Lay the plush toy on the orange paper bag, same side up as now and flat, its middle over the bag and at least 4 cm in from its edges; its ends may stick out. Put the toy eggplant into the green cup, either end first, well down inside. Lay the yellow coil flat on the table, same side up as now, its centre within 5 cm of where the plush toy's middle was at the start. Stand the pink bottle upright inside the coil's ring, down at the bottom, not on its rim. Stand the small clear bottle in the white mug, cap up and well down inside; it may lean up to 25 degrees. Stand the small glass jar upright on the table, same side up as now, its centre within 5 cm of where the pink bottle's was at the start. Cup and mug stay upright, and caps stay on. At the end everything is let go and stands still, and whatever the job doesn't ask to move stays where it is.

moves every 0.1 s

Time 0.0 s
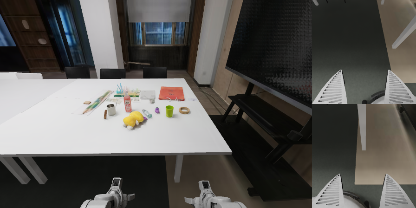C530 R557725344497588548600503500119e550616227 L448721346500585552600500499119e436617227 E500530

R503490501502500500500 L497491501502500500500
R506481503503499500500 L495481502503501500500
R512463503506499500500 L489463503506501499500
R518448504509499500500 L485449504508502499500
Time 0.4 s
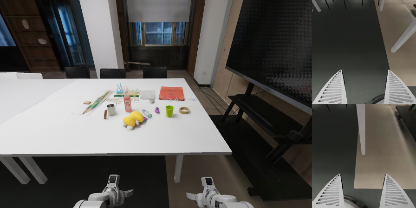C530 R559716346497585552600503501119e551616224 L446713348501583556600500499119e435616224 E500530

R520438504510498501500 L482440504510502499500
R521436504510498501500 L482437504510502499500
R522435506511498500500 L482436503510503500500
R520435506511498500500 L483435504510503500500
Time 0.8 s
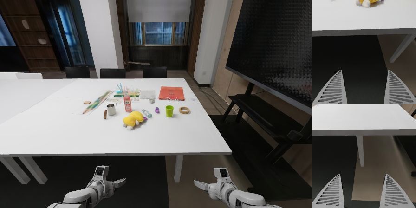C530 R568686350495574567600503504119e558614213 L437684352503572569600500495119e428612213 E500530

R520434506511497500500 L483435504511503499500
R519434506511497500500 L484435505511503499500
R519435506511498500500 L484435505511503499500
R518434507511498501500 L485434506511503499500
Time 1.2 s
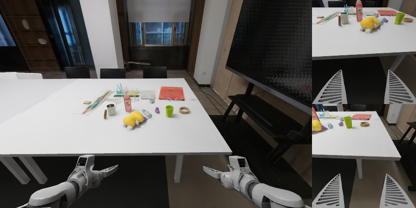C530 R577659354493563578600502508119e564613208 L430658354507560579600499492119e424608206 E500530

R518433508511497501500 L485434506511502499500
R518433508511497500500 L485433507511502499500
R518434508511498500500 L485434507510503499500
R518434508511498501500 L485434507510503499500
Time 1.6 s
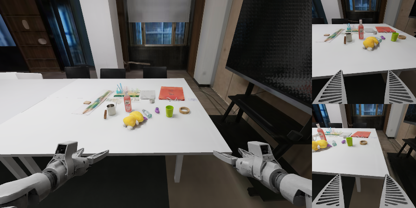C530 R585631357490549586599501511119e569613210 L422631357510548587599499489119e421605203 E500530

R516438509510498501500 L487439508510503500500
R514443509509498500500 L489446507509502500500
R510459507507498500500 L493462505507502499500
R506472505505499500500 L496474504505501499500
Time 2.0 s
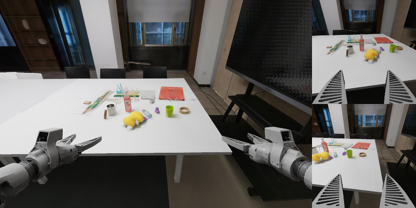C530 R591613360488540591599500513119e573614215 L418614359512539591599500487119e419605205 E500530

R502486502 L498486502
R500494501 L501494501
L502499500
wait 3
B505501498
B509503496
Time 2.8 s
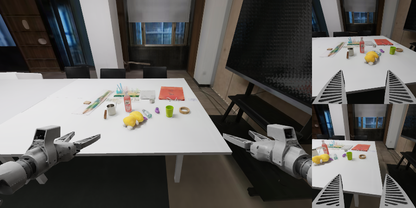C530 R591610361488538592599500513119e573614217 L417610359512537592599500487119e419606206 E500530

B514505493
B518506492
B520508492
B521508492
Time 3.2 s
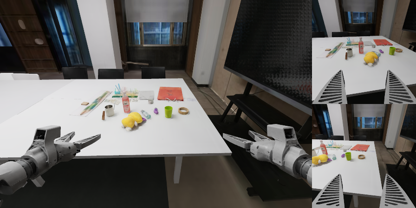C528 R594600361488538592599500513119e575605217 L420601361513536592599500486119e421596207 E500530

B521509492
B521509491
B521509491
B521509491
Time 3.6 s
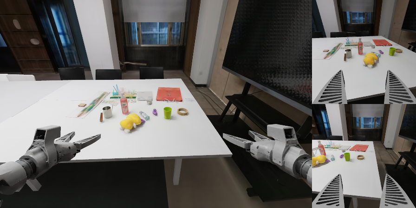C529 R591605365488538592599500512119e572609221 L417605365513536592599500486119e418601212 E500530

B521508491
B521508492
B521508492
B521509492
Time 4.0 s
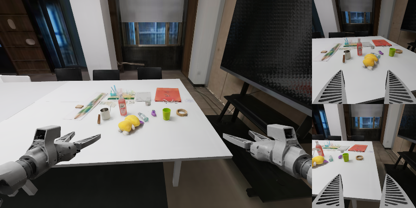C529 R590603362488538592599500513119e572608218 L416604361513536592599500486119e418599208 E500530

B521509492
B521509491
B521509491
B521509491
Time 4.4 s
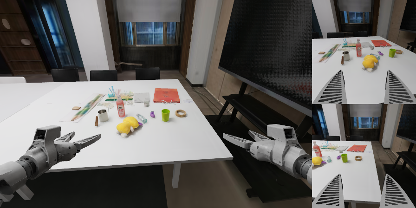C529 R593602365487538592599500514119e575606221 L419602363512536592599500487119e421598210 E500530

B521509491
B521509492
B521509491
B521509492
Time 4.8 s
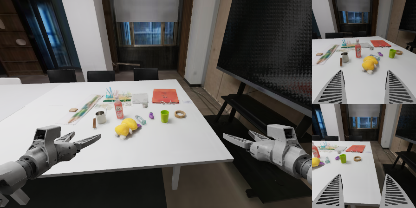C529 R594603362488538592599500513119e576608218 L420604361512536592599500487119e422599207 E500530

B521509491
B521509491
B521508491
B521508492
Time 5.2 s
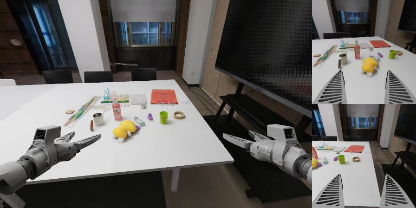C529 R592602365486538591599500515119e576607220 L418603361511536592599500488119e422598207 E500530

B521508492
B521509492
B521509491
B521509491
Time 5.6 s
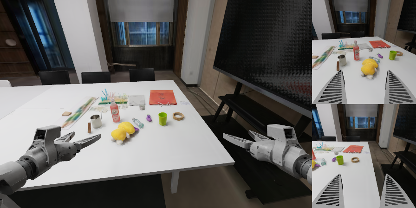C529 R594602364489538592599500512119e575607220 L420603364513536592599500486119e420598211 E500530

B521509491
B521509491
B521509492
B521509492
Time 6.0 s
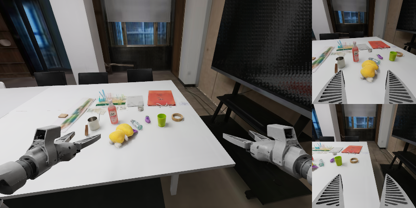C529 R591599361488538592599500513119e572604217 L417600361513536592599500486119e418595207 E500530

B521509492
B521509491
B521509491
B521509491
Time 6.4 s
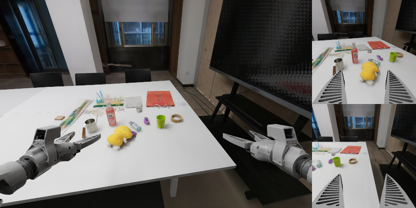C529 R593603362488538592599500513119e575608218 L419604362513536592599500486119e420599208 E500530

B521509491
B521509492
B521509492
B521509492
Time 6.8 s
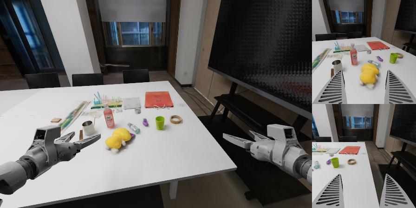C529 R594602363488538592599500513119e575607219 L420603363513536592599500486119e421598209 E500530

B521509491
B521509491
B521509491
B521509492
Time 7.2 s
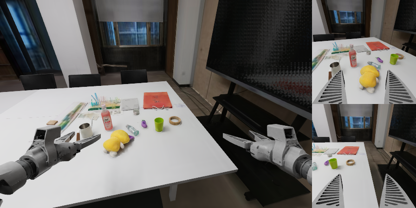C529 R594602364488538592599500513119e576607220 L420603362512536592599500487119e422598209 E500530

B521509492
B521509491
B521509491
B520509491
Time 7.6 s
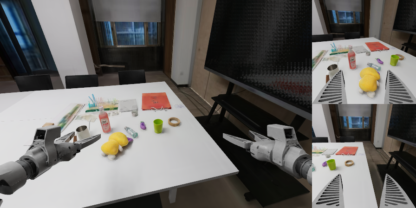C530 R593605362488538592599500513119e575610218 L419606361512536592599500487119e421601208 E500530

B520509492
B520509492
B521509492
B521509491
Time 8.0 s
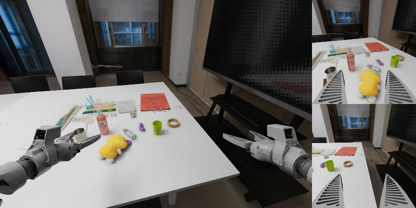C528 R593602364488538592599500512119e574607220 L419603364513536592599500486119e420599210 E500530

B521509491
B521509491
B521509491
B521509492
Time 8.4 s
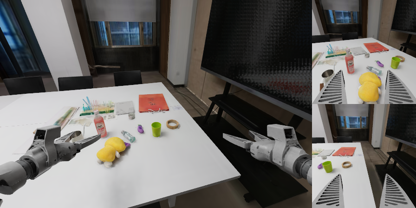C530 R594603362488538592599500513119e575608218 L420604362513536592599500486119e421599208 E500530

B521509492
B521509492
B520509492
B520509491
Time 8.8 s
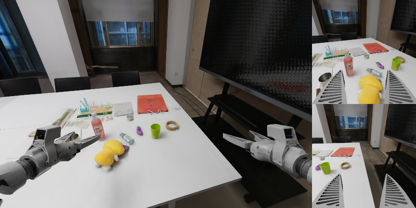C529 R592601363489538592599500512119e572606219 L418602363513536592599500486119e418597209 E500530

B520509491
B520509491
B521509491
B521509492
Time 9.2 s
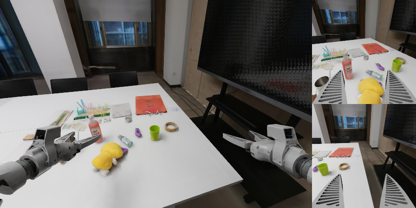C529 R597603362488538592599500513119e579608218 L423604361513536592599500486119e425599208 E500530

B521509492
B521509492
B521509491
B521509491
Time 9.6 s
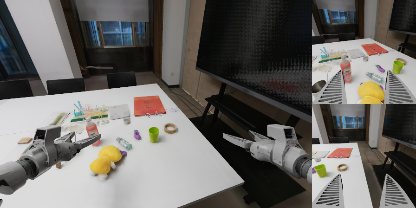C529 R595601359488538592599500513119e577605215 L421601358513536592599500487119e423597205 E500530

B520509491
B520509491
B520509492
B520509492
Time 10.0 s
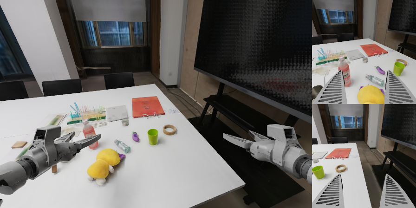C529 R594601363487538591599500514119e577606219 L420602360512536592599500487119e423597207 E500530

B521509492
B521509491
B521509491
B521509491
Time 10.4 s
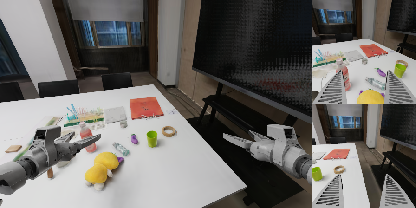C529 R591599365488538592599500513119e573603221 L418600364513536592599500486119e419595211 E500530

B520509492
B520509492
B520509492
B520509491
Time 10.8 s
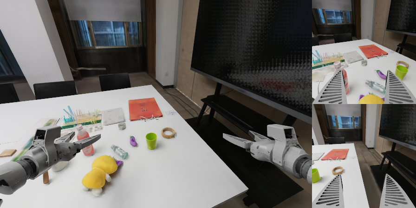C529 R593601363488538592599500513119e575606219 L419602363513536592599500486119e420597209 E500530

B521509491
B521509491
B521509491
B521509492
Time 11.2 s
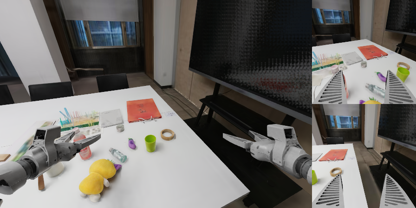C529 R596608364488538592599500513119e579612220 L423608363512536592599500487119e425604209 E500530

B521509492
B520509492
B520509492
B520508491
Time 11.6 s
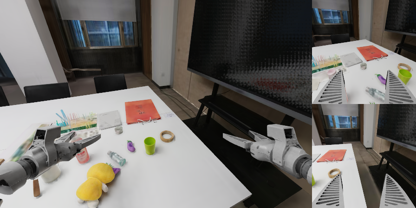C530 R593603364488538592599500513119e574608220 L419604364513536592599500486119e420599210 E500530

B521508491
B521508491
B521508491
B521508492
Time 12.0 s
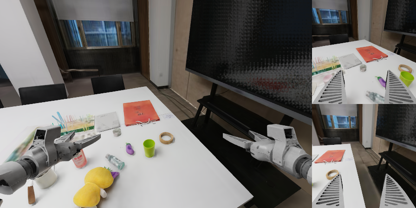C529 R592603361488538592599500513119e574607217 L419603361513536592599500486119e420599207 E500530

B521508492
B521507492
B521507491
B521507491
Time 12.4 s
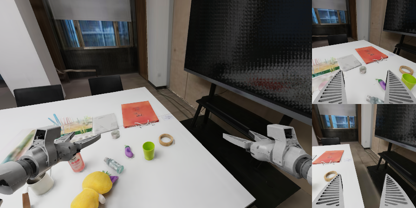C529 R597604362488538592599500513119e579608218 L423604362513536592599500486119e425600208 E500530

B522507491
B522506491
B522506491
B522506492
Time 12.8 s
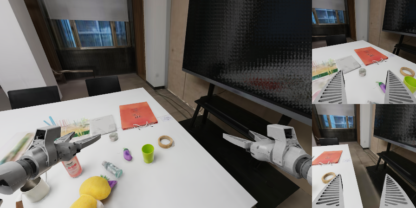C529 R589600365489538592599500512119e569605221 L415601367514536592599500485119e414596213 E500530

B522506492
B517505494
B512503496
B508501498
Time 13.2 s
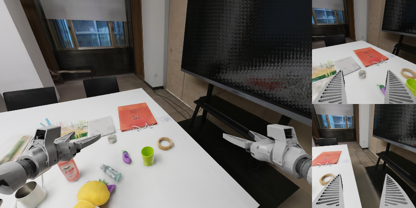C529 R595603366487538591599500514119e578607222 L421604363512536592599500487119e424599210 E500530

hold
hold
hold
hold
E595639
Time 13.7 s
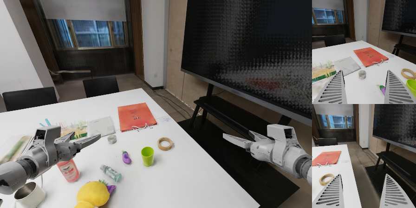C530 R591600362488538592599500513119e573604218 L417600361513536592599500486119e419596207 E502534

E595639
E555598
E510528
hold
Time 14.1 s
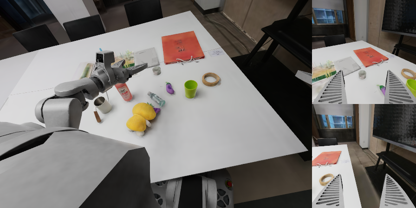C556 R627597330514538591599500484119e568601197 L460597378538536585591500459119e418592230 E519558

hold
L499505493
L498510485499500501500
L495522469499499503500
L493530458498499504500
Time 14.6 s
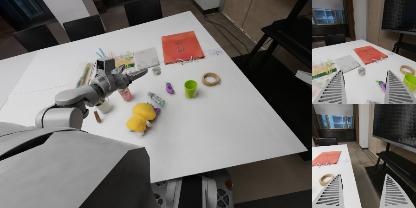C556 R627597330514538591599500484119e568601197 L459602371537537585591502459119e419588219 E519558

L491538447497499504500
L490541442496499504500
L489541438495499504500
L487540438494499503500
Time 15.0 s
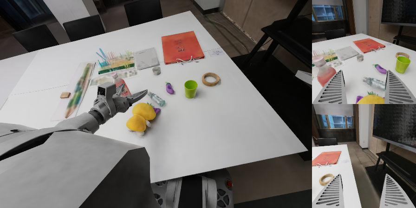C556 R627597330514538591599500484119e568601197 L456616349535543584591505460119e424571195 E519558

L484538437494500502500
L483536436494501502500e501438464
L483533437494501501500e495439473
L482530438494501500500
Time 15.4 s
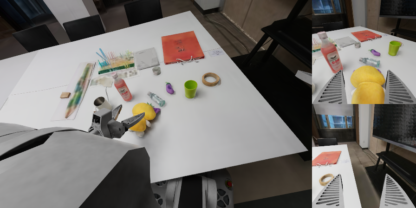C556 R627597330514538591599500484119e568601197 L450629326535548580591503458119e425550181 E519558

L485523449495501500500
L488518460496501500500e492467494
L492512473e485474499
L494509480498501500500
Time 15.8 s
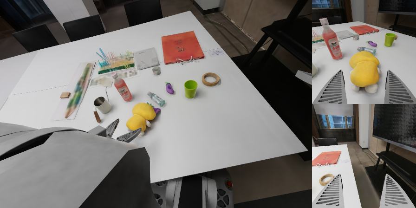C556 R627597330514538591599500484119e568601197 L447635313536552578590501457119e424539178 E519558

L497504490
L498501496
hold
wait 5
L503507507
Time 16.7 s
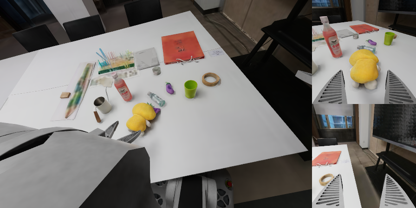C556 R627597330514538591599500484119e568601197 L446636310537552577590500457119e423537178 E519558

L506514514
L510523523
L512529529501499500500
L510524526e490535517
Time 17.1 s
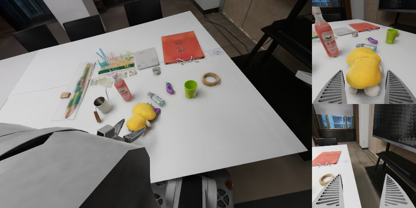C556 R627597330514538591599500484119e568601197 L450645318537552577590500457119e421550183 E519558

L507518521e491526515
L505513513
L504509510
L501505505
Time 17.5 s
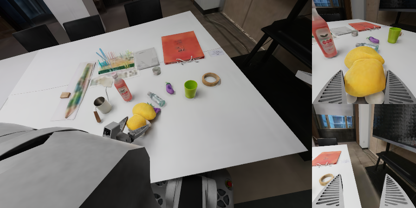C556 R627597330514538591599500484119e568601197 L452649323537551578590500457119e419556187 E519558

L500503502
L500502501
hold
hold
hold
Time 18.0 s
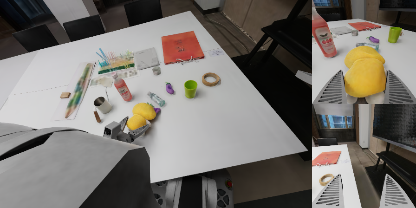C556 R627597330514538591599500484119e568601197 L452650324536552578590500457119e419557187 E519558

hold
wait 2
L500500500500500500460
L500500500500500500460
L500500499500500500460
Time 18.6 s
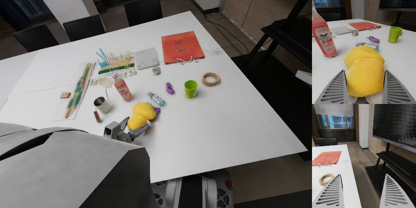C556 R627597330514538591599500484119e568601197 L452650324536552578590500457106e419557187 E519558

L500500499500500500460
L499500499500500500460
L499500499500500500460
L499500499500500500460
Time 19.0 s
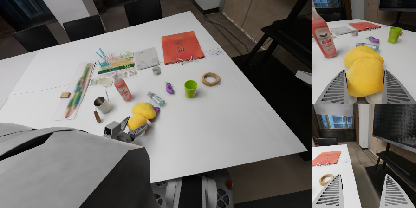C556 R627597330514538591599500484119e568601197 L452650324536551578590500457104e419557187 E519558

L499494499
L499488499
L500483500500500499460
L500481502501500499460
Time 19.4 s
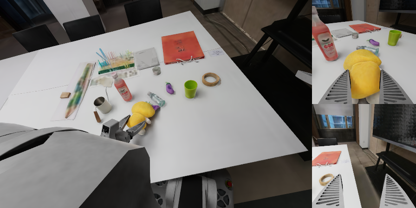C556 R627597330514538591599500484119e568601197 L452644325537550578590501457075e418555187 E519558

L502481510502501497460
L503485514502501496460
L506482529506501495460
L509479541508502493462
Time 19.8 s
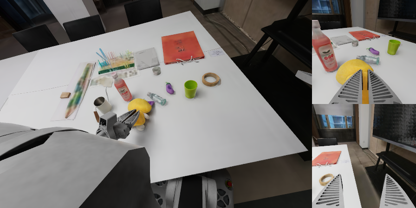C556 R627597330514538591599500484119e568601197 L454637332540544580590498456014e417557188 E519558

L513478554510503492486
L517477561511503491500
L520481566510503492500
L524484568509503493500
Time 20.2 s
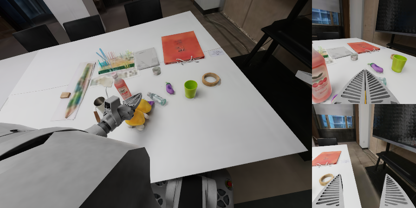C556 R627597330514538591599500484119e568601197 L461630357547528584588494452000e415576206 E519558

L527488569507503495500
L528492569505502497500
L528496570503501499500
L529498569502501501500
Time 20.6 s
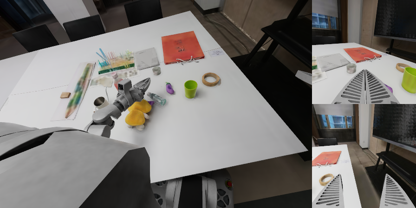C556 R627597330514538591599500484119e568601197 L473630383551522583586493449000e416591230 E519558

L530499568500501502500
L530499568498500503500
L531499567497499504500
L532498567496499504500
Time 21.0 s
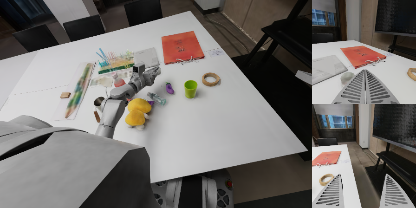C556 R627597330514538591599500484119e568601197 L486633408550529582586495449000e421597257 E519558

L532498566495498505500
L531497566494498506500
L532497564493498506500
L531497565493497506500
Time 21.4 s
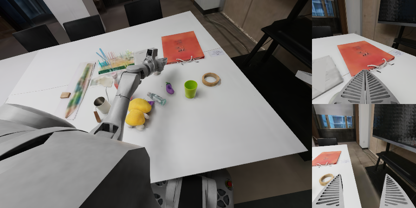C556 R627597330514538591599500484119e568601197 L499637432544542579588498452000e432594285 E519558

L530499560494497505500
L529501554494497504500
L523505540496497503500
L518506529497498502500
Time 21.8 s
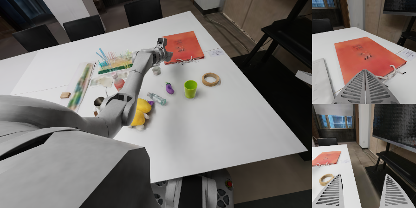C556 R627597330514538591599500484119e568601197 L508641449538552577590500456000e444584306 E519558

L511509516
L505508508
L502508503
L502507501
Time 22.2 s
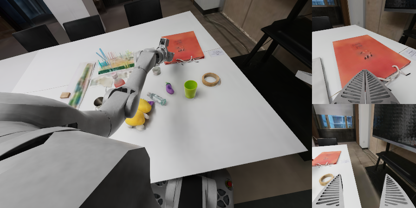C556 R627597330514538591599500484119e568601197 L510645452537553576590500456000e448580311 E519558

L502503500500500500540
L502500500500500500540
L502499500500500500540
L501500500500501500540
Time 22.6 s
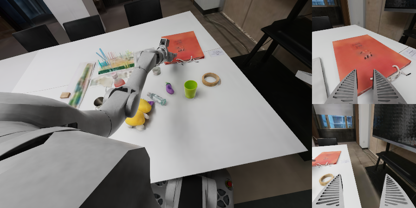C556 R627597330514538591599500484119e568601197 L510645453537553576590501456053e448580311 E519558

L501500500500501500540
L501499500500500500540
L502498500501500499540
L501499500501500500528
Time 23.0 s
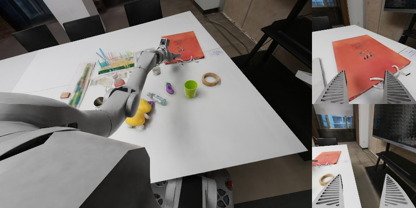C556 R627597330514538591599500484119e568601197 L510645453537552577590501456112e448580311 E519558

L499501499500500500512
hold
hold
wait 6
L498496495
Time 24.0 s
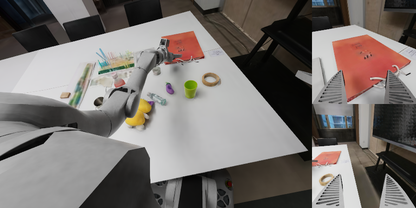C556 R627597330514538591599500484119e568601197 L510645452537553577590501456119e448580311 E519558

L496493490
L492489482
L489486476
L491488476
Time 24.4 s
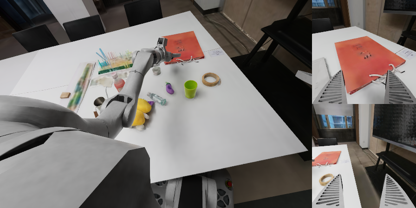C556 R627597330514538591599500484119e568601197 L507639446537552577590501456119e444586304 E519558

L495491477
L508488473499502501500
L519485468499503502500
L537488463498506503460
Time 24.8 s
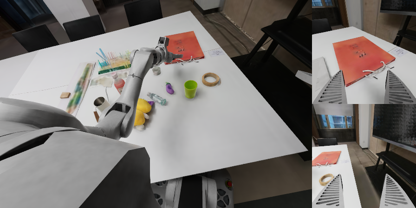C556 R627597330514538591599500484119e568601197 L512634434539554575588502453109e442590298 E519558

L548493460496509504460
L551504464494512504460
L551511469493513504468
L547517471492513506476
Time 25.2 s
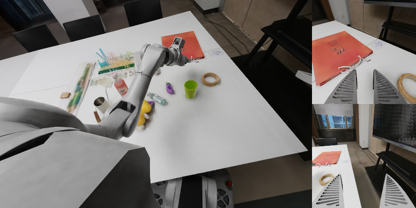C556 R627597330514538591599500484119e568601197 L532638419547563562579502438043e447588301 E519558

L544519470491513507495
L539517469490511508500
L537514469490510509500
L533509473492508508500
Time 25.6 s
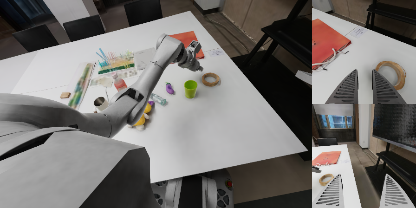C556 R627597330514538591599500484119e568601197 L548646405547576544568501426041e454581310 E519558

L526505480494506506500
L518503486496504504500
L512501490498503503500
L506500495
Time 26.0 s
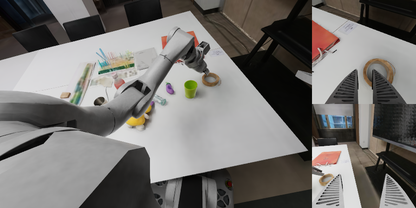C556 R627597330514538591599500484119e568601197 L554648399545581537564500423041e460577314 E519558

L503499499
hold
hold
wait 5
L501506502
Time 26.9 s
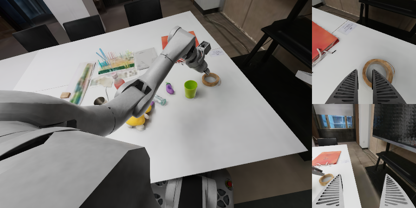C556 R627597330514538591599500484119e568601197 L555648399545581537563501423041e461577315 E519558

L503513505
L505515505
L505515505
L504513505
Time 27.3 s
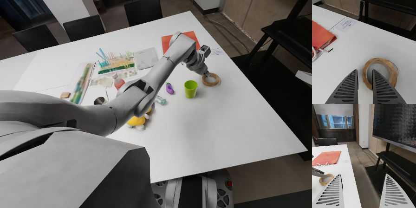C556 R627597330514538591599500484119e568601197 L556655400545582537563500422041e463576315 E519558

L503512504
L502508504
L502507503
L501503503
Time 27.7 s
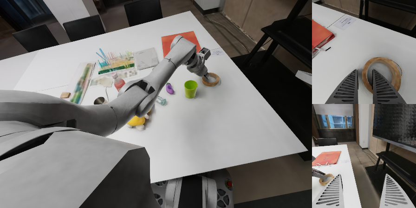C556 R627597330514538591599500484119e568601197 L557658401545582537563500422041e464576315 E519558

hold
L500498502
L500498502
hold
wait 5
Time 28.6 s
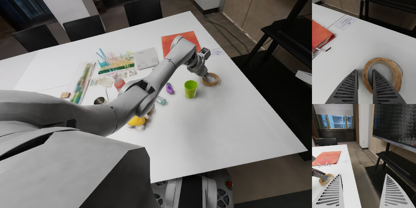C556 R627597330514538591599500484119e568601197 L557658401545581537563500422041e464576315 E519558

L500500500500500500460
L500500500500500500460
L500500500500500500479
L499501499500500500485
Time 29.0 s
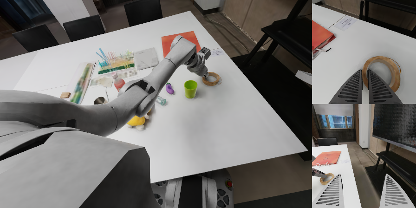C556 R627597330514538591599500484119e568601197 L557658402545581537563501422015e464576315 E519558

L499501499500500500485
L499501499500500500485
L500494500
L500487500
L493480501500500499490
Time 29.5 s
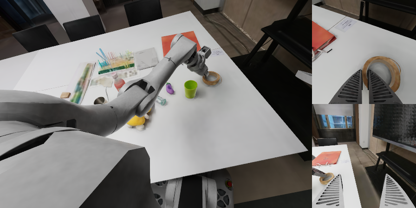C556 R627597330514538591599500484119e568601197 L557656401545581537563501422015e464576315 E519558

L486476503501501498490
L465482506503503496490
L448488508504504494490
L433495508505505495490
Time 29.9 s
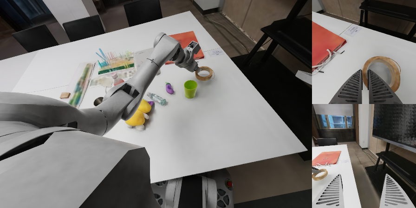C556 R627597330514538591599500484119e568601197 L546647405551577539560500420015e450578313 E519558

L429498504505507495490
L428497496505508496490
L428495489505508497490
L433494476503509498490
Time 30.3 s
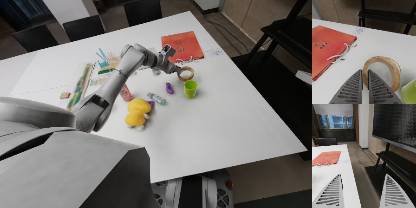C556 R627597330514538591599500484119e568601197 L516643404561569539551503414015e421577302 E519558

L436494467502510500490
L441496457500510502490
L445499451499511503490
L449504446498511504490
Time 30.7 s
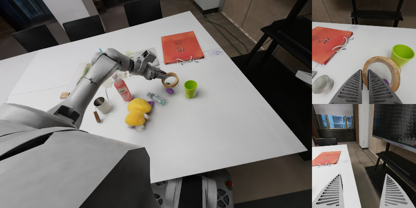C556 R627597330514538591599500484119e568601197 L493639390565569531539505408015e402569288 E519558

L451507444497511506490
L454512441496512506490e469469469
L456515441496512506490
L455519440495511507490
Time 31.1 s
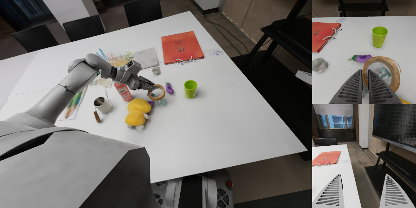C556 R627597330514538591599500484119e568601197 L476640373564574522526506404015e391560278 E519558

L458522438495511507490
L463525442495511506490
L467527446495510506490e489476484
L474525461496507504490e492477493
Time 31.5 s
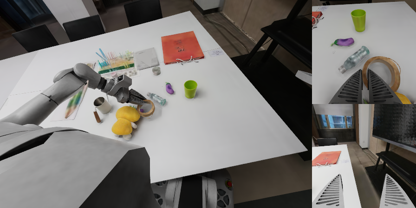C556 R627597330514538591599500484119e568601197 L461647353560579509512503401015e386552268 E519558

L481525471497505503490
L490521484498502502490
L495518492
L496516496e501496507
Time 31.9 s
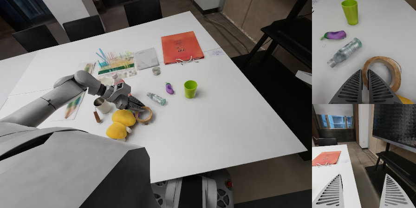C556 R627597330514538591599500484119e568601197 L457654346559581505507501400016e385549268 E519558

L495514497e501495507
L495510497499500501524
L495507496499500501524
L497503498499500501521
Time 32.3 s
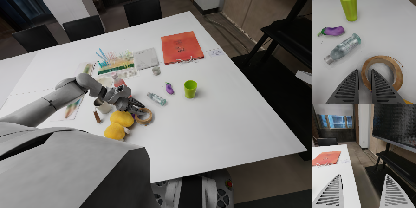C556 R627597330514538591599500484119e568601197 L456658346558581505507500400037e385548270 E519558

hold
hold
hold
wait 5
L499493499
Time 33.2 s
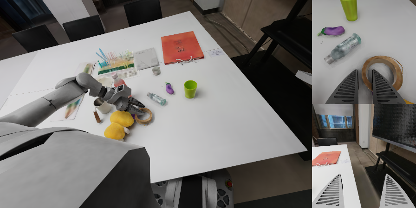C556 R627597330514538591599500484119e568601197 L456657346558582505507500400039e385548269 E519558

L497486499
L496481497500499499500
L495479495
L494482489502494496500
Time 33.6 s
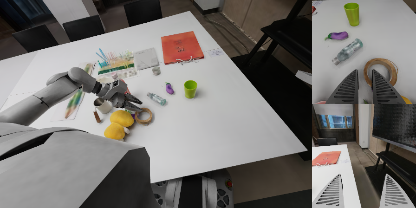C556 R627597330514538591599500484119e568601197 L454648347559580507509502400039e384546263 E519558

L494484485504489493500
L489488474506482490500e494506424
L486485471508477487500e503506407
L484487463507475486500
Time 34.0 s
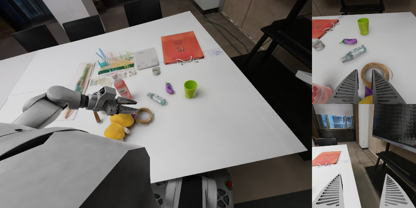C556 R627597330514538591599500484119e568601197 L450640340565569532535510407039e384548235 E519558

L483485466508473486500
L479485466507472489540
L475485466505471490540
L471488464500471493540
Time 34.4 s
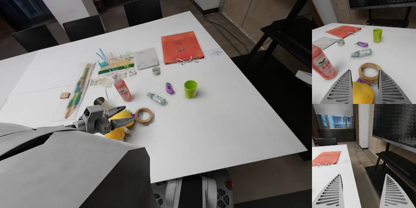C556 R627597330514538591599500484119e568601197 L443634327557555561568509428081e398546201 E519558

L468491462497471496540
L466496459494472499533
L465499458492473500515
L465501458490474500500
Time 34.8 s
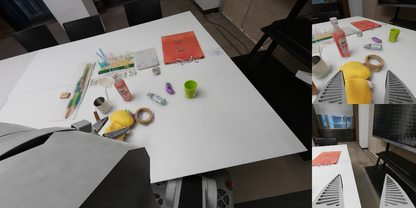C556 R627597330514538591599500484119e568601197 L433632315536558573588503454118e414534182 E519558

L465502458490475501500
L471503464492479501500
L476502471494483501500
L482502480495488501500e500468501
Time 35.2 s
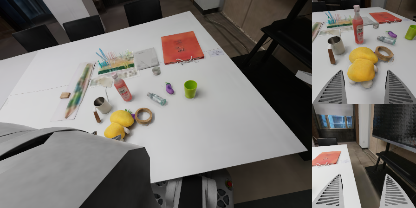C556 R627597330514538591599500484119e568601197 L422633301515566573598500481119e430522175 E519558

L487501486497492501500e487469506
L495500491498498501500
L497499497
L497499500
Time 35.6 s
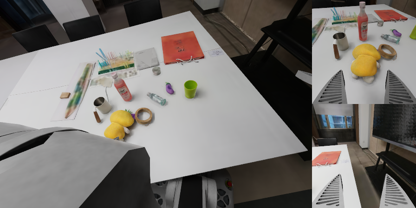C556 R627597330514538591599500484119e568601197 L420633298510569572599499487119e426515176 E519558

L498499500
L498500500
L497500500
hold
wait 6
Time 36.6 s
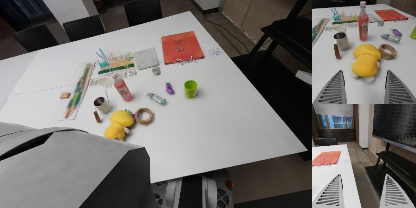C556 R627597330514538591599500484119e568601197 L419633298509569572599500487119e426514176 E519558

L501507507501498500500
L502515513501497501500
L504526520500497500500e478533507
L504532526500497500500e474543511
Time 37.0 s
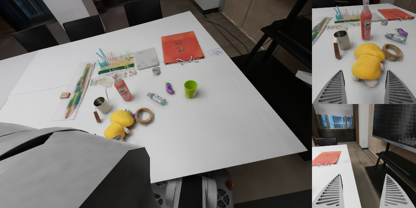C556 R627597330514538591599500484119e568601197 L419640303505568573600501492119e422524178 E519558

L505529523
L505522519
L503515512
L502510508
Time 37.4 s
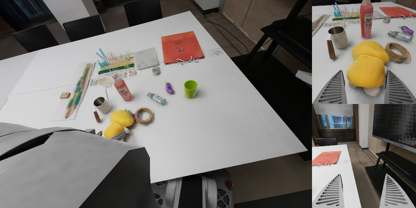C556 R627597330514538591599500484119e568601197 L420648310505568573600501493119e417535181 E519558

L501506503
L501503500
L501502499
L501502499
L501502499
L501502498
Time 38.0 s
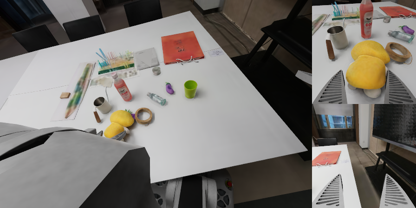C556 R627597330514538591599500484119e568601197 L420649311505568573600501493119e417537181 E519558

hold
hold
hold
L500500500500500500469
L500500500500500500469
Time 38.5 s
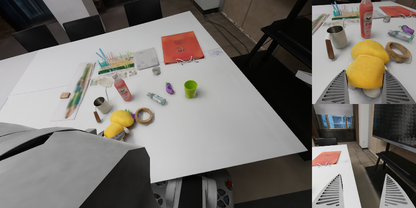C556 R627597330514538591599500484119e568601197 L420649310505568573600501493100e417537181 E519558

L500500500500500500486
L500500500500500500491
L500500500500500500491
L500500500500500500491
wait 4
L495498500
L491497499
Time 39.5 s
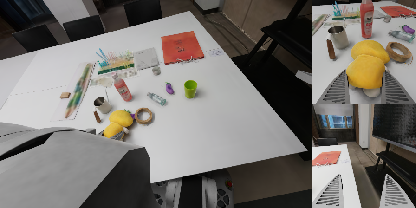C556 R627597330514538591599500484119e568601197 L419649310504568573600501493098e417536181 E519558

L488495498
L487492498
L490488500
L493485500
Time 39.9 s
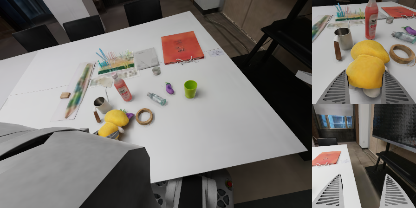C556 R627597330514538591599500484119e568601197 L414645310504568573600501493097e416533181 E519558

L498485500
L500487499
L502492499
L502497499
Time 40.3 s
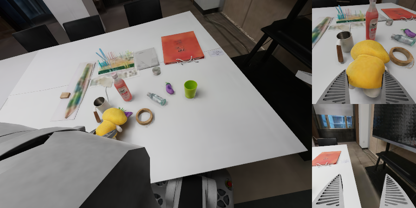C556 R627597330514538591599500484119e568601197 L413642310504568573600502493097e416530181 E519558

L502499500
hold
L502499500
L501499500
hold
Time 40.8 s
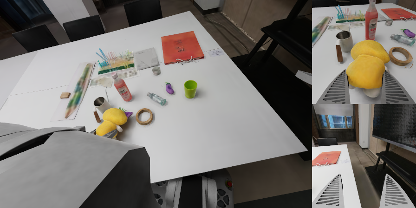C556 R627597330514538591599500484119e568601197 L413642310505568573600501493097e416530181 E519558

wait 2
L500492500
L500486500
L509481502501502499490
L517478506503504499490
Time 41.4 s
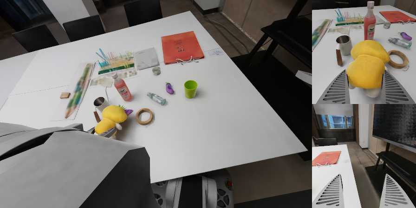C556 R627597330514538591599500484119e568601197 L416635311507567574600500491097e417527180 E519558

L534477515505507499490
L548478523507510499490
L557481529508513498490
L558483533509513498490
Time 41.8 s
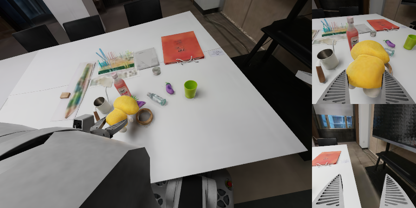C556 R627597330514538591599500484119e568601197 L435628320519560577597499477097e414530182 E519558

L560485536509513498490
L559486539509512498490
L557488542508511498490
L556489545507511497490
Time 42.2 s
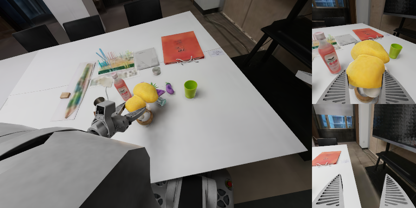C556 R627597330514538591599500484119e568601197 L458624334534551579592499461097e406546192 E519558

L553490551506509497490
L550491556505508497490
L546492562504506497490
L541493567503504497490
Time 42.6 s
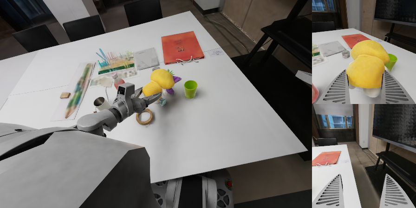C556 R627597330514538591599500484119e568601197 L478623354544547577588496452097e402570215 E519558

L535494571501501497490
L531494574500500498490
L528495575499498499490
L526496576498496500490e535535585
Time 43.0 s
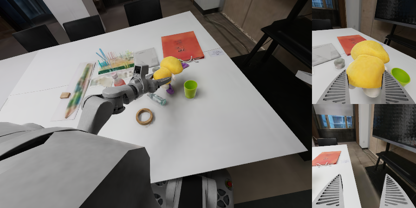C556 R627597330514538591599500484119e568601197 L491625380545548575588491453097e409589247 E519558

L526497576497495501490e541526585
L525497576496494501490
L526498574496493503490
L528499572496493504490
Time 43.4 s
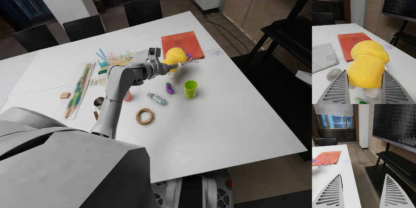C556 R627597330514538591599500484119e568601197 L500628404539555574591491459096e424595275 E519558

L530500570496493504490
L530501569496493504490
L530503562496493505490
L528502558497493505490
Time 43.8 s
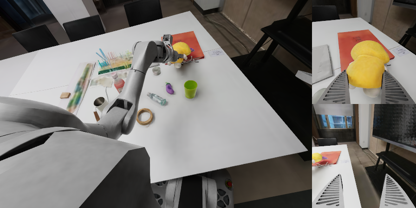C556 R627597330514538591599500484119e568601197 L513634431526564572595496470096e446587303 E519558

L526503550497494504490
L523504544497495504490
L519506535498496504490
L515507529499497503490
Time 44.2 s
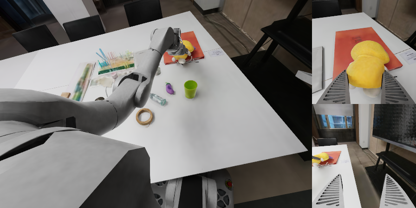C556 R627597330514538591599500484119e568601197 L521639445518568571597499475096e459573317 E519558

L508509518
L505509510
L501509504
L500507502
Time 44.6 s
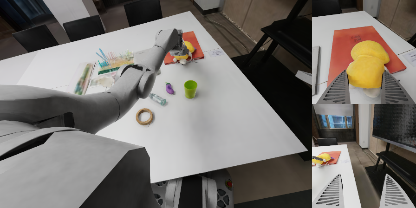C556 R627597330514538591599500484119e568601197 L523644449517569571597500477096e464567322 E519558

L499503501500500501525
L499501501500500501525
L499499501501500501517
hold
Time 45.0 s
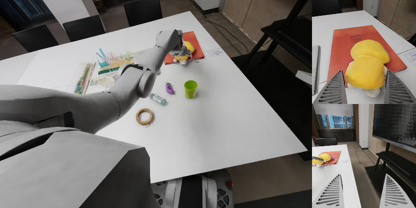C556 R627597330514538591599500484119e568601197 L523645449517569570597500477118e464566322 E519558

hold
L498499501
L499499501
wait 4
L498495495
L497490490
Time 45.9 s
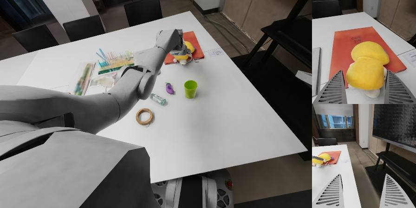C556 R627597330514538591599500484119e568601197 L523642449516568572597501477119e463569320 E519558

L495487481
L495484476
L492487475499499500500
L490492477500498500500
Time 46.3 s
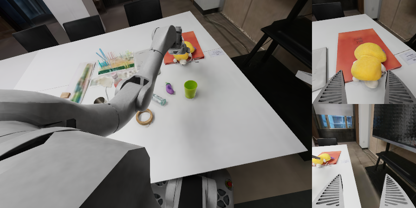C556 R627597330514538591599500484119e568601197 L520635441515568572598502479119e460578313 E519558

L482497469502494500500
L473501460504491501500
L466508449504489501486
L460511446505487501486
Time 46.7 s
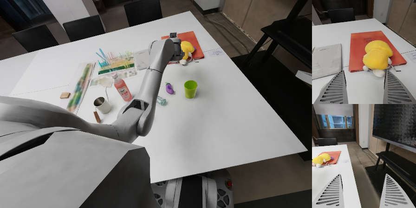C556 R627597330514538591599500484119e568601197 L508632427503562578600504493107e458592296 E519558

L458511443505486501494
L459509443506486501500
L460506442506488501500
L459505440505488500500
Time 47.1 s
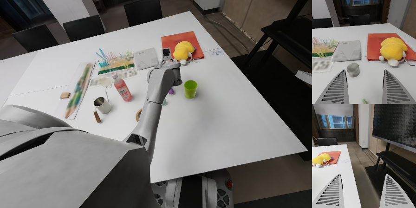C556 R627597330514538591599500484119e568601197 L491633406487554583599505512104e456603270 E519558

L457502440504489500500
L457500440504490500500e492505427
L453497443504491500500e490499427
L455498444503492498500
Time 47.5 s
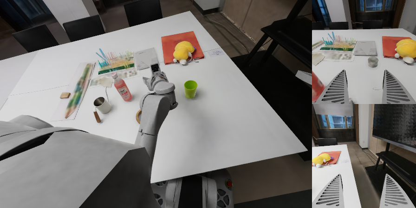C556 R627597330514538591599500484119e568601197 L473630385475548584596504526104e451604244 E519558

L448495450503493499500
L442494455503493500500
L439493461503493500500e480480444
L441494465503494500500e483477448
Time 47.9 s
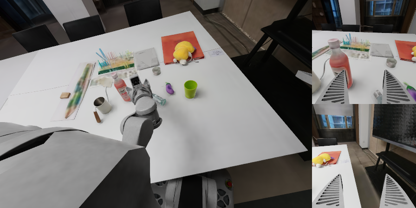C556 R627597330514538591599500484119e568601197 L453626371468544584594502535104e443599225 E519558

L450496473502495500500
L459497479501496499500
L473498487
L482499491500499500500
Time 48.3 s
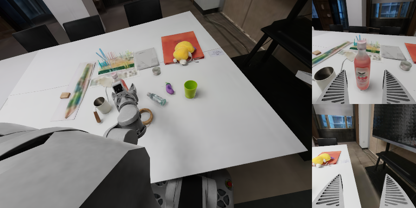C556 R627597330514538591599500484119e568601197 L434624362462541583591501541104e438593212 E519558

L493500496
hold
hold
hold
L498503508
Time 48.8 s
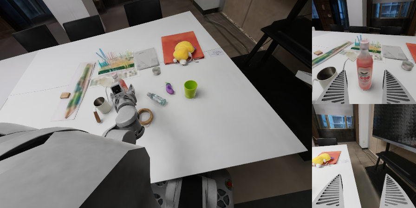C556 R627597330514538591599500484119e568601197 L433625362462541583591501542104e438592212 E519558

L493506516501500499500
L490510525
L489512530
L492511527e491510524
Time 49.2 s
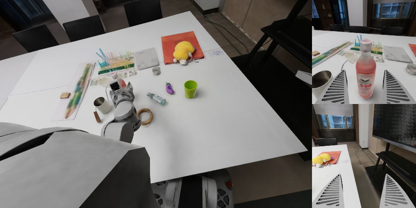C556 R627597330514538591599500484119e568601197 L429629371462541583591499542104e438596218 E519558

L494509521e490506519
L494504514
L496503510
L499501506
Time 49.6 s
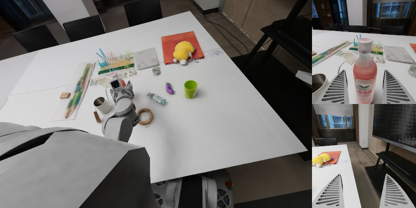C556 R627597330514538591599500484119e568601197 L427631375462541583591500542104e435597224 E519558

L500500503
hold
hold
hold
L500500500501500500460
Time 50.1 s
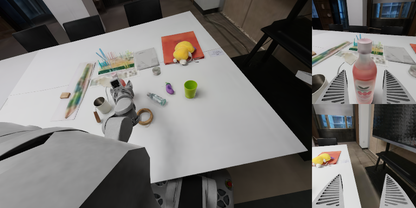C556 R627597330514538591599500484119e568601197 L427631376462541583591499542095e435598224 E519558

L500500500501500500460
L500501499500500500460
L500501500500500500460
L500501500500500500460
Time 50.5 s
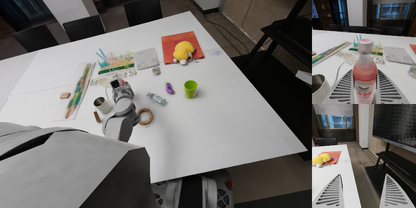C556 R627597330514538591599500484119e568601197 L426631376462540583591499542064e435598224 E519558

L500501499500500500460
L500500499500500500460
L500494500
L500487500
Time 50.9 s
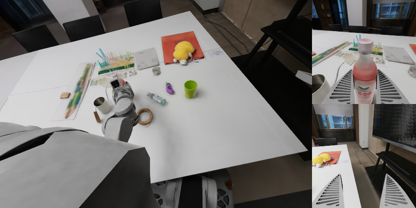C556 R627597330514538591599500484119e568601197 L427630376462541583591500541064e435597223 E519558

L504478494500501500490
L508472489
L522478472502503501490
L533485459503505501490
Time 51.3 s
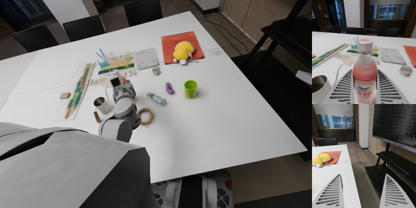C556 R627597330514538591599500484119e568601197 L433623371465540585592499539064e435596220 E519558

L535488448502506501490
L535487445502506501490
L533489446500507500490
L531494448498507499490
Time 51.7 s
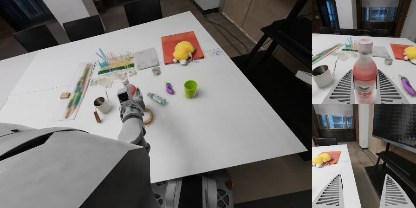C556 R627597330514538591599500484119e568601197 L451619348475539589596498528064e428580201 E519558

L523501459498505500490
L516507469498504501490e495475480
L509507481e500484486
L506506487499501500490
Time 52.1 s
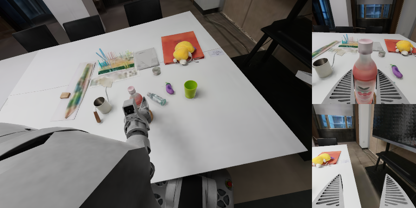C556 R627597330514538591599500484119e568601197 L458621337480541589597500523064e425571193 E519558

L502501495
L499498499
L498496501
L498496502
L498496502
L498496502
L498496502
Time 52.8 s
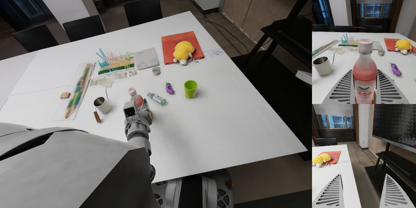C556 R627597330514538591599500484119e568601197 L458622336480542589598500522064e425570193 E519558

L499497501
L499498501
hold
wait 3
L499503501
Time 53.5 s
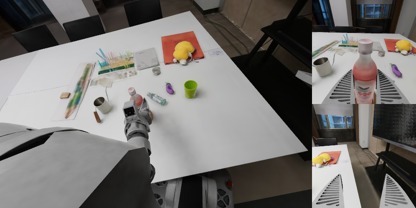C556 R627597330514538591599500484119e568601197 L458622336480541589597500522064e425570193 E519558

L498507503
L499513501
L501516500
L501517499
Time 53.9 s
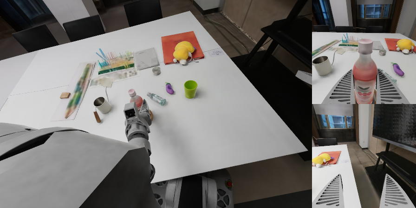C556 R627597330514538591599500484119e568601197 L457626337479541589597500523064e425571194 E519558

L501516500
L502513500
L502511500
L501507499501500499533
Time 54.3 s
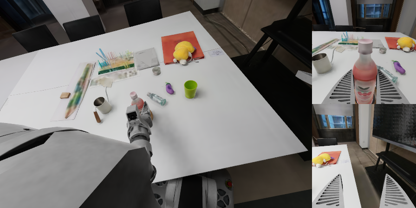C556 R627597330514538591599500484119e568601197 L457630337479541589597500523065e425573194 E519558

L501503499501500499533
L501502499500501500529
L502505498498501500505
L502505497
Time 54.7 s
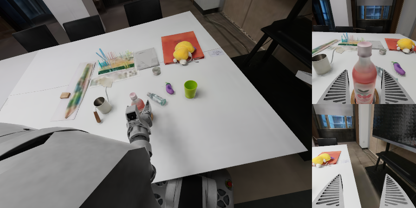C556 R627597330514538591599500484119e568601197 L457630338480540589597499523094e425573194 E519558

L502505497
L501504498
L501503498
hold
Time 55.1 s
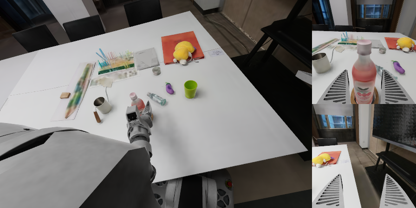C556 R627597330514538591599500484119e568601197 L457631337480541589597499522094e425572194 E519558

hold
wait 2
L502497494
L503494487
L503487477
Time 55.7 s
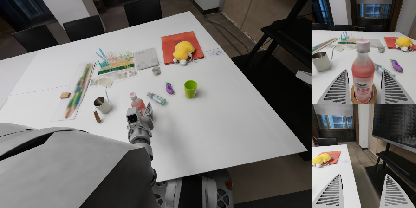C556 R627597330514538591599500484119e568601197 L459629333481541589598499522094e424569192 E519558

L504484469
L510485470500503503500
L515488475500506505500
L526492485499514510500e486483497
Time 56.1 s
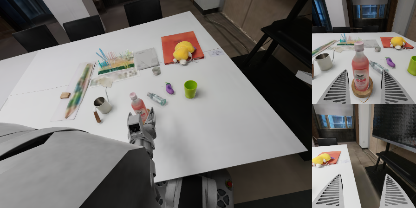C556 R627597330514538591599500484119e568601197 L465624323485540590599504515094e420561189 E519558

L535494492498521514500e482490504
L541499497497524516477
L542500501498525517477
L541501507499526518491
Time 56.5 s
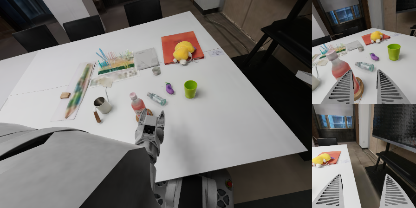C556 R627597330514538591599500484119e568601197 L480624322506543590595527481069e413561194 E519558

L539502509499526518500
L536503512499526518500
L534504515500526518500
L531505520501527519500
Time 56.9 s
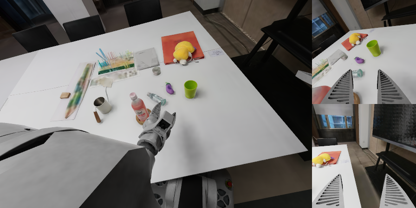C556 R627597330514538591599500484119e568601197 L494627325527550583571547448071e404570212 E519558

L528506523501527520500
L522506527502526520500
L519506531502526520500e487513593
L514507534502525522500e491502596
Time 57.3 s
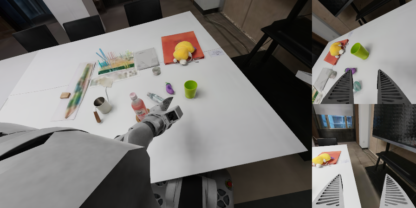C556 R627597330514538591599500484119e568601197 L503632332540559570537560429071e398578240 E519558

L510508535502524522500
L505506539502522521500
L502505539501521521500
L499503539501520521500
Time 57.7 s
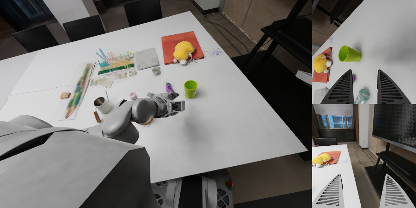C556 R627597330514538591599500484119e568601197 L506640342540575552489560421071e398571278 E519558

L498500541501520521500e511475556
L496499543500520522500e516477552
L497502540499520523500
L496498544500520523500
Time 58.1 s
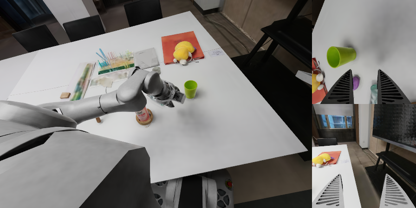C556 R627597330514538591599500484119e568601197 L504645353526589537449546427071e405562299 E519558

L497497543499520522500e529468553
L498496537499516518500e528455553
L497488542501513515500
L497484546502514515500
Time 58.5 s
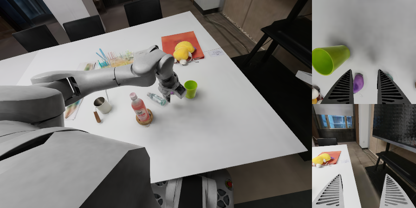C556 R627597330514538591599500484119e568601197 L501650361509596526423524440071e417549317 E519558

L498490539500515517500
L499487539501514515500
L502485538502513513500
L502491525500510510500e533469517
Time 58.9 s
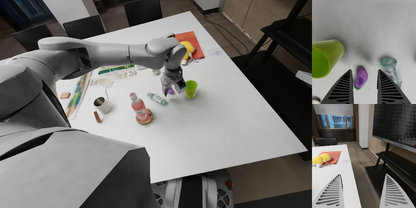C556 R627597330514538591599500484119e568601197 L499650370494597523411505454071e430535329 E519558

L503491519501507507500e525476511
L505492514502504503500
L504495507
L502498503
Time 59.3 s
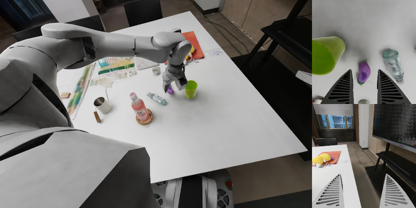C556 R627597330514538591599500484119e568601197 L499648374489596524409500459071e436530331 E519558

L501499502
L501499502
L501499502
hold
hold
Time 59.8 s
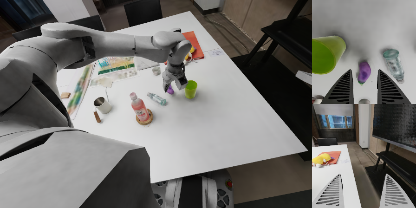C556 R627597330514538591599500484119e568601197 L499648375489596524409500460071e436530331 E519558

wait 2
L499507501499500499500
L499514503
L497519503
L497519502e509495503
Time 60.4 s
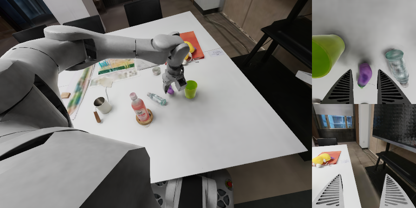C556 R627597330514538591599500484119e568601197 L499654375490597523408500460071e437531332 E519558

L498517502e511491503
L502506509
L502505506
L499507502
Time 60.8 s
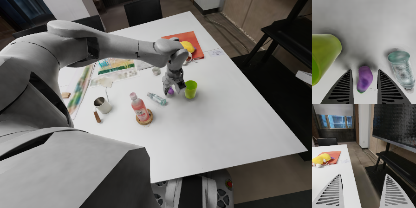C556 R627597330514538591599500484119e568601197 L499658377490597524408500460071e440529333 E519558

L499506500e505493501
L499503500e504492501
L502497504
L501498503
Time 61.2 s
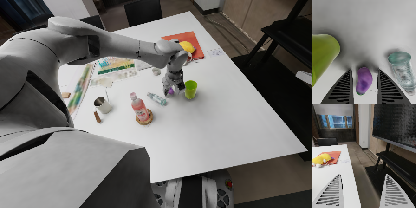C556 R627597330514538591599500484119e568601197 L498659376490597523408500460071e442528333 E519558

hold
hold
hold
L500500500500500499460
L500500500500501499460
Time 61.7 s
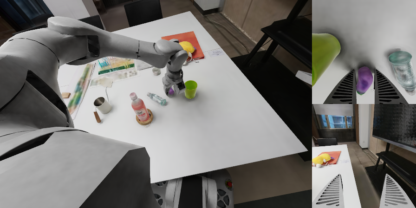C556 R627597330514538591599500484119e568601197 L498659377490597524408501460052e442528333 E519558

L500500500500501500460
L500500499500501500470
L500500499500500500470
L499500500500500500470
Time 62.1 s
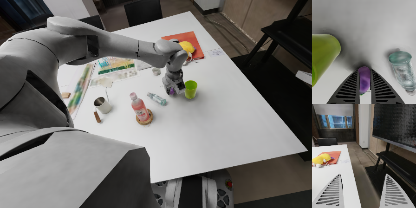C556 R627597330514538591599500484119e568601197 L499659377491597524408501460030e441528333 E519558

L499494500
L499487500
L502478500498498497490
L505472499496495494490e489475498
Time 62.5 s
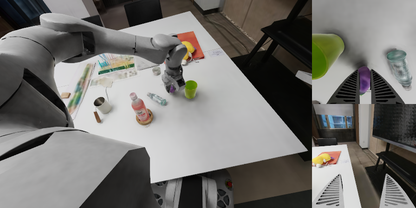C556 R627597330514538591599500484119e568601197 L499653376493597521409502458030e438525332 E519558

L508468498491490487490e480474494
L515463501489487481490
L514466502488484479490
L511471499486484479490
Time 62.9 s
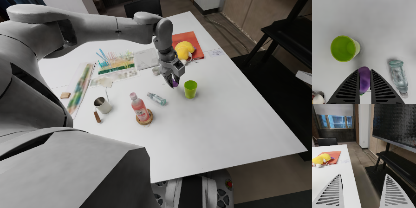C556 R627597330514538591599500484119e568601197 L506640374516599505421516441030e428518328 E519558

L511474498485484478490
L511476497485483478490
L511477497485483478490
L511477497485483478490
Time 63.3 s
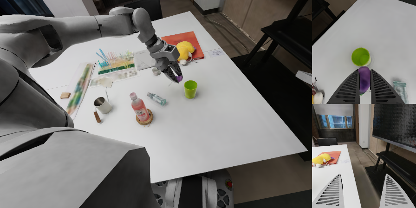C556 R627597330514538591599500484119e568601197 L512628372547588491444523421030e418520323 E519558

L511477497485484478490
L510477496485484478490
L510477496485484478490
L510477496485484478490
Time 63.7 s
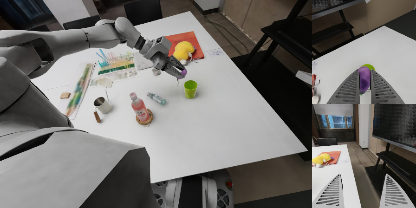C556 R627597330514538591599500484119e568601197 L519617370575565488470518406030e411524318 E519558

L510478496485484477490
L510480496484484477490
L511490496484485480490
L513499495484485482490
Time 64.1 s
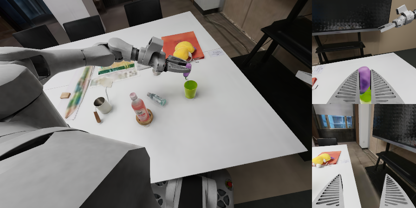C556 R627597330514538591599500484119e568601197 L525609369593536496495502400030e407530314 E519558

L513511495486489488490
L511518494489492493490
L509516497493495496490
L506513497495497498490
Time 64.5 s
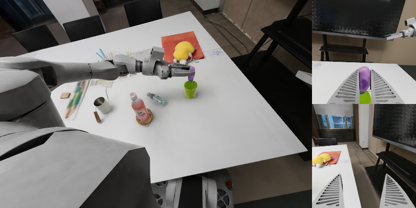C556 R627597330514538591599500484119e568601197 L528613368596527501504489401030e408536314 E519558

L503507499497498499490
L501503499
hold
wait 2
L500503500
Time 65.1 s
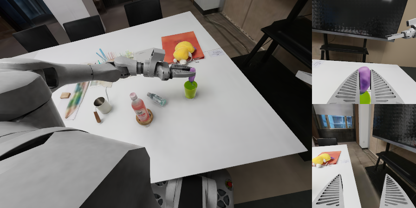C556 R627597330514538591599500484119e568601197 L529615368596526502506487401030e409538315 E519558

L500505501500500498490
L500513501
L500520498
L501527497
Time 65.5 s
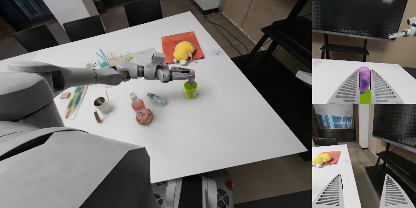C556 R627597330514538591599500484119e568601197 L529620368597525503506487401030e411542316 E519558

L501531498
L501531497
L501529497
L501523497
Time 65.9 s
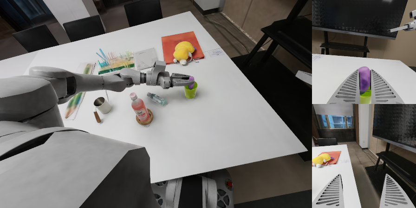C556 R627597330514538591599500484119e568601197 L529630368597525503506487401030e416548318 E519558

L501518497
L501512498
L500509499
L500504499500500500515
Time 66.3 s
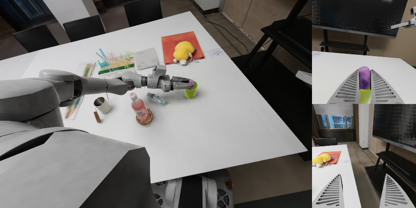C556 R627597330514538591599500484119e568601197 L529636368597525503506487401030e419552319 E519558

L501501499500500500515
L501500500500500500514
hold
hold
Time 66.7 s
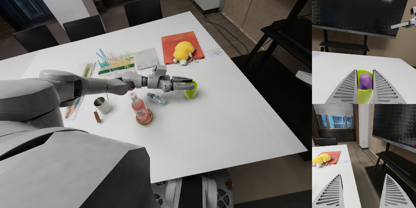C556 R627597330514538591599500484119e568601197 L529636368597525503506487401043e419552318 E519558

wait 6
L494497500
L489493499
L481487499
L475484499
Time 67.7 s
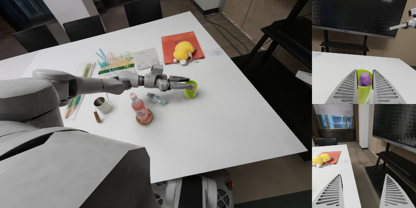C556 R627597330514538591599500484119e568601197 L526634367597525502506487401043e417551317 E519558

L475486503500499501500
L478489507499499502500
L477495519498497505500
L474499530497494508500
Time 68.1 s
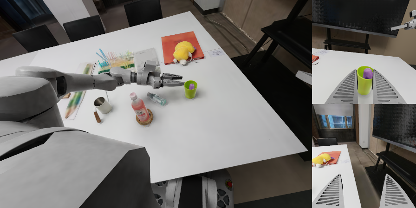C556 R627597330514538591599500484119e568601197 L515631372595530505510485402043e411544316 E519558

L471503542497491512540
L469506549497490514540
L468506551496490515537
L467505552496490516518
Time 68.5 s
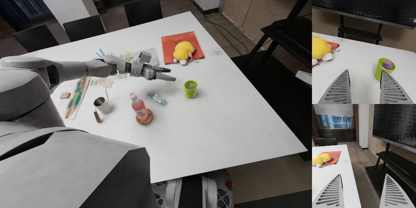C556 R627597330514538591599500484119e568601197 L504634387587547513524483404089e410537316 E519558

L466505550497490516509e502486504
L466505548498489516500e504488505
L464517539496488517500
L467515539497488518500
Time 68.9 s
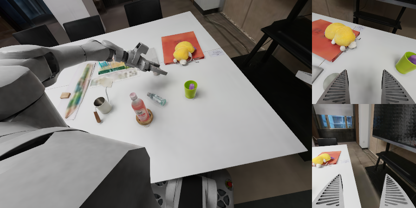C556 R627597330514538591599500484119e568601197 L488639408568569525544488411097e413532319 E519558

L471513538498488518500
L472515534497488518500
L478514527498490515500
L485511521499492512500
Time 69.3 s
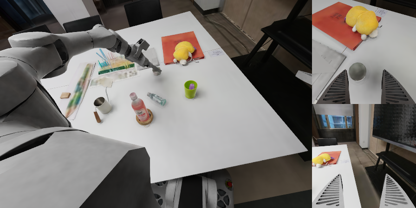C556 R627597330514538591599500484119e568601197 L477645421546583532560497420097e420529325 E519558

L490509513499494508500
L494506508499496505500
L497503503499498503500
hold
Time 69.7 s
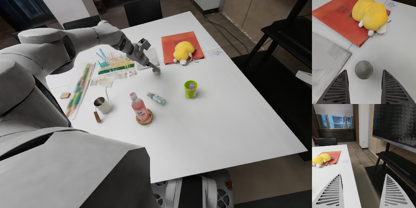C556 R627597330514538591599500484119e568601197 L475647424539586533563501423097e425528327 E519558

hold
hold
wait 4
L502507503
L503513506501500499500
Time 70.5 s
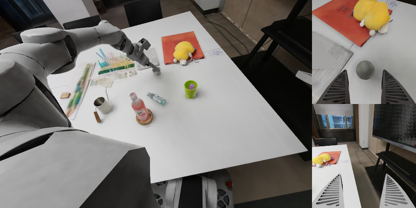C556 R627597330514538591599500484119e568601197 L474648425538586533564501423097e425529327 E519558

L507517505
L507518503
L507516502
L507515502
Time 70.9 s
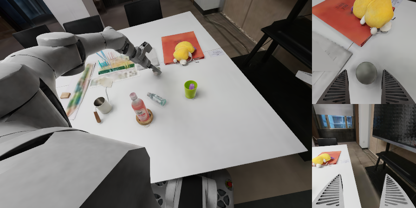C556 R627597330514538591599500484119e568601197 L476654427539586534564501423097e431533329 E519558

L506512501
L505509500
L503505499
L503502499
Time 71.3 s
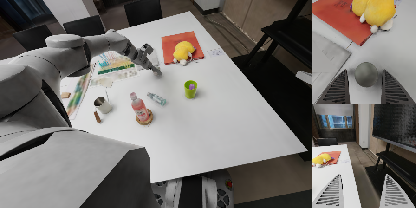C556 R627597330514538591599500484119e568601197 L477657428539586534564501423097e434535330 E519558

L502501499
L502501499
hold
hold
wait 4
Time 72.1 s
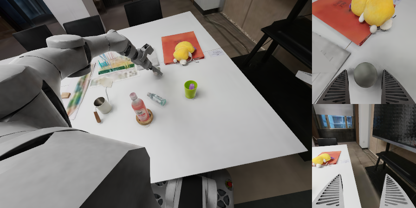C556 R627597330514538591599500484119e568601197 L477657428539586533564501423097e434536330 E519558

L500500500500500500460
L500500500500500500460
L500500500500500500460
L500500500500500500460
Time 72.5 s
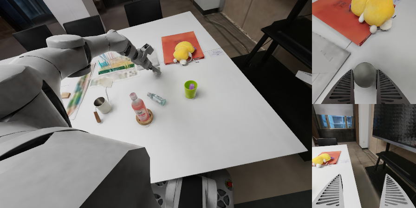C556 R627597330514538591599500484119e568601197 L477657428539586533564501423065e434535330 E519558

L500500500500500500460
L500500500500500500460
L500493500
L500486500
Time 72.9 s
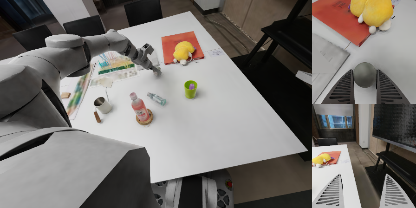C556 R627597330514538591599500484119e568601197 L478657427540586533563501423065e434535330 E519558

L492480495500502501490
L486477491500505501490
L473486477500511501490
L464494467500516501490
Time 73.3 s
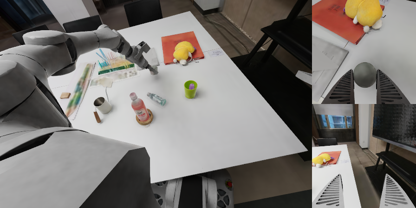C556 R627597330514538591599500484119e568601197 L471651420542586528553501415065e424530327 E519558

L457501461499518501490
L456502460499519500490
L455502457499518500490
L453502455499516500490
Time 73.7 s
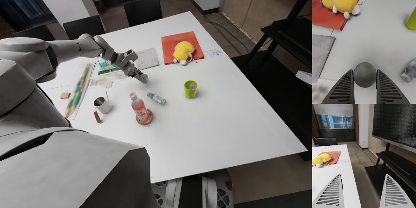C556 R627597330514538591599500484119e568601197 L456651405546587516531500405065e415529321 E519558

L452498452499514499490e468501473
L452494449500512499490e466499469
L451499445499509499490
L455496451500507499490
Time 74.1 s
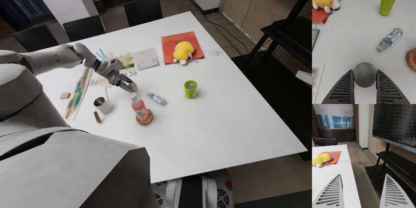C556 R627597330514538591599500484119e568601197 L439650386550586506513500401065e403528310 E519558

L466503465501505499490
L476511474501503500490
L487516486
L494517495
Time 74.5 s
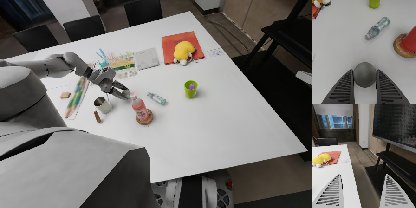C556 R627597330514538591599500484119e568601197 L428654375550586504508501400065e399529305 E519558

L499513499
L501510500
L501505501500500499527
L500502501500500499527
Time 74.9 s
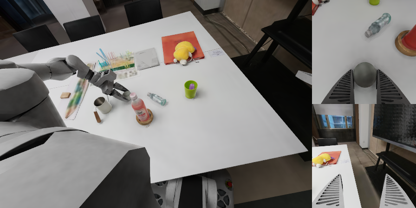C556 R627597330514538591599500484119e568601197 L428657375551586504507501400077e400531307 E519558

L500500500500500500525
hold
hold
hold
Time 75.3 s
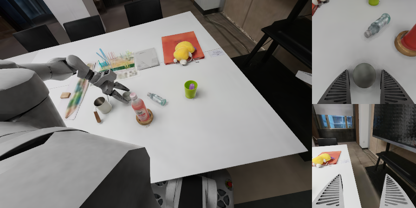C556 R627597330514538591599500484119e568601197 L428657375551586504507501400091e400531307 E519558

hold
hold
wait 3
L497495500
L494490499
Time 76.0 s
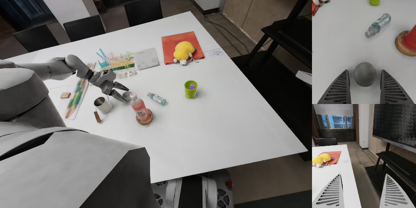C556 R627597330514538591599500484119e568601197 L427656375551586505508501400091e400530306 E519558

L490482498
L487476499
L493479500500502499500
L501484500501505499500
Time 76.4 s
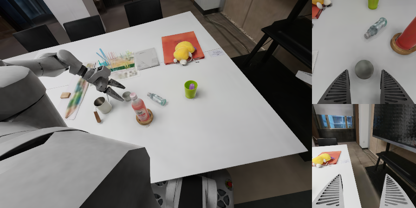C556 R627597330514538591599500484119e568601197 L424648374551586503506501400091e398528305 E519558

L518492500502510498500
L531498499502514498500
L544504497503519497500
L551507496504522497500
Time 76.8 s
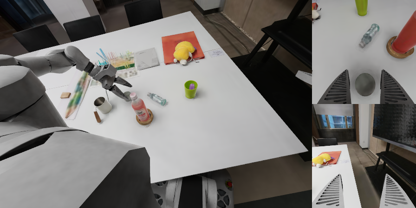C556 R627597330514538591599500484119e568601197 L436648374553585496485505401091e402529309 E519558

L553505493504523498500
L553501492505523498500
L550494493504523497478
L547490495504523497478
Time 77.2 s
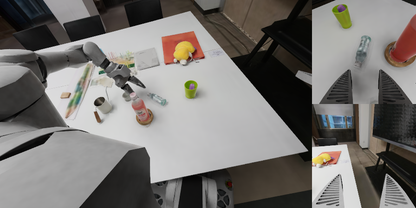C556 R627597330514538591599500484119e568601197 L455648371552584484456511411072e409532316 E519558

L537490496503520498491
L530491497502516499500
L520494498501511499500
L514495499501508499500e517496512
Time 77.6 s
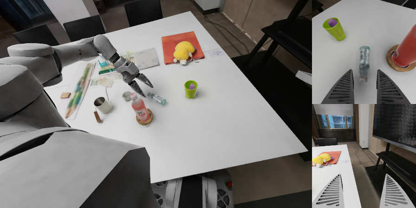C556 R627597330514538591599500484119e568601197 L465646369549583476440513421068e416533322 E519558

L507497499500504500500e511495508
L507492507
L504496504
hold
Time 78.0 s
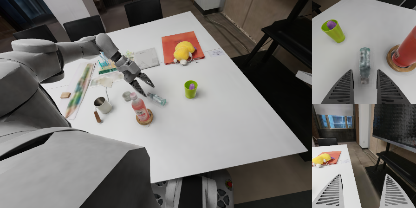C556 R627597330514538591599500484119e568601197 L467645370549584475438514423068e419532324 E519558

hold
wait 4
L503507498
L505514497500500499500
L506519496
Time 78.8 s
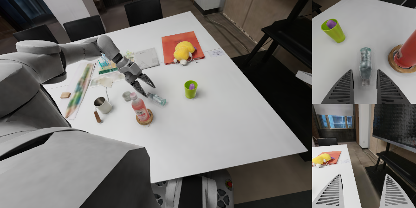C556 R627597330514538591599500484119e568601197 L468648370550583475438514423068e420534324 E519558

L507520496
L507518496
L505517496
L504514496
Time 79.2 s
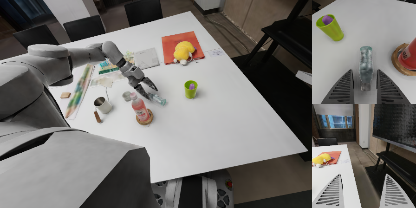C556 R627597330514538591599500484119e568601197 L471654369550583475438514423068e423538325 E519558

L503513496e510505504
L503511496e510503505
L505504502
L504500503
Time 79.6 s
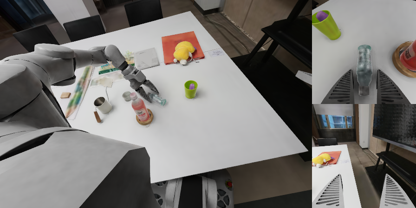C556 R627597330514538591599500484119e568601197 L472658368550583475438514423068e426539326 E519558

hold
hold
hold
L501500500500500499460
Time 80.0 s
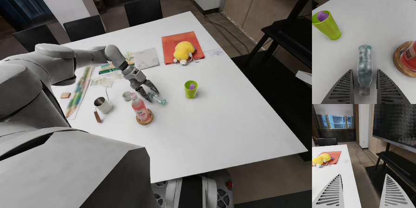C556 R627597330514538591599500484119e568601197 L472658368550583475438514423068e426539326 E519558

L501500500500500499460
L500501499500500500460
L500500499500500500460
L499500500500500500460
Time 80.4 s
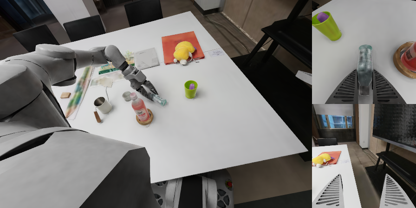C556 R627597330514538591599500484119e568601197 L472658368550583475438515423041e426539326 E519558

L499500501500500500460
L499493500
L500486499
L494475501499499504490
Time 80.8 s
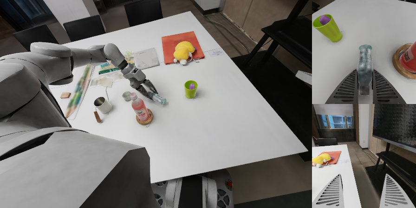C556 R627597330514538591599500484119e568601197 L472655367550583474438513423041e424535326 E519558

L489466501499497507490
L479461503497494513490
L469461503496492519490
L467464504496491522490
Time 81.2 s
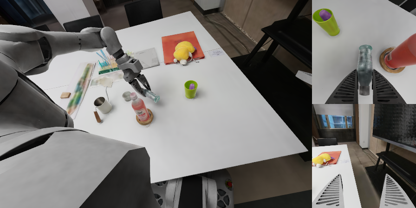C556 R627597330514538591599500484119e568601197 L462642366532590472443495418041e416521322 E519558

L468466503496490521490e499463497
L469469501496491521490e512460503
L474466506498492520490
L474463508499491521490
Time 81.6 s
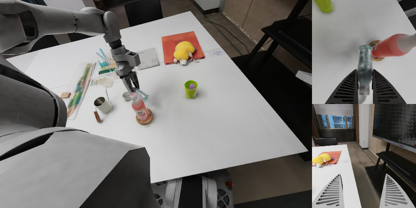C556 R627597330514538591599500484119e568601197 L448634364510594468457475413041e419508322 E519558

L469462506499489524490
L467461506501489525490
L466463503502489525490
L465468498504489525490
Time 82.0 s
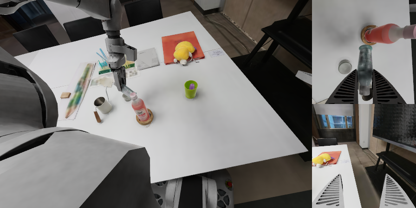C556 R627597330514538591599500484119e568601197 L433622362483592465484463409040e434493325 E519558

L463472496505489526490
L461478494506490527490
L458483493507490527490
L456490493508492527490
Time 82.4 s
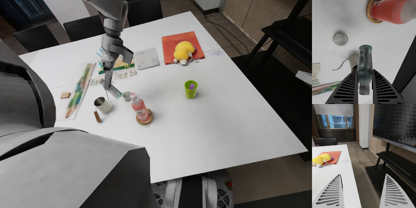C556 R627597330514538591599500484119e568601197 L415613359452582468515472405040e446489326 E519558

L455495493509493527490
L455500493508494527490e534523512
L456503493508494526490e534533514
L466505496506496521490
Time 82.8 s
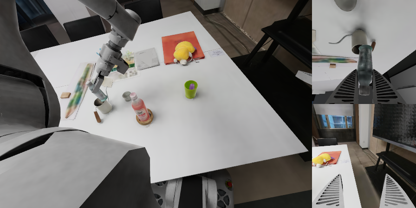C556 R627597330514538591599500484119e568601197 L398612357428564472530491405040e457497330 E519558

L473505496504498516490
L482505496503498511490
L488503497502499507490
L494502499501499503490
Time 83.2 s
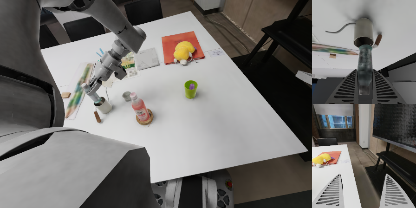C556 R627597330514538591599500484119e568601197 L391614356421555473532499405040e461505332 E519558

L498501499e507503500
Le507501500
L501500503
L501500502
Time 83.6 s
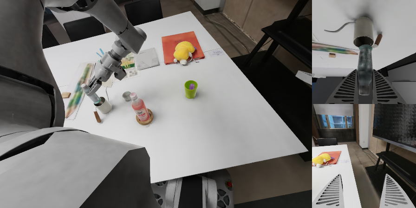C556 R627597330514538591599500484119e568601197 L391614355421554472533500406040e463506332 E519558

L500500501
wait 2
L500503502
L500507504
L500514503501500500490
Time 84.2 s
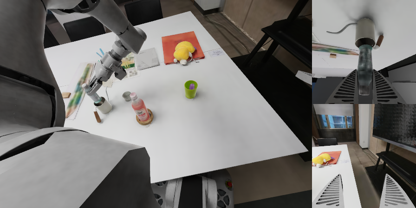C556 R627597330514538591599500484119e568601197 L391616357421555473533500406040e464508332 E519558

L501519501
L500526498
L499531497
L498530496
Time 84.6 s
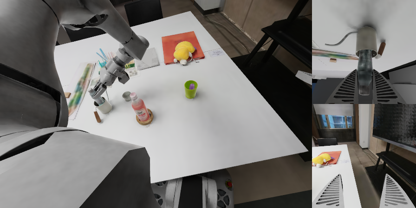C556 R627597330514538591599500484119e568601197 L392624358421555473533501405040e464515333 E519558

L498528496
L499522496
L500518497
L500513498
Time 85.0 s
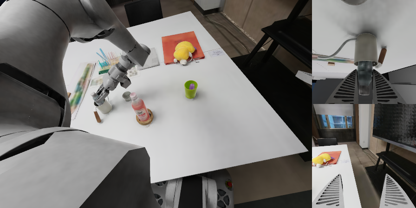C556 R627597330514538591599500484119e568601197 L391633357421555473533501406040e465524334 E519558

L500510499
L501506499500501500520
L501503499500501500520
L500501498499500500519
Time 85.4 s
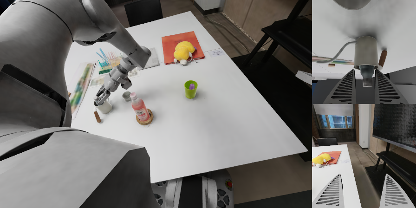C556 R627597330514538591599500484119e568601197 L391635358421555474532501405055e465526334 E519558

L500500498
hold
hold
hold
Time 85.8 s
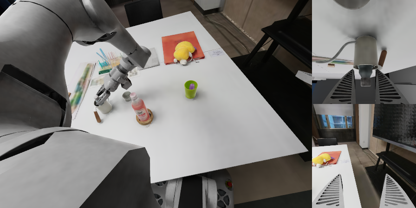C556 R627597330514538591599500484119e568601197 L391635357421555473533501405059e465526334 E519558

hold
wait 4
L504495502
L509490503
L517481508
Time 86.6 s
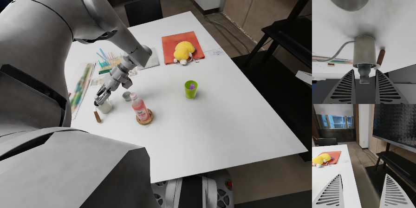C556 R627597330514538591599500484119e568601197 L393633357421554472533500406059e467524334 E519558

L522474510
L517474510502500497500
L509476508502501495500
L498465501502500496500
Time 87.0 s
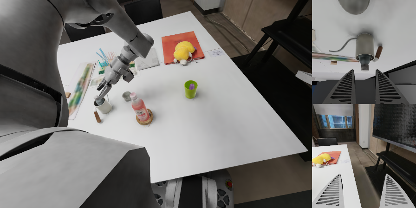C556 R627597330514538591599500484119e568601197 L398623359422557473532499405059e467513333 E519558

L491453497
L485445497501500501500
L484443497501500503500
L489457499e504469489
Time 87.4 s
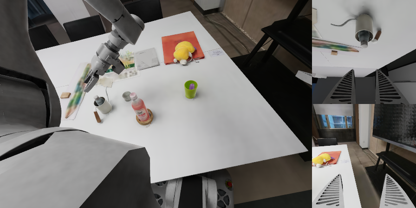C556 R627597330514538591599500484119e568601197 L392603356421555472533500406059e463497329 E519558

L494471501501500501500e505480492
L498485505
L500495502
hold
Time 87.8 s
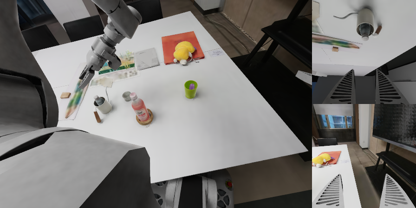C556 R627597330514538591599500484119e568601197 L391598357421555473533501405059e464492328 E519558

hold
hold
hold
hold
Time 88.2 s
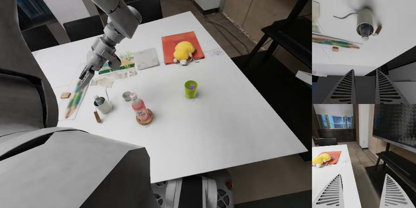C556 R627597330514538591599500484119e568601197 L391598357421555473533501405059e464492328 E519558

hold
hold
hold
hold
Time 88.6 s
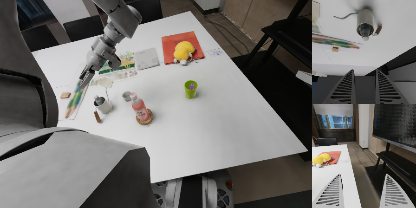C556 R627597330514538591599500484119e568601197 L391598357421555473533501405059e464492328 E519558

hold
hold
hold
hold
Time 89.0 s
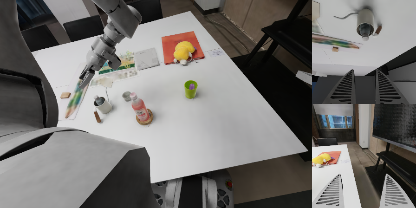C556 R627597330514538591599500484119e568601197 L391598357421555473533501405059e464492328 E519558

done
